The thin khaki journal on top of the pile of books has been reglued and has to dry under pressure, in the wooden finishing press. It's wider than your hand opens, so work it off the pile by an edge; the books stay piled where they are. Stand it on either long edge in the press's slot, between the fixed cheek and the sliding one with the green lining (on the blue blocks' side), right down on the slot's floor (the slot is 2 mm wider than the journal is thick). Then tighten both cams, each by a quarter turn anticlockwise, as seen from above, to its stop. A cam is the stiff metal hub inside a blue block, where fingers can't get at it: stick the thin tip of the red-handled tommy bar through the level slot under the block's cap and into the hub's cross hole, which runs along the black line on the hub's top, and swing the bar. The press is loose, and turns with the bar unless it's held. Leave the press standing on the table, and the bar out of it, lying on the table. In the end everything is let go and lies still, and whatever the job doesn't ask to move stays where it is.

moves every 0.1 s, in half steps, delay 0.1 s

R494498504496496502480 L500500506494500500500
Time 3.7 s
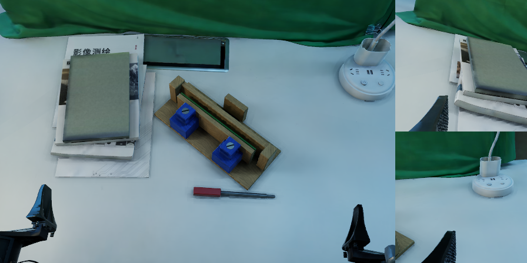C563 R575650289518518597598504481100 L417654300499520598597476506100

R488496507492494506480 L501502512488500499500
R469492518485484513489 L502500524474500498500
R454486527479478517500 L502494534466500498500
R438484534477472521500 L503492548462498496500
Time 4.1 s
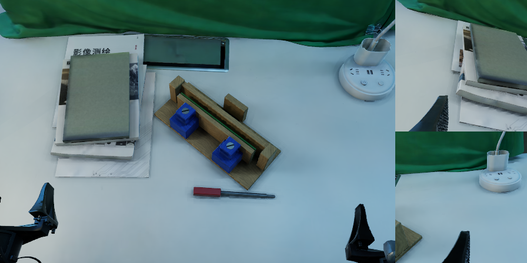C563 R571650291510525596599508488080 L417655303500533594597476508100

R428486537477468523500 L503494554458498497500
R420490539477468521500 L504498566456498497500
R416490539477468519500 L505502574456498497500
R442488530485478513500 L505504554470500498500
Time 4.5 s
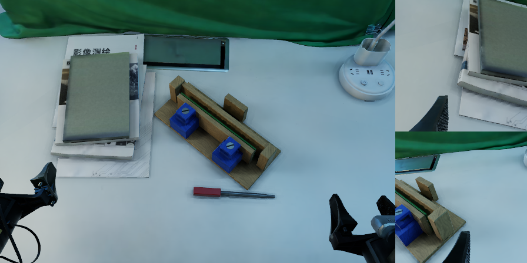C563 R560649296491538592598518502080 L418655311500553585596477514100

R446488529487482513500 L506506558472498498500
R442490532485482513500 L506508568470498498500
R438490532485480513500 L507506574470498498500
R432490534485480511500 L505506580474498500500
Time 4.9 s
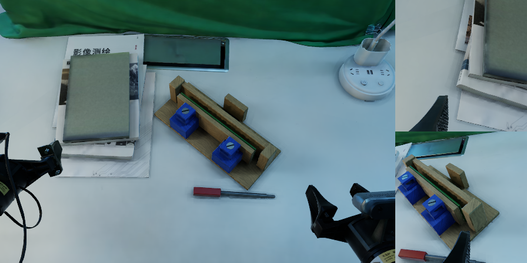C563 R550649300477546586596526511080 L418656321500567575596479519100

R426492535485480511500 L505508582476498500500
R420494537485480511500 L507510586476496500500
R418496539485482511500 L508514588476496500500
R418498539485484509500 L508510588480494501500
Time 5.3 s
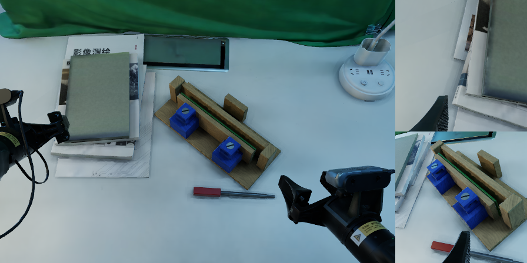C563 R538649305464553577592534519080 L419658335499577564595481524100

R418498539485484509500 L505512586482494501500
R416500539487486509500 L505514586484492503500
R416502539487488509500 L505516586486490503500
R416506539487490509500 L505516586488490503500
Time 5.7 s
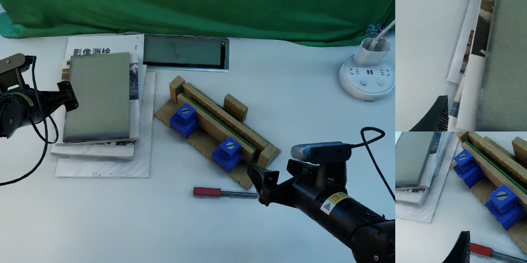C563 R525650310455559567588541523080 L419659350496583556594484530100

R418506539489492509500 L505516584488488505500
R418508539489492509500 L505518584490488505500
R418510539489494509500 L505518584490486507500
R418512539489494509500 L505520584492484506500
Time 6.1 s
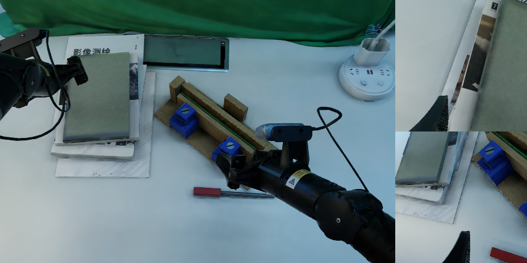C563 R512652316449562560585547523080 L420662364491585551592488536100

R418516537491496509500 L505522584492482506500
R418518537491496509500 L505524582495480508500
R418520539491498511500 L503528580497476508500
R418522539491500511500 L503530578499472510500
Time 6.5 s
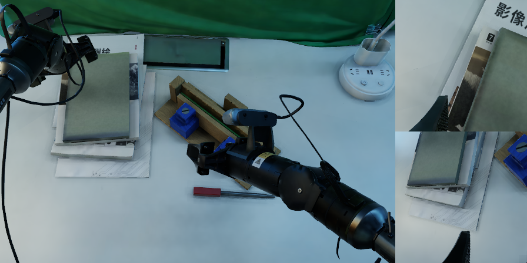C563 R498655321445564553582553522080 L421666379483586547589493546100

R420522539491500511500 L503532576499472510500
R422528539491502511500 L502534564501470510500
R424532539489504509500 L499534554503470510500
R432534536489504509500 L499530544505470510500
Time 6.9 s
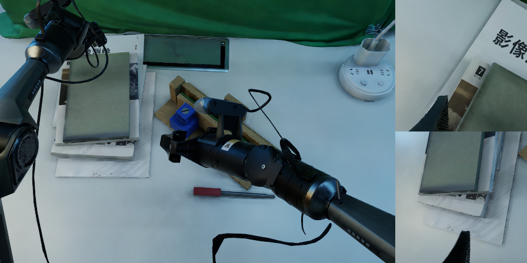C563 R485659327441564549579559518080 L421672392471585544581497559100

R452524527492504506500 L500520530503480508500
R463524522494504504500 L501510514500488506500
R467522520494504504500 L500502504500494504500
R469524520494506504500
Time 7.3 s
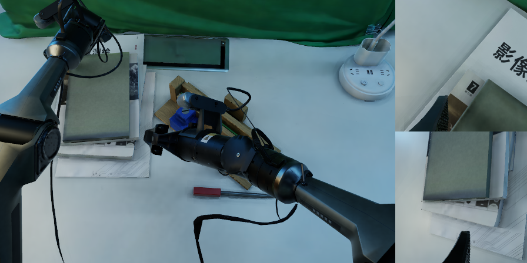C563 R478664331440564547577563512080 L421676397464583542574498567100

R473522518494506506500
R477518515496506504500
R481514513498504504500
R483512513
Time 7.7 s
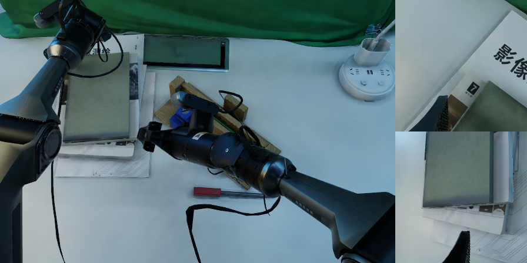C563 R474668333440565547575565507080 L421675397463583542574499568100

R483512511498502502500
R483510511
R485510511
R488508507
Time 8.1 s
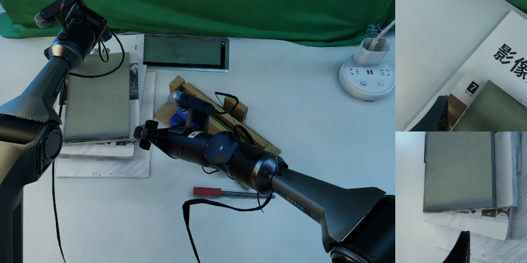C563 R472670335439564547574567505080 L421675397462583542573499568100

R492504504
R494502504
R494500504
R496500504
R496502504
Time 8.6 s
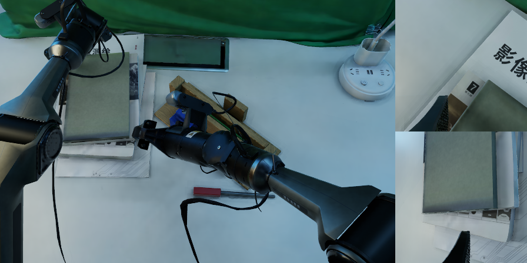C563 R471670335439565547574567504080 L421675397462583542573499568100

R496502504
hold
hold
hold
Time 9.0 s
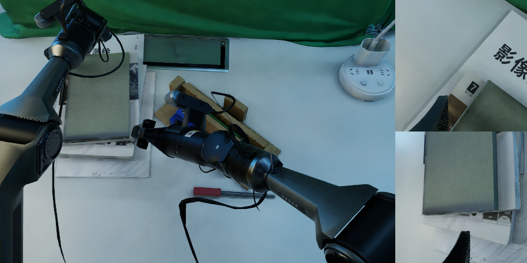C563 R471671336440564547575567505080 L421675397462583542573499568100

hold
L498514500
L498528502500502498500
L498542502
L498550504
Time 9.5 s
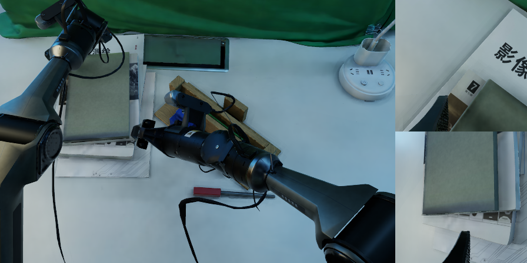C563 R471671336440564547575566505080 L422678397463583542574499567100

L498542500
L500530496
L507518484
L514508475
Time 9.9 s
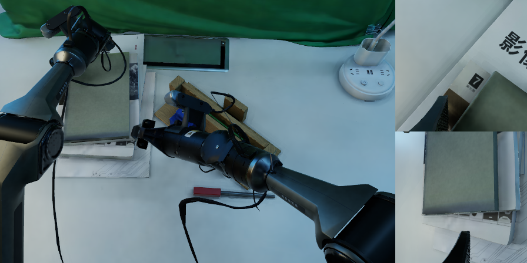C563 R471671336440564547575566505080 L422684396463583541574500568100

L526498466
L534496460
L537500452498500498500
L539506447
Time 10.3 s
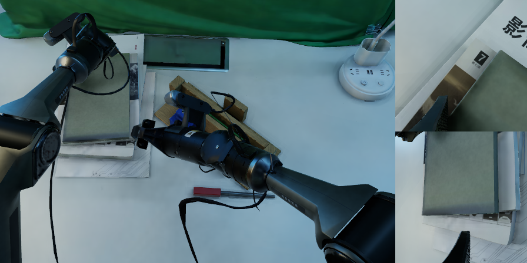C563 R471671336440564547575566505080 L425683391463582543574498568100

L539510445
L541510445
L528510462
L524510464
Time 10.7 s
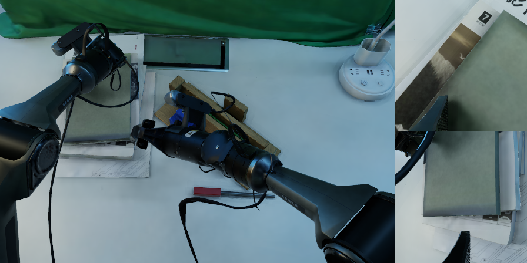C563 R471671336440564547575566505080 L430683383462583542574500568100

L522510467
L524510466
L518510473
L516510475
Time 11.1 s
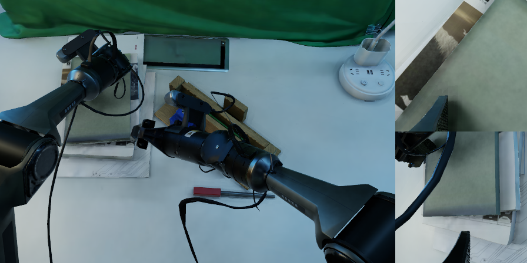C563 R471671336440564547575566505080 L433683379462582542574500568100

L515510477
L515510477
L515510477
L515510477
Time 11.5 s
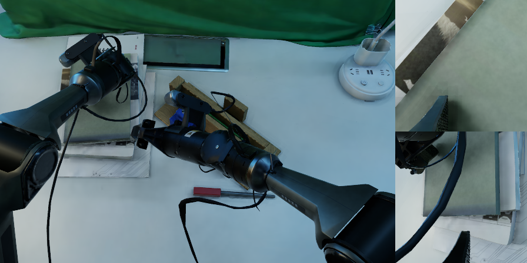C563 R471671336440564547575566505080 L435683377462582542574500568100

L513510479
L511510483
L507510488
L505510490
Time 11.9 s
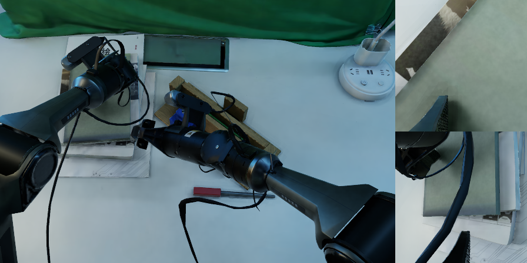C563 R471671336440564547575566505080 L436683375462582542574499568100

L505510492
L505510492
L503510492
L504508494
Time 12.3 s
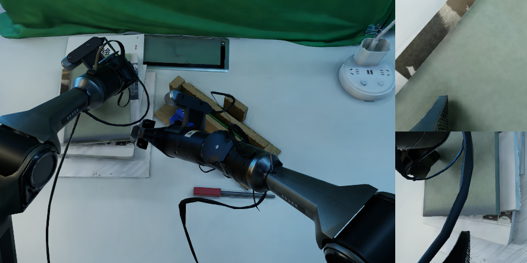C563 R471671336440564547575566505080 L436683374462582542574499567100

L504508494
L502508494
L502506496
L502506496
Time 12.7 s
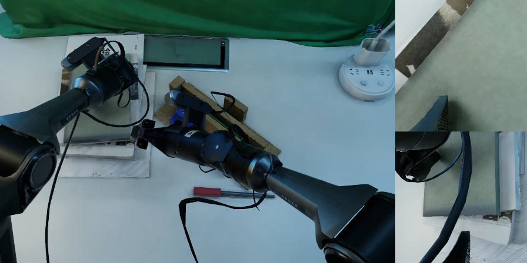C563 R471671336440564547575566505080 L436682374463582543574499567100

L500506498
L500506498
L502506498
L500506498
L500504498
L500504498
L500504498
L500504498
L500504498
L500504498
L500504498
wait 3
L498478502
L496454504
L482452531498502498500
L466450558500506498500
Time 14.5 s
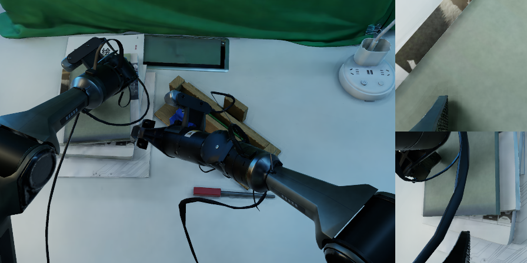C563 R471671336440564547575566505080 L438682373465585539572498569100

L454448571504510500500
L441452582504512504500
L437456586506512504500
L445458580506512504500
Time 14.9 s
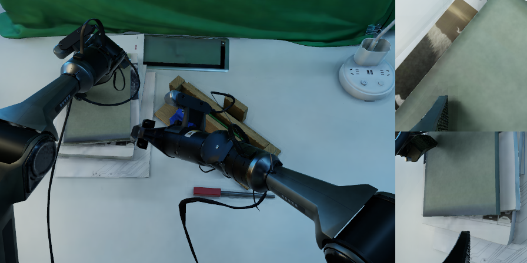C563 R471671336440564547575566505080 L433682382469587538573496568100

L445464578504512504500
L443472578504512506500
L448484561502512506500
L455498545500510504500
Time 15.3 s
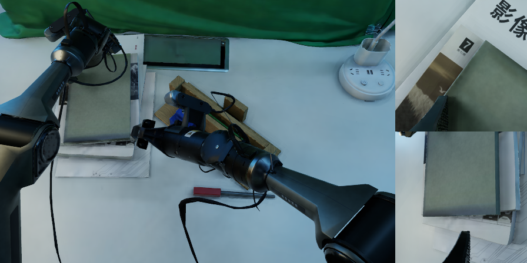C563 R471671336440564547575566505080 L427682393473588538575495566100

L466506528500508504500
L473516518498506504500
L479514509498504504500
L480514505498504504500
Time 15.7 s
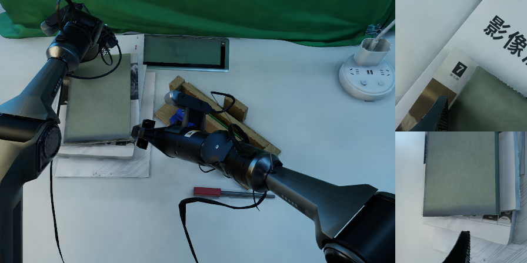C563 R471671336440564547575566505080 L425682396475589539577494564100

L484516499496504504500
L490516495496504504500
L493516488496504504500
L495516480494502502500
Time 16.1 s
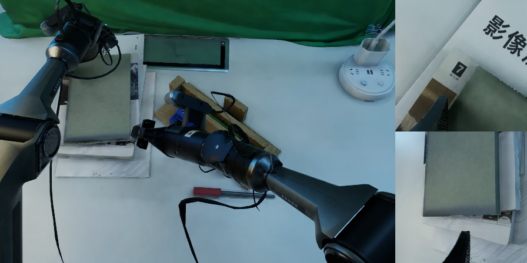C563 R471671336440564547575566505080 L426682396476589540577493563100

L498518474492500503500
L502518468490500503500
L510518461488498501500
L513518455486498501500
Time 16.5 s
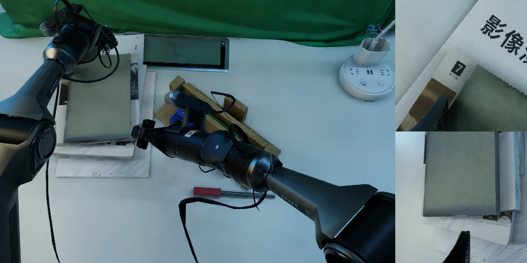C563 R471671336440564547575566505080 L426682396477588541579492561100

L519520451486496499500
L523520448484496499500
L527520448486496497500
L531512452488498497500
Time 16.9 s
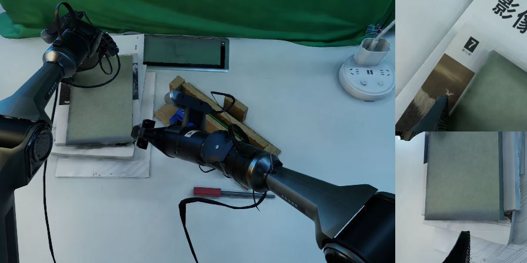C563 R471671336440564547575566505080 L427683390477590538577494563100

L537508450488502497500
L539510449488504497500
L539510451488504499500
L537508454488506499500
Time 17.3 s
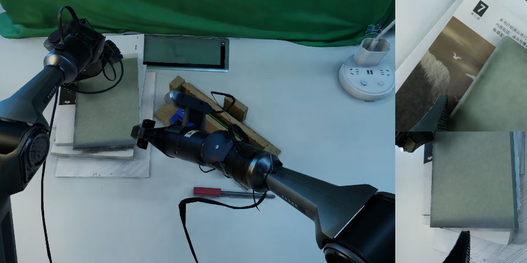C563 R471671336440564547575566505080 L430684384479591535576493565100

L531508458488506501500
L524508468490506501500
L522508471490506503500
L520508471490506503500
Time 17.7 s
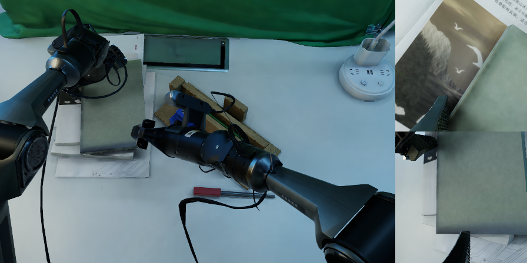C563 R471671336440564547575566505080 L433684381481592533575492565100

L522508469490506503500
L522508467490506503500
L522508467490506503500
L520508473490508503500
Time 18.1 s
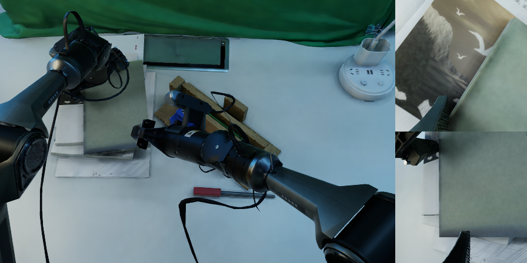C563 R471671336440564547575566505080 L435684378482593532575492566100

L517508477492508503500
L513508481492508503500
L513508483492508504500
L511508483492508504500
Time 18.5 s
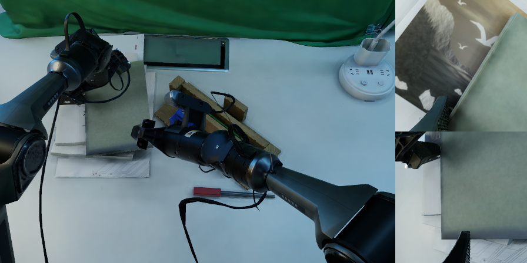C563 R471671336440564547575566505080 L436684377482593531575492566100

L511508483492508504500
L511508485492508504500
L511508485492508504500
L511508483492508504500
L511508483492508504500
L511508483492508504500
L511508485492508504500
L511508485492508504500
L511508485492508504500
L506482498496508502500
L503458510500508502500
L506452532502524506460
L507446554507540510460
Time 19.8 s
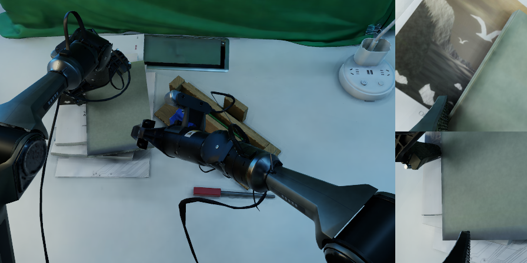C563 R471671336440564547575566505080 L437683376483595527575495566085

L509448574513552513465
L505452582517556513484
L499456584519556515494
L497458584519556515500
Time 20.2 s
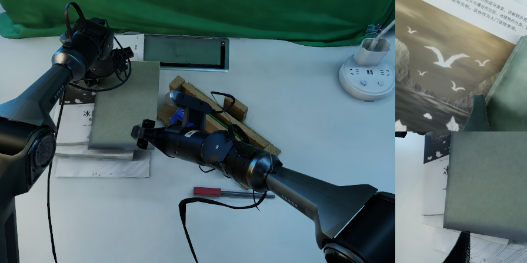C563 R471671336440564547575566505080 L440683384488594531588496547051

L497470584517554515500
L497482580517552515500
L492496557509538513500
L486510533501522510500
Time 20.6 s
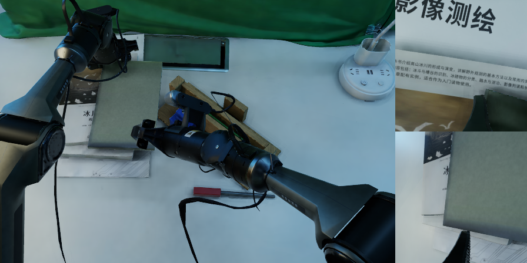C563 R471671336440564547575566505080 L442684395495592539597496523050

L485510513497512508500
L484504499492508506500
L485508489490508507500
L487508483490508507500
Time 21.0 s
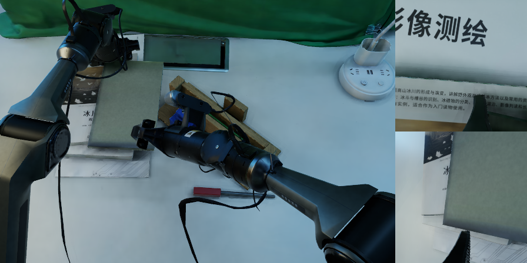C563 R471671336440564547575566505080 L443686397497592538598496518050

L491508477490508507500
L492510468488508507500
L495510458484508507500
L497510450482510507500
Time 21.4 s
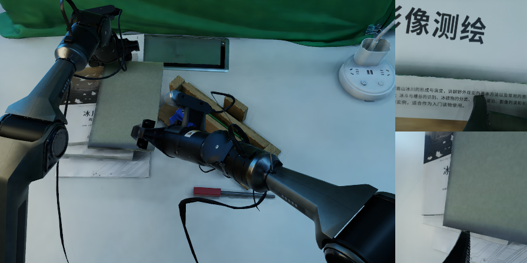C563 R471671336440564547575566505080 L443685396498593538598495517050

L499512446481512509500
L500512444481512509500
L502514444481514511500
L503514446481514511500
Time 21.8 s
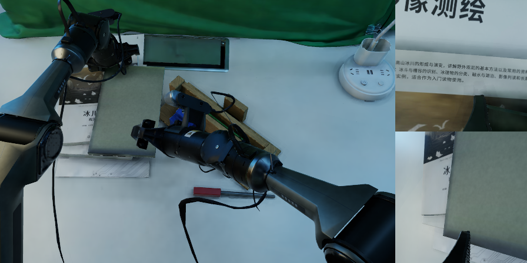C563 R471671336440564547575566505080 L444685391500594534598494517050

L501516450481514511500
L499518458483514511500
L499518458483514511500
L499518456481514511500
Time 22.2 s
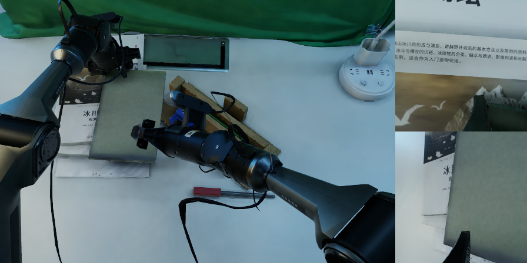C563 R471671336440564547575566505080 L445685389500595533598494516050

L499518452481514511500
L501518450481514511500
L499516454481514511500
L498516462483514511500
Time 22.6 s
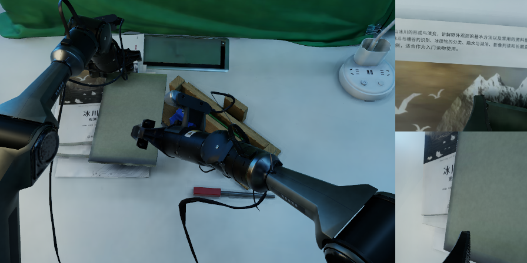C563 R471671336440564547575566505080 L446684386501595531599494516050

L494518466483514511500
L494518466483514511500
L494518466485514511500
L494518466485512511500
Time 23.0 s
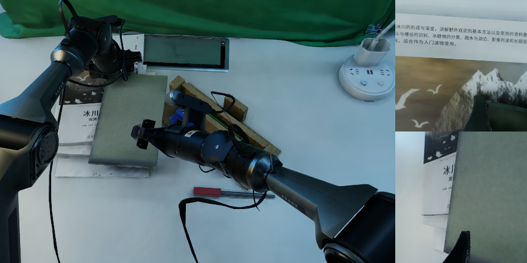C563 R471671336440564547575566505080 L446684386501595530599494515050

L494518468485512511500
L494516470485512511500
L492516470485512511500
L492518470485512511500
L492518472487510511500
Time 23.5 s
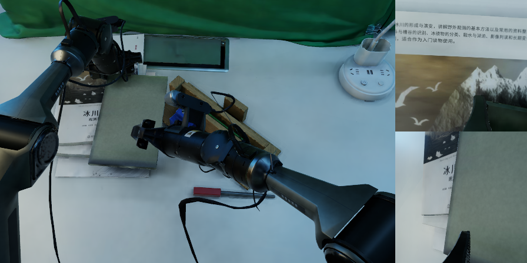C563 R471671336440564547575566505080 L446684385501596530599494514050

L492518472487510509500
L492518472487508509500
L492516474487508509500
L492514476487508509500
L492516474487508509500
L492518472487508509500
R504502500496502502492 L493490488492506506500
R506504500496504502492 L496464502498502502500
R506504498496504502495 L497456508500500500500
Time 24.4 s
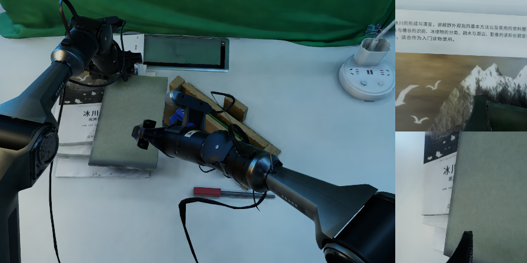C563 R471671336440564547575566505075 L446684385501596528599495514050

R510510497492508503500 L470442506504506504495
R518516499490512503500 L446426505510512507495
R518516499490514503500 L438422508512514507500
R514518505492512503500 L424416503515516511500
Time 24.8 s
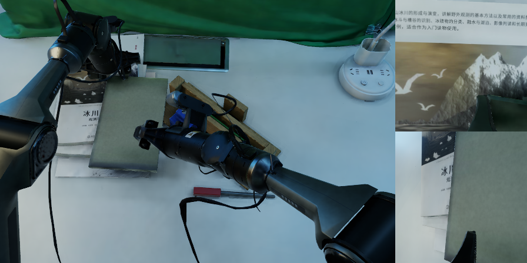C563 R471672335440565547574567501072 L444683382502597523599496512046

R509520509492512503500 L416408501517518511500
R507522510492512503500 L420410501519518511500
R497526516494508502500 L419410493519518511500
R485526523496506502500 L419414485517520513500
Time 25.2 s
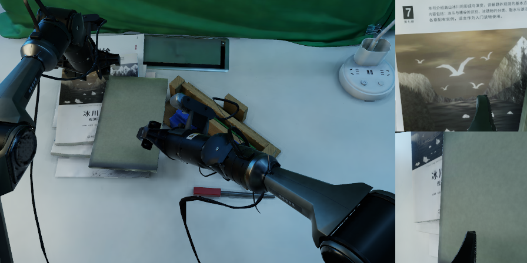C563 R472675336442566548574567496072 L434677378500598521600499504046

R483520521 L429420488517518513500
R481522523 L431424484517520513500
R477524521 L428426474515520513500
R483518517 L441434486517516511500
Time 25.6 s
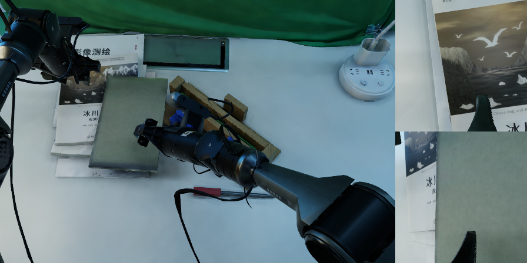C563 R469679340443566548573568494072 L425672371499598520600502494046

R481520517 L445436481517516511500
R477522519 L446438473515520511500
R473528522 L445440461513522511500
R473530522 L445442457513524511500
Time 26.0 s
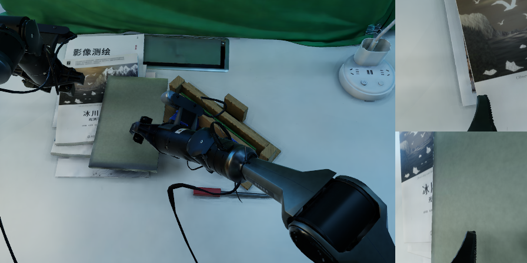C563 R466683343443566548573568494072 L419670362498598517599505485046

R483498515498504502488 L453446455513524511500
R495466508500504502488 L461450456511524511500
R494434504500504502479 L469454458511524511500
R490412503502500502484 L473458458513524511500
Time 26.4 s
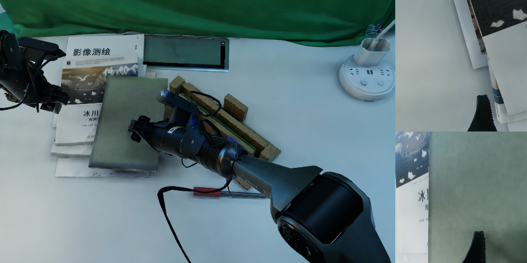C563 R464684345444568548574567491054 L414668349498599513596506471046

R476392504502500504475 L481462457513524509500
R466386502504500506482 L485464459513524509500
R472416502504500506491 L485462483514518507500
R468428500504500504485 L491464485514518507500
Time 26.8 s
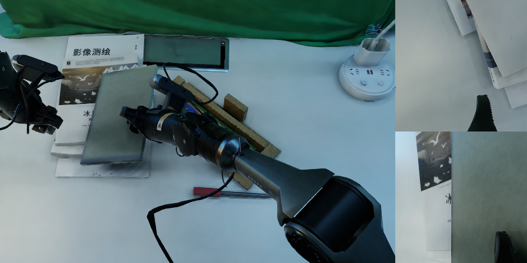C563 R461672346444568548574567492030 L414668339498599511592506461046

R464432500502500504486 L497468480512520507500
R470446502502502504476 L504470472512526507500
R482466499502500504482 L508472471512528507500
R496490498500500500488 L514474473512530505500
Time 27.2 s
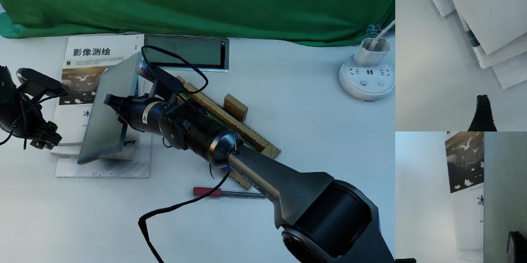C563 R455663346442565549572569492012 L416668331499600508588505452046

R504504498500498496489 L519476477514530505500
R506490500501494492489 L527478478514532505500
R508478501505488488489 L531478480514532503500
R522458503509478479490 L535480482514536503500
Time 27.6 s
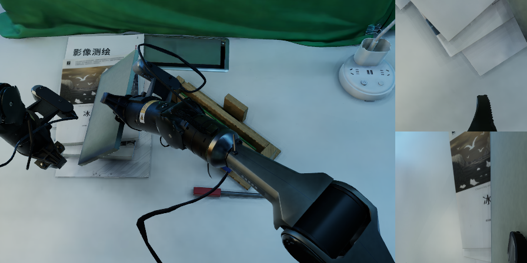C563 R455662346442566548572569492011 L422670322500600505579503439046

R535440508514472473490 L539482484514538503500
R555430511516466471490 L547484485514540501500
R567422512516466473490 L555484486512542501500
R577418511519466477490 L561486490512546499500
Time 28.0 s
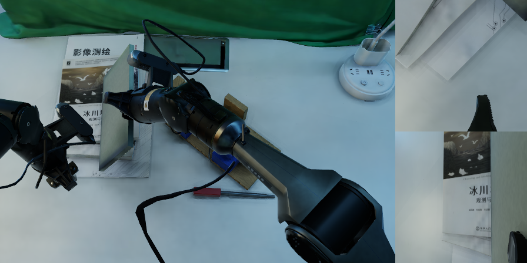C563 R461658346447574541583555508011 L430672314502600502566501425046

R579414511519468481490 L568488492512546499500
R555420509517478491490 L548484503514536499500
R557422508518478493490 L553486507514534497500
R563428506518478493490 L561488508512536497500
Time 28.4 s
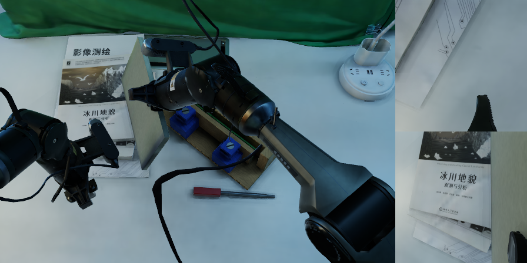C563 R474653346453581535588540526011 L440674309503600499548498412046

R556434504518480493490 L557490510512534497500
R562440504518480493490 L563492512510534497500
R568448502515478491490 L573492517512536497500
R566454500513478491490 L573490521512534495500
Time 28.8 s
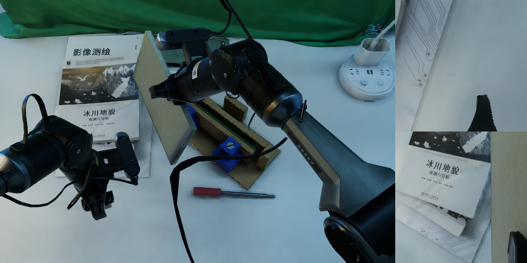C563 R484648347455583533586531540011 L450676304502600496531495405046

R566456500513480491490 L580490525514532495500
R562458498515480491490 L586490527514532493500
R562460496515478489490 L594492528514532493500
R544464497512486495490 L570486532513524491500
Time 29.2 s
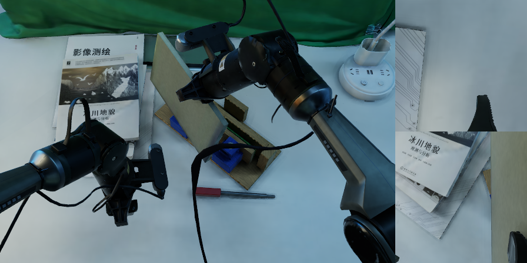C563 R495646346459586531583521552011 L462679302500600493515493401046

R548470501512486493490 L572486536515520491500
R550474499513484491490 L582488537515520489500
R558472498515480489490 L597492538515522489500
R546472499513486491490 L575488537515516489500
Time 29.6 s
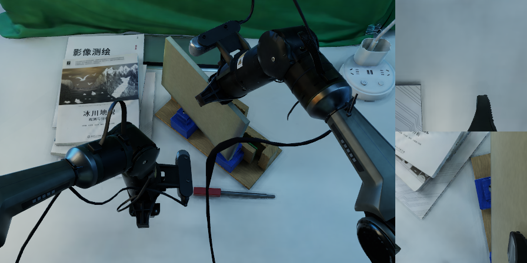C563 R503645345461588528577514562011 L474682302500600492502492400046

R554478503515484489490 L577488543515512487500
R558482504515482485490 L583488547515512487500
R562486502515478483490 L593490550515512485500
R542486501511486489490 L592494554515508485500
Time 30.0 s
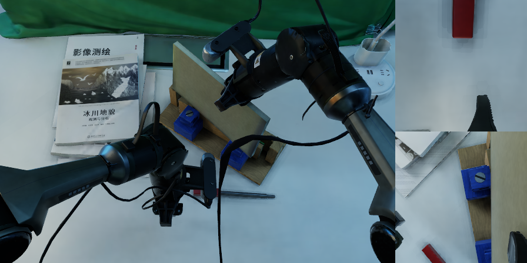C563 R512644345466589529570504571011 L485686304501600493496493400046

R522484501510494497490 L584494557515506485500
R508482501506500502490 L570490556515504485500
R502480502506502504490 L549494547515502487500
R502480504506502504490 L533498540515502487500
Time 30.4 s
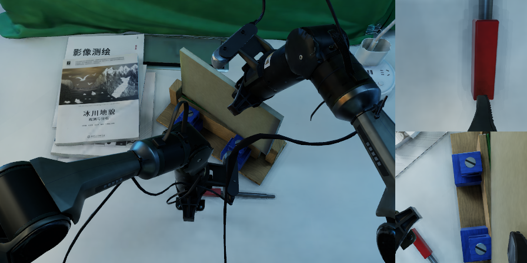C563 R514645344467590528568501574011 L493690307502600493494493400046

R502480504506502504490 L524500537515502489500
R502482504506502504490 L520494535515502489500
R500484504504502504490 L516498531513502491500
R498488504 L512502529512502493500
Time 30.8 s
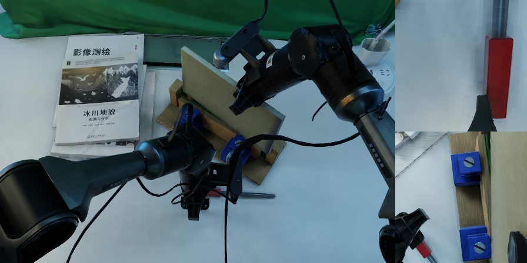C563 R515644344467590529568501573011 L495693308505600494495495400045

R498494504 L512496529511502491500
R496494504 L514492531513502491500
R496494502 L516492533513502491500
R496496502 L514492531513502491500
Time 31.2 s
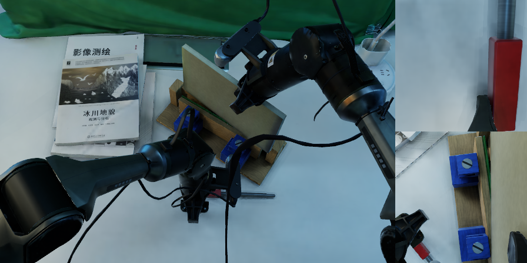C563 R515643344467589530568501573011 L495695308504600494495494400045

R496498502 L512492531511504491500
L512492529512504493500
L510492529512504493500
L510490529512504493500
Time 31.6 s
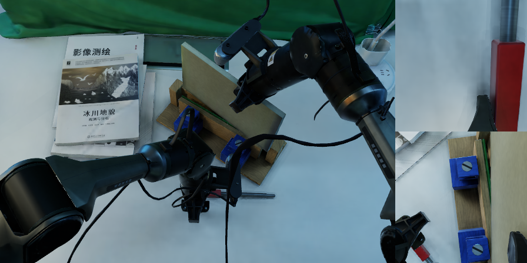C563 R515642345466589531568501573011 L495695308505600495495495400045

L510490529512504493500
L512492529510504493500
L510492529510504493500
L510490529512504493500
L510492527510502493500
L505492522508502496500
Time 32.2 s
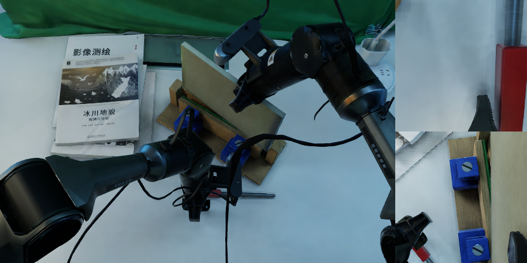C563 R515642345466589531568501573011 L496696309507600497495497400045

L503492514
L501492508
L500492506
L502492504
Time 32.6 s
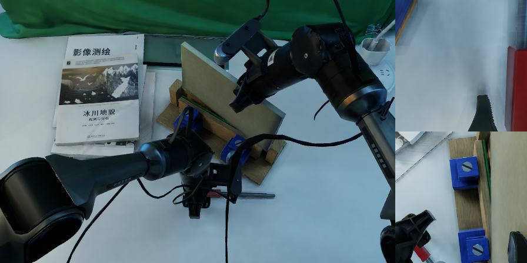C563 R515642345466589531568501573011 L496696311508600499494499400045

L502492502
L504494500
L502494498
L502494498
L502496498
L502496498
L502496498
L502496500
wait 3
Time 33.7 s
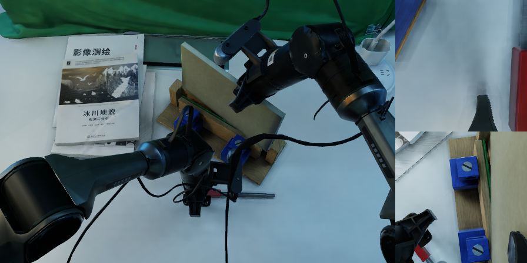C563 R515642345466589531568501573011 L497695312509600499494500400045

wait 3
R500498502502498500490 L498498498501500510490
R500498504502496502490 L498498498501500518490
R503498508502490502490 L496502496500498524460
R503496514504486502490 L490510495500498526464
R505496518504482502490 L488514495497498520479
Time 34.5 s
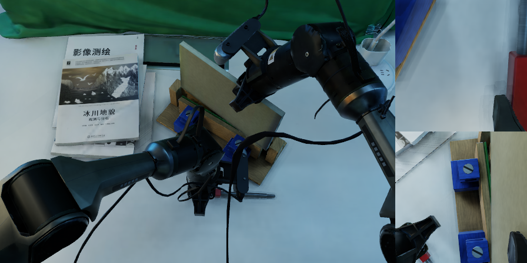C563 R515642346464588531566501575011 L498693312502600501493502400018

R507498516502480502490 L488516493497498514485
R506500506500486500490 L488520493497498510485
R504502498498492500490 L488522493497498508485
R502502494 L486522493497498508490
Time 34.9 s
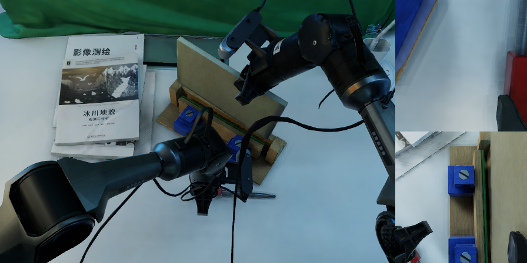C563 R515642349461587530560500580011 L498692312499600502493502400015

R502502494 L486522493495498508490
R502502496 L488520495497498508490
R504502496 L488516495496500506490
R504502496 L490512495496500506490
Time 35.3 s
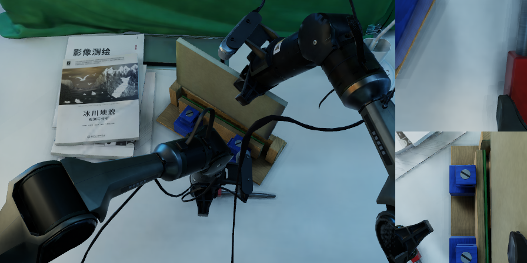C563 R515642349460587529559500580011 L498693312497600502494502400016

L490512497496500504490
L490510497
L490510497
L490510497
L490510497
L490510497
L490510497
L490510497
L492508495
L492508495
L492510495
L492510497498500504514
R502502498 L492508497498500504511
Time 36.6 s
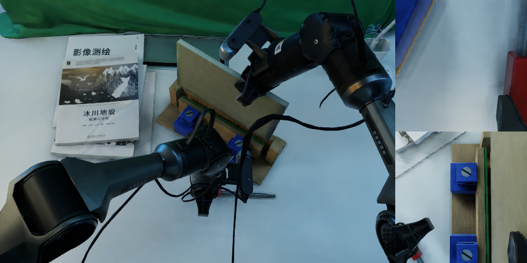C563 R515642348460587528559501581011 L498693312497600502494502400016

R502506498502500500490 L492508497498500504507
R500500500500500500490 L500500500500500500500
R500500500 L500500500
R500496502
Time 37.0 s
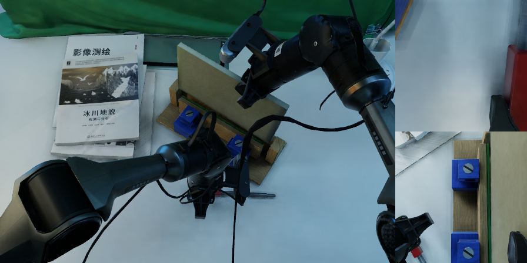C563 R516643348461588527559501581011 L496696311493600500494499400026

R500496502
R500496502
R500496502
R500496502 L508494507502500496500
R500496502 L515488513503500492500
L513488511503500492500
R500498502 L513488511503500492500
R502504502504500502490 L515488509503500492474
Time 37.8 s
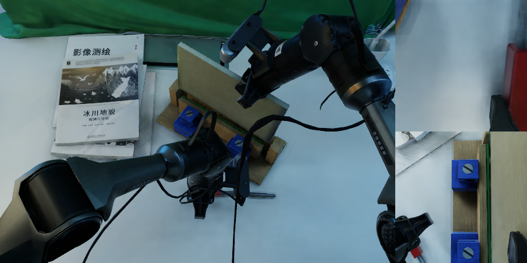C563 R516643348461588527559501581011 L496696311493600499493499400026

R502510500 L515488509503500492474
R506516498 L515488509503500492485
R508518496 L515488509503498492485
R506520498 L504476506506496494485
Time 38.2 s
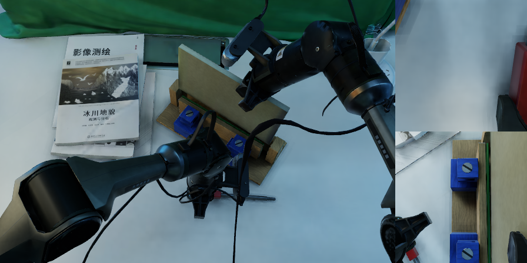C563 R516645347460587528559501581011 L496696311493600499493499400016

R504520500500500498490 L494462504508492494490
R498522502498500496490 L470444504510488495490
R496524502 L456428507514484493490
R494526502496500494490 L452418509516484493490
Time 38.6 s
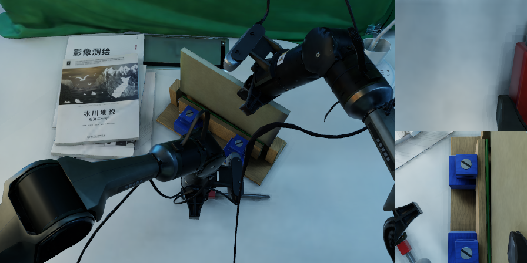C563 R517647347460587529559500581011 L491694311492600500497500400016

R494536504494500494490 L445424516516486493490
R494542504494500492490 L437432518516486493490
R494544506496500492490 L433438520514486493490
R494544504496500492490 L431444524516486493490
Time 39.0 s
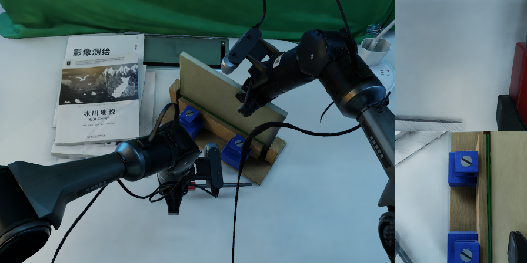C563 R516650348461588528559501581011 L480685312491600504505505400016

R494546504496500492490 L432450530516486493490
R494546504496500494490 L432454530516486493490
R496542502496500494490 L432460534518486493490
R498540500496500494490 L432462538518488493490
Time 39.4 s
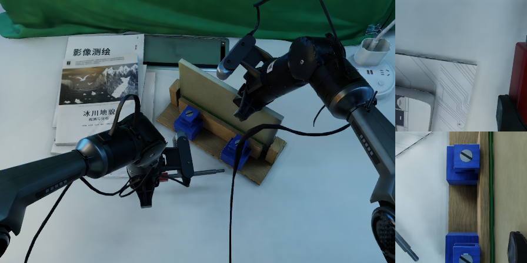C563 R516657348463589526559501581011 L464680315489599507516509402016

R498536500496500494490 L435466542520490493490
R500534498494500494490 L433470546520488493490
R500534496494498494490 L433474548520488495490
R502532494494498494490 L435478550522488495490
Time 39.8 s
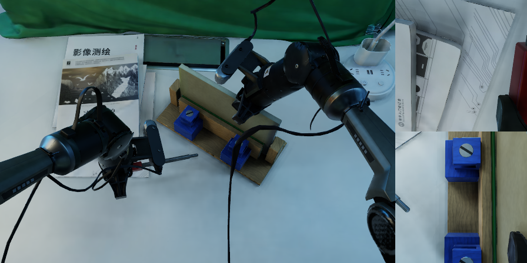C563 R516660348464590525559501581011 L452679320488599511523513404016

R502528494494498494490 L449486555524486494490
R499522492494500494490 L466492558524484494490
R499520492496498494490 L477494556524484494490
R501520492496498494490 L487494545520488495490
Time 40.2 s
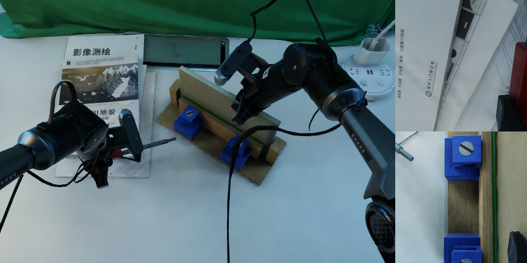C563 R516661348464590525559502581011 L443681326487598517531520407016

R501520492496498494490 L504494538516492495490
R502520494496498494490 L518492533512494495490
R502518494496498496490 L526490530512496495490
R501516492494500496490 L526482528512498493490
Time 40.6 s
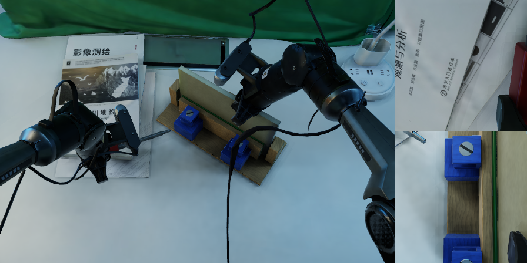C563 R515661349464590525559501581011 L441684330485597519536523410016

R502516494494500496490 L530478528512500493490
R502516494496500496490 L532476528512500493490
R502514494 L534476526512500493490
R502512494 L534478524512500493490
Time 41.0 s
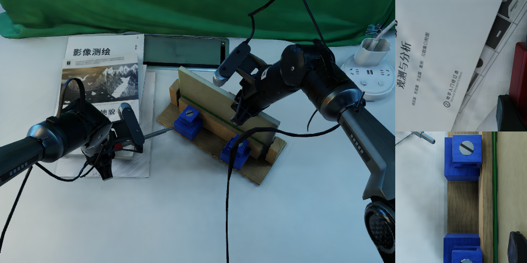C563 R515661348465590525559500581011 L443684331485597520536524410016

R502512496 L529478522510500495490
R502512496 L523476521510500495490
R502510496 L519476519510500495490
R502510496 L515474517510500495490
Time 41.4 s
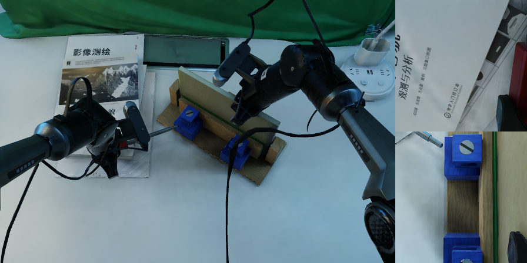C563 R515661348465590525559500581011 L445684332486597520536524410016

R502510496 L515476515510500495490
R502510496 L515476515510502495490
R502510496 L513478513508500496490
R502510496 L509482509506500496490
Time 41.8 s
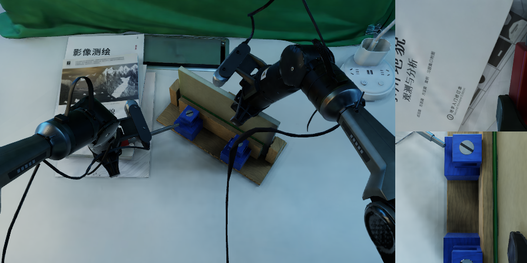C563 R515661348465590525559500581011 L446683333486597522536525410016

R502510496 L504486506
R502510496 L502494502
R502510496
R502508496
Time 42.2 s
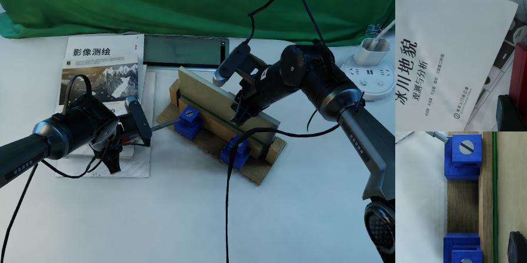C563 R515661348465590525559500581011 L447682334487596524537527411016

R502508496
R502510496
R502508496 L500502502
R502508496 L498504506498500502490
R502510496 L503504508
R502508496 L507506510
R502508496 L508510505
R502508496 L514510507
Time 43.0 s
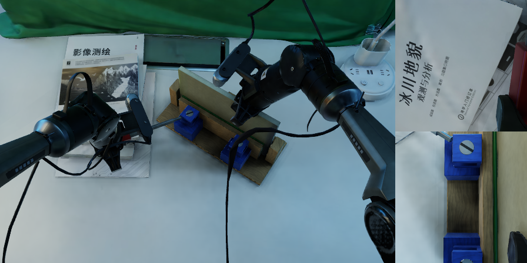C563 R515661348465590525559500581011 L447681335487596524536527411016

R502508496 L519510509
R502508496 L516506507
R502508496 L510504503
R502508496 L504504502
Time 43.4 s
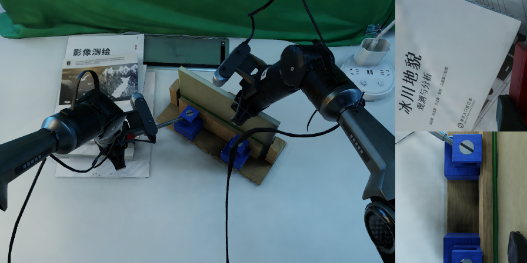C563 R515661348465590525559500581011 L449682336487596523536527411016

R502508496 L504504502
R502508496 L504504502
R502508496 L502504502
R502508496
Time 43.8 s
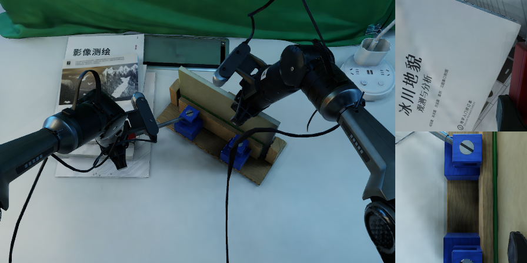C563 R515661348465590525559500581011 L449682336487596523536527411016

R502508496
R502508496
R502508496
R502508496
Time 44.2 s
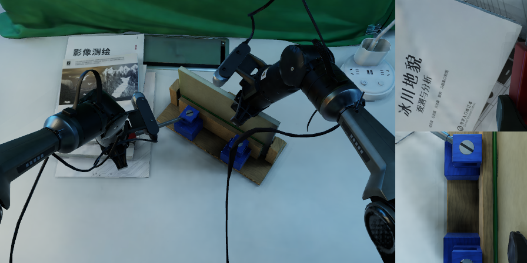C563 R515661348465590525559500581011 L450682337487596523537527411016

R502508496
R502508496
R502508496 L500504498
R502508496 L500506498
R502508496 L500506498
R502508496 L500506498
R502508496 L498504498
R502508496 L498504496
R502508496 L498504496
R502508496 L498502496
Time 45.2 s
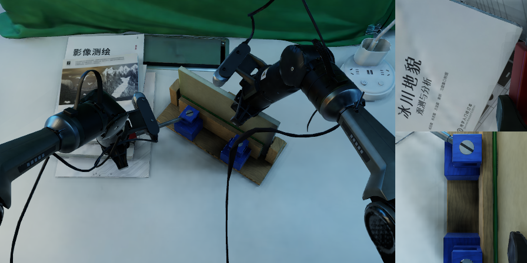C563 R515661348465590525559500581011 L450682337487596523537527411016

R502508496 L498502496
R502508496 L498502496
R502506496
R502508496
R502508496
R502508496
R502508498
R502508496 L508500501
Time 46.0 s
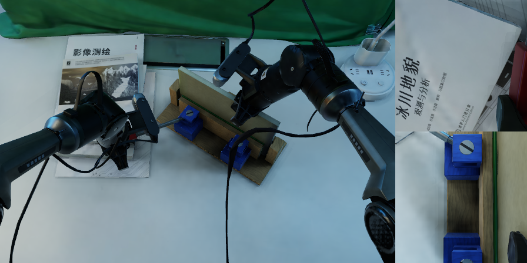C563 R515661348465590525559500581011 L450683336487596523537527411016

R502508496 L516500503
R502508496 L525500508
R502508496 L531500512
R502508496 L533502510500500500490
R502508496 L532500506500496496490
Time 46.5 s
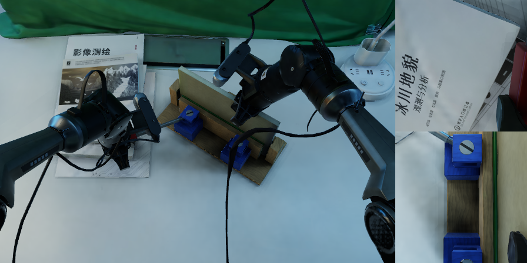C563 R515661348465590525559500581011 L450682336483596521538526411016

R500508496 L538498494497488492490
R500508496 L537496482493478490490
R502506496 L536496464489466489490
R502508496 L541496453487458489490
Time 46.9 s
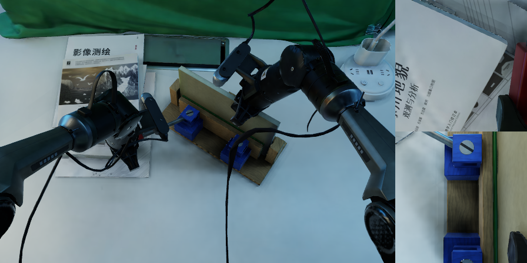C563 R515661348466590525559500581011 L454683334484597519544524414016

R502508496 L545496451485454487490
R500506498 L551496451485450485490
R500508496 L559496450485446481490
R500508496 L563496452487444481490
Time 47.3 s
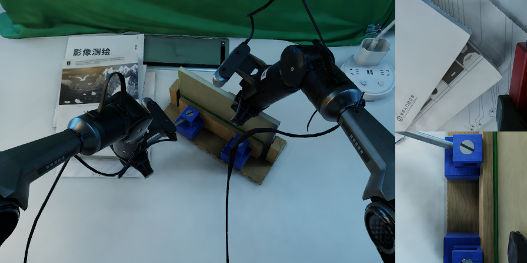C563 R515661348466590525558500581011 L459683327485598509562517424016

R502506498 L565496456487444479490
R502508496 L567496458487444479490
R500508496 L572494463489442477490
R500508498 L574494467489442477490
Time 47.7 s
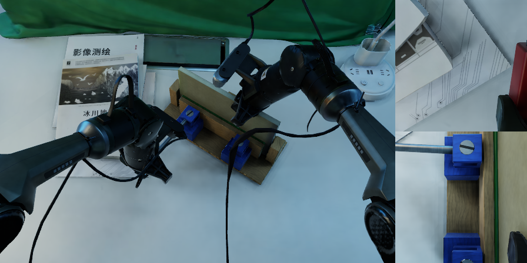C563 R515661348466590525558500581011 L466683320490600500580508441016

R500506496 L578494471491440477490
R500506496 L581492477491440477490
R500506498 L581492483492440476490
R500506498 L583492487494440474490
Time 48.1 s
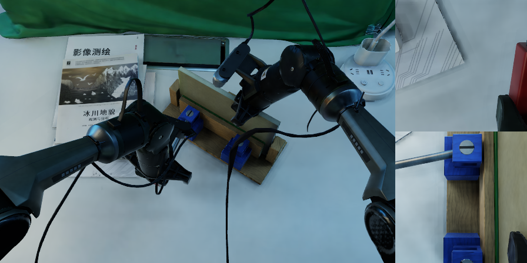C563 R515661348466590525558500581011 L476683314499600494593499463016

R500506498 L584492493496440474490
R500506498 L586492499496438472490
R500506498 L586490505496438472490
R500506498 L587488511498438472490
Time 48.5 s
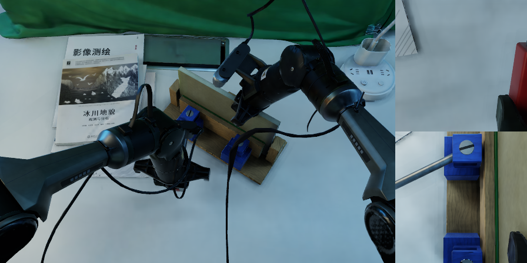C563 R515661348466590525558500581011 L486683312510599494599489487016

R500506498 L585488517500436472490
R500506498 L586488523500436472490
R500506498 L584486529502436472490
R500506498 L582484533502436472490
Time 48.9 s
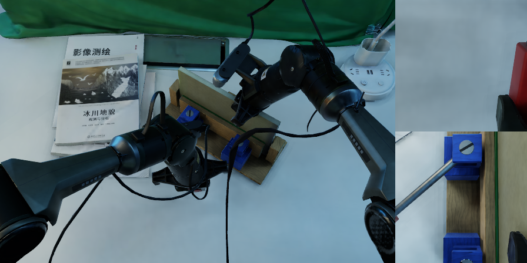C563 R515661348466590525558500581011 L497684312520598499597480513016

R500506498 L579484539504438472490
R500506498 L575484541504440474490
R500506498 L563484542505446478490
R500506498 L555484543505450478490
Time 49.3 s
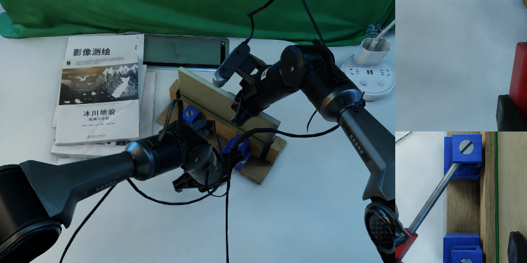C563 R515661348466590525558500581011 L507684315528596508589471536016

R500506498 L551482543505454480490
R500506498 L547482545505454480490
R500506498 L522484529503476484490
R500506498 L495486512503496486490
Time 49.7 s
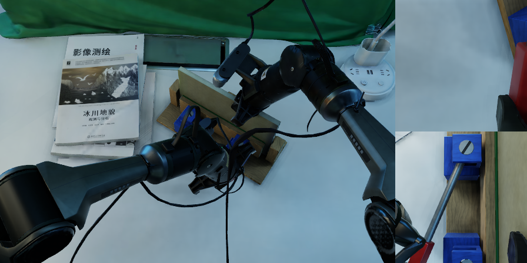C563 R515661348466590525558500581011 L513684318531594516580465549016

R500506498 L480486497501514488490
R500506498 L469486486501526490490
R500506498 L484488473500520494490
R500506498 L504490464500510496490
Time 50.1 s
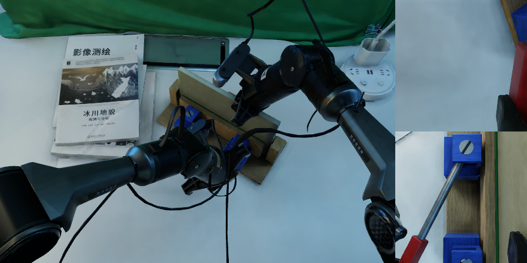C563 R515661348466590525558499581011 L510683316537592514582461541016

R500506498 L515492457500502496490
R500506498 L515492453500502498490
R500506498 L489496455502516504490
R500506498 L467498458506528508490
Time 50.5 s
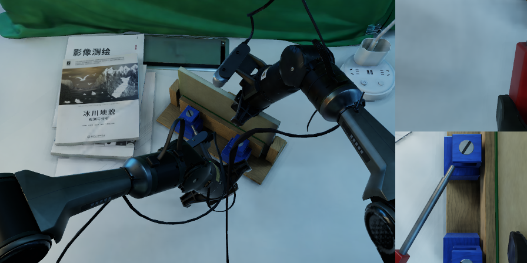C563 R515661348466590525558500581011 L511683308537592511584462539016

R500506498 L450500463509540509490
R500506498 L444500465509546511490
R500506498 L442500468509548513490
R500506498 L442498472509546513490
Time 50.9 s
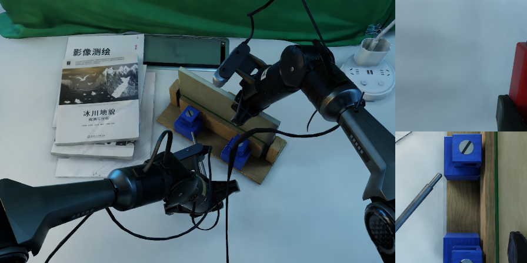C563 R515661348466590525558500581011 L502685302532594507593467518016

R500506498 L442498476507546514490
R500506498 L443498480507546514490
R500506498 L443498486507546514490
R500506498 L445496489507546514490
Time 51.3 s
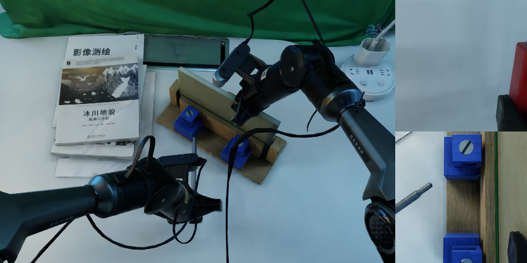C563 R515661348466590525558500581011 L491685296525597502597476490016

R500506498 L448496495507546514490
R500506498 L448496499509548515490
R500506498 L450494507509548515490
R500506498 L453494511509548515490
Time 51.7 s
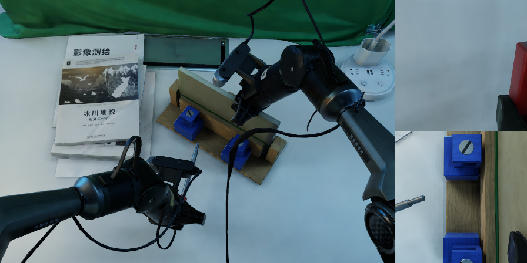C563 R515661348466590525558500581011 L484685295518598500593483468016

R500506498 L455492517507548516490
R500506498 L457492519507548516490
R500506498 L459490525507548516490
R500506498 L464486532507546514490
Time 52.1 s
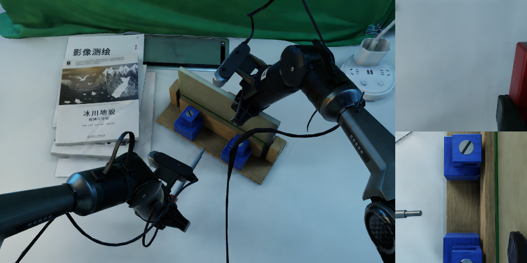C563 R515661348466590525558500581011 L476686296509600499583492444016

R500506498 L470482540509546513490
R500506498 L475482546509546513490
R500506498 L477484552509548513490
R500506498 L477486556507548516490
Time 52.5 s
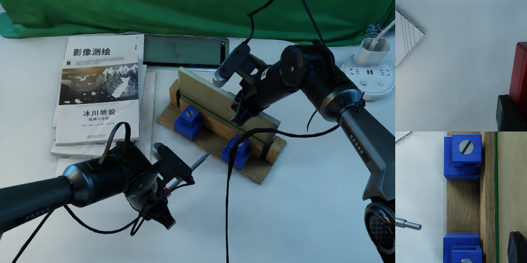C563 R515661348466590525558500581011 L471684302501600502566501425016

R500506498 L482488557507544516490
R500506498 L485488555505540514490
R500506498 L491492545505528510490
R500506498 L504494534502518506490
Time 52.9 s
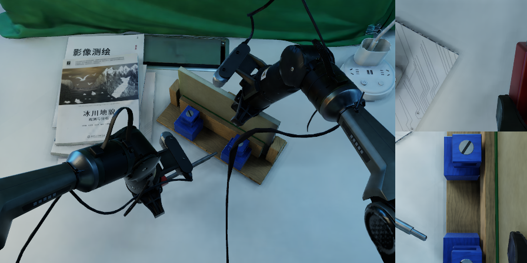C563 R515661348466590525558500581011 L468682310494600507544508411016

R500506498 L514498525500510504490
R500506498 L517498523500506502490
R500506498 L517498517
R500506498 L519498515
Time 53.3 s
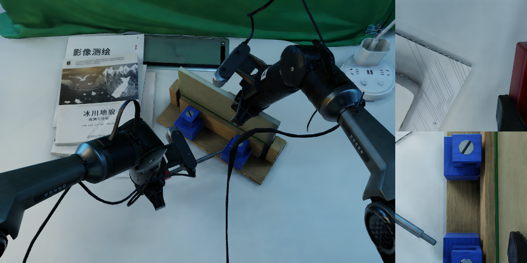C563 R515661348466590525558500581011 L470682313493600507541509409016

R500506498 L519498513
R500506498 L519498511
R500506498 L517498509
R500506498 L512498507
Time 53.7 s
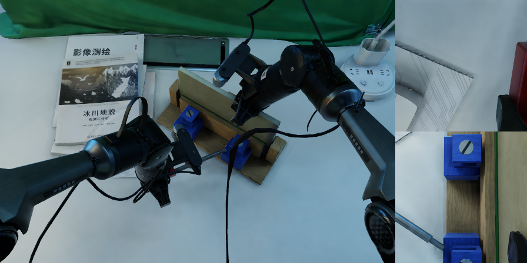C563 R515661348466590525558500581011 L472683315493599507540509409016

R500506498 L508496505
R500506498 L504496506
R500506498 L504496506
R500506498 L504496506
R500506498 L504496506
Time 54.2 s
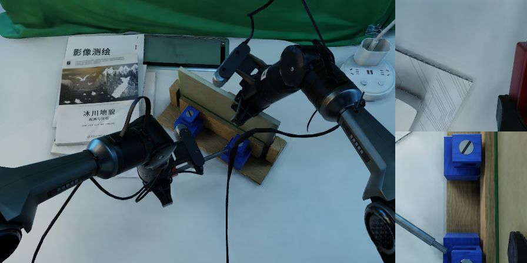C563 R515661348466590525558500581011 L473683315493599507539509409016

R500506498 L502496504
R500506498
R500506498
R500506498
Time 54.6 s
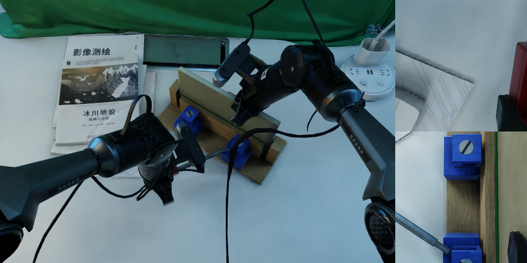C563 R515661348466590525558500581011 L474682315493599507540510409016

R500506498
R500506498
R500506498
R500506498 L504504502
R500506498 L508508503
R500506498 L514506505
R500506498 L518504505
R500506498 L518502505
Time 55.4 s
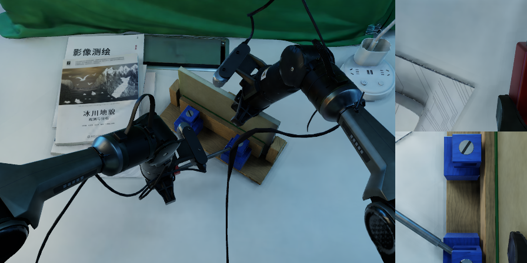C563 R515661348466590525558500581011 L475683316493599507539510408016

R500506498 L512500501
R500506498 L506500500
R500506498
R500506498
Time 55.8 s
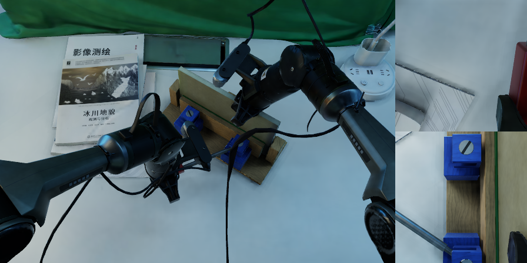C563 R515661348466590525558500581011 L476684317493599507539510408016

R500506498
R500506498
R500506498
R500506498
R500506498
R500506498
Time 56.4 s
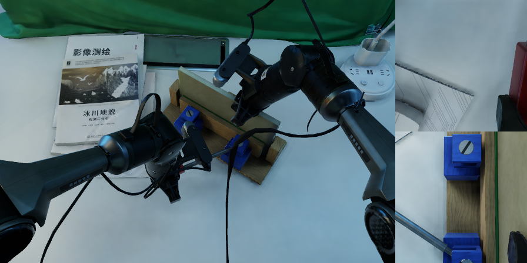C563 R515661348466590525558500581011 L477684317493599507539510409016

R500506498
R500506498
R500506498
R500506498 L510500503
R500506498 L520498505
R500506498 L527498508
R500506498 L529500510
R500506498 L518496503498496502490
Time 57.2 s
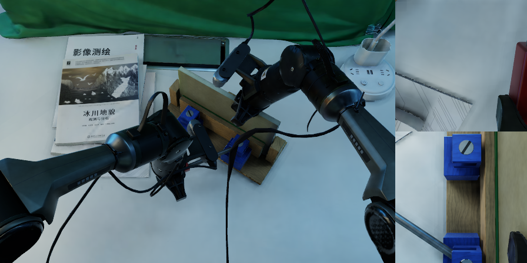C563 R515661348466590525558500581011 L480683318493599508539510409016

R500506498 L510492495496492502490
R500506498 L513492479494482500490
R500506498 L518494467494472498490
R500506498 L529496454492462495490
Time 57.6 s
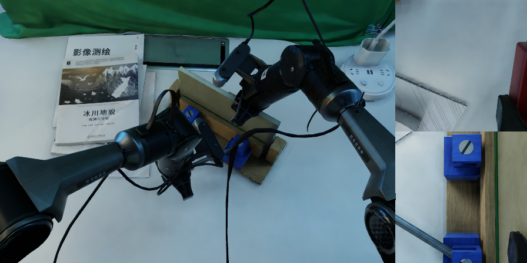C563 R515661348466590525558500581011 L482682317491599505544509411016

R500506498 L535498448490454493490
R500506498 L545498443489448491490
R500506498 L550498441487444489490
R500506498 L556498442487442487490
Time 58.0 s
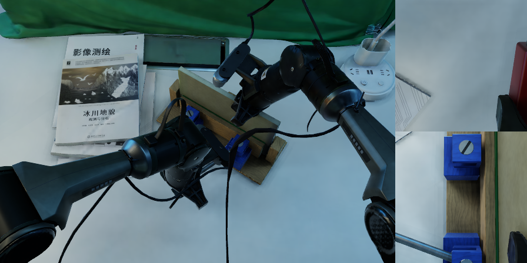C563 R515661348466590525558500581011 L486682310492600500561505421016

R500506498 L561498446489442487490
R500506498 L565498452489442487490
R500506498 L565498454489442485490
R500506498 L570498460491442485490
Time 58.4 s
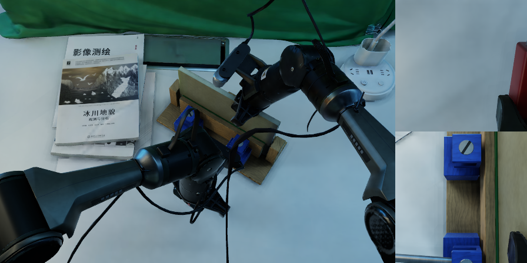C563 R515661348466590525558500581011 L494682302497600494581499441016

R500506498 L572498463491440485490
R500506498 L576496469491440485490
R500506498 L576496473493440482490
R500506498 L579496479493440482490
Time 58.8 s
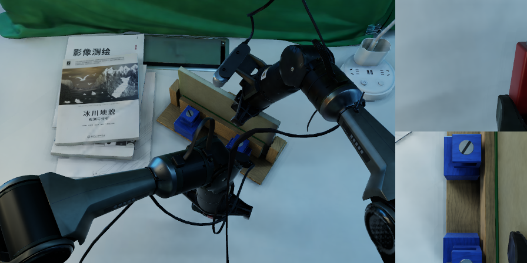C563 R515661348466590525558500581011 L504682297504600492594493465016

R500506498 L581496485495440480490
R500506498 L582494491495440480490
R500506498 L582494497497440480490
R500506498 L582492503497440480490
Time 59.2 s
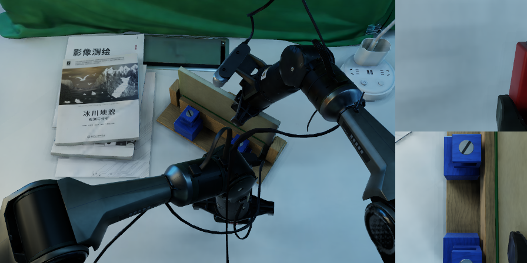C563 R515661348466590525558500581011 L515683295513599493599487492016

R500506498 L583492509499440480490
R500506498 L581492515499440482490
R500506498 L579492519501440482490
R500506498 L576492525501442482490
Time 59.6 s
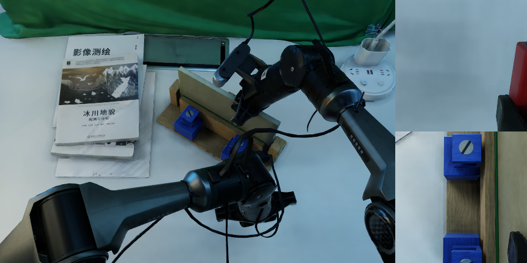C563 R515661348466590525558500581011 L526683295520598499596481520016

R500506498 L572490530503444482490
R500506498 L562490530503450482490
R500506498 L556490531503454484490
R500506498 L550490531503456484490
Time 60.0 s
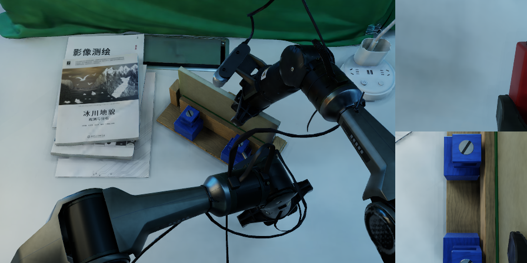C563 R515661348466590525558500581011 L537683299525597508586474545016

R500506498 L548488531503458486490
R502506500496504502490 L521490515501478488490
R502506500494510502490 L498490500499498488490
R502506500492512503490 L479492485499516490490
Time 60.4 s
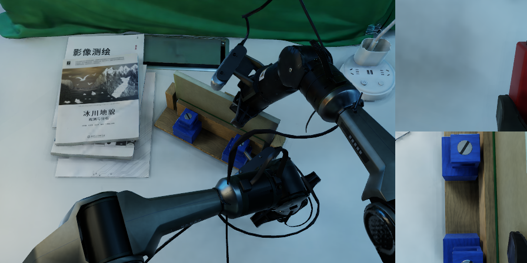C563 R515661348465590525554497584012 L540683302526596512581472552016

R504506500494510502490 L468492476499526492490
R502506500494506502490 L486492465500520494490
R502506500 L505496456500512494490
R502506500 L515496445498506498490
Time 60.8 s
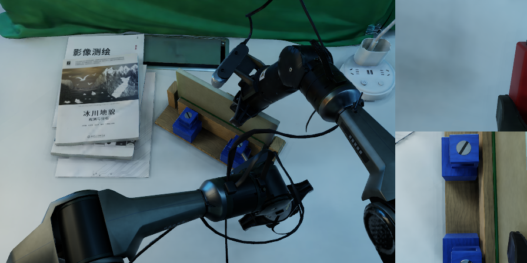C563 R515661348466591525558500581012 L536682297530595509585470543016

R502506500 L514496437496506502490
R502506500 L490502431491508513490
R502506500 L468510430487510523490
R502506500 L465510446489508523490
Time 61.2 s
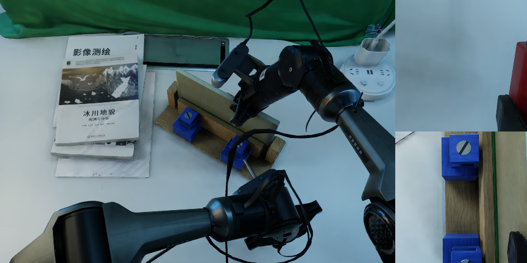C563 R515661348466591525558500581012 L538683287527596505587473541016

R502506500 L467522458487508523490
R502506500 L472532470487510521490
R502506500 L476536475487510521490
R502506500 L483526481491508517490
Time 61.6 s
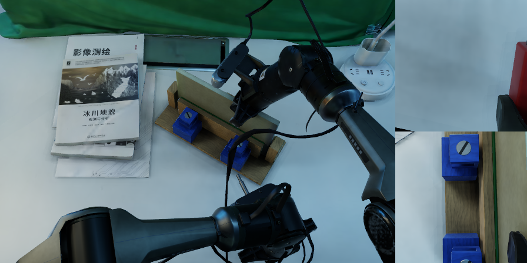C563 R515661348466591525558500581012 L533686280515599497591487539016

R502506500 L487522487493506510490
R502506500 L492520493494506506490
R502506500 L496520494496506506490
R502506500 L494520496496504506490
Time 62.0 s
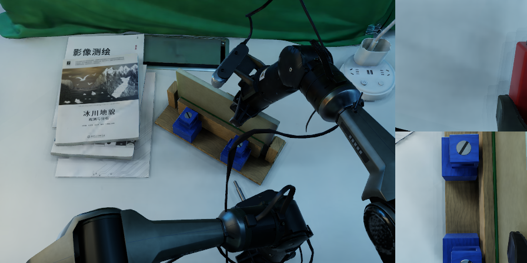C563 R515661348466591525558500581012 L531691278508599493593495537016

R502506500 L496518498498504504490
R502506500 L496516500
R502506500 L498516500498502502490
R502506500 L498512502
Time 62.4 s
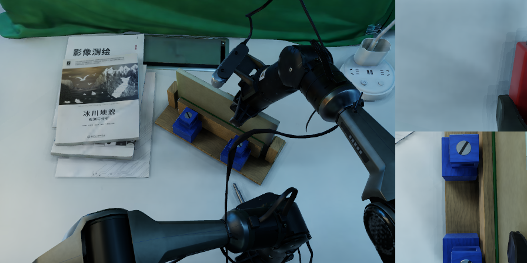C563 R515661348466591525558500581012 L530694277506600492593498536016

R502506500 L498508502
R502506500 L500502502
R502506500 L502500504
R502506500 L502500504
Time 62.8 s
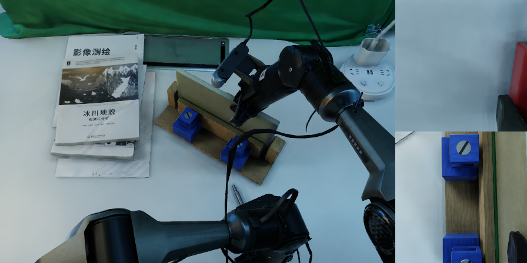C563 R515661348466591525558500581012 L530695277504600492593499536016

R502506500
R502506500
R502506500
R502506500
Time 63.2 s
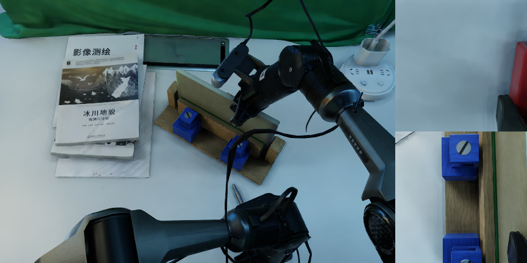C563 R515661348466591525558500581012 L530695277505600491593499536016

R502506500
R502506500
R502506500
R502506500
R502506500
R500500500498500500529 L500500500500500500525
R500496502500500500529 L500500500500500500525
R498488506502500502521 L500500500500500500518
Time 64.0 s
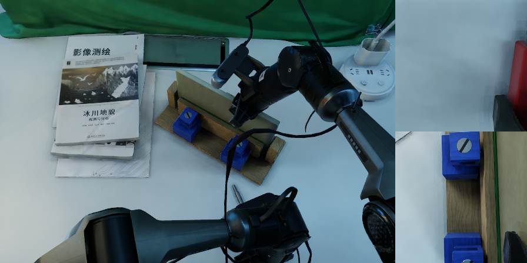C563 R515664347467592521560503580027 L530695278505600491593499535029

R495458516514496503500
R495434518518494505500 L498488500
R501422516520494505500 L498476500500500498500
R511398509520494505500 L488448497502500494500
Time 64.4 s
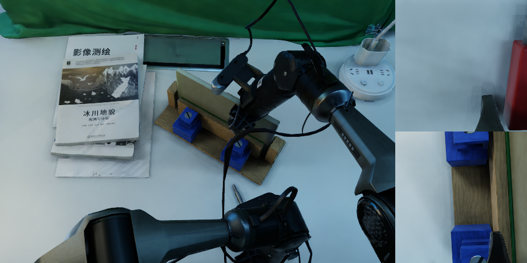C563 R516668345468593517561507579039 L530695278505600492593498535039

R518376507524494504500 L478420495503500490500
R526360502524494506500 L451416491501500492500
R530356500526494506500 L431424486
R520384505524494504500 L431454486500500502500
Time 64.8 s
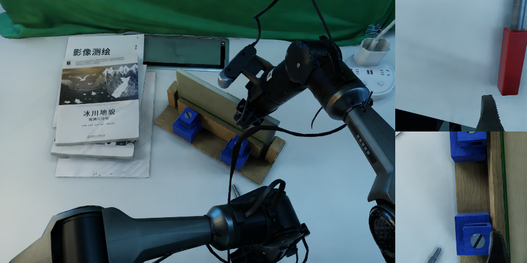C563 R519658343468593518561506579039 L527683277511599493593492536039

R509414509522494505500 L445476487
R501434512520494505500 L457492491498500506500
R499442514520494505500 L466498494498500506500
R499442516520494505500 L470498496
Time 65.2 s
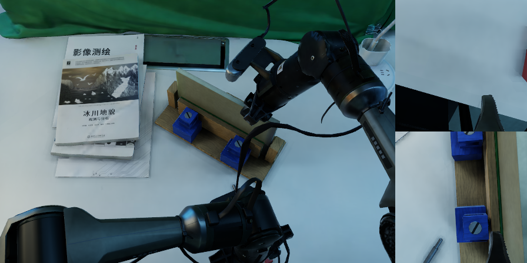C563 R521652342468593519561505579039 L519678276510599493593493536039

R499442516520494505500 L472496496
R499448514518494503500 L474496496500500504500
R499466508512496503500 L476496496
R498484504506496502500 L476498496
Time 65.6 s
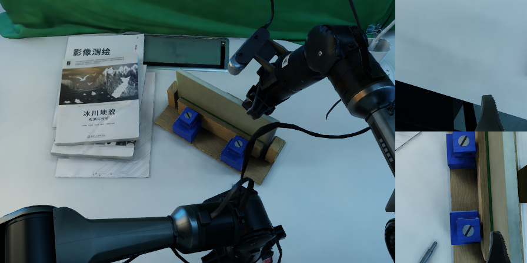C563 R521646344466591525560501580039 L515677275509599492593495536039

R498496502 L482498497
L488498499
L492500499
L492500499
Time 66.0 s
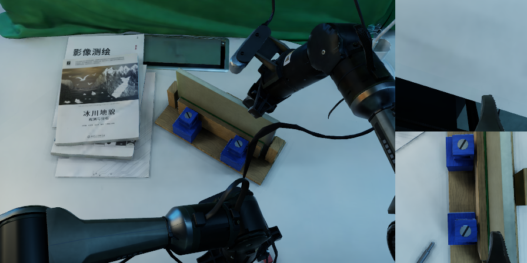C563 R521645344466590526559500581039 L514677275508599492593495536039

L492500499
L494500500
hold
hold
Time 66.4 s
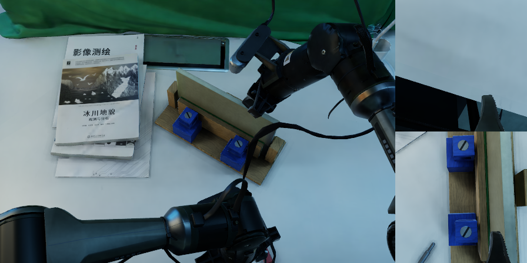C563 R521645344465590526559500581039 L513677275508599492593496536039

hold
hold
hold
hold
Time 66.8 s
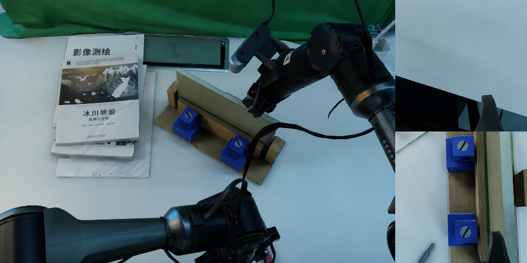C563 R521645344465590526559500581039 L513677275507599492593496536039

hold
hold
hold
hold
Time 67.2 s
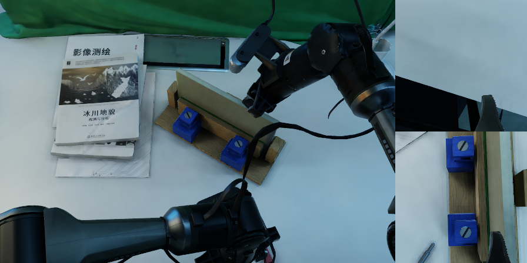C563 R521645344465590526559500581039 L513677275507599492593496536039

hold
hold
hold
hold
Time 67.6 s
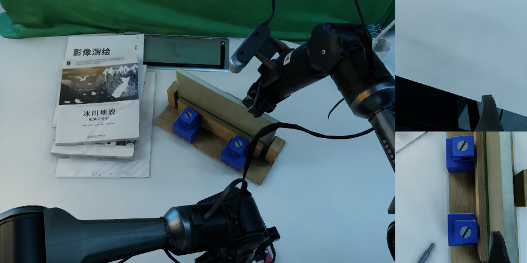C563 R521645344465590526559500581039 L513677275507599492593496536039

done
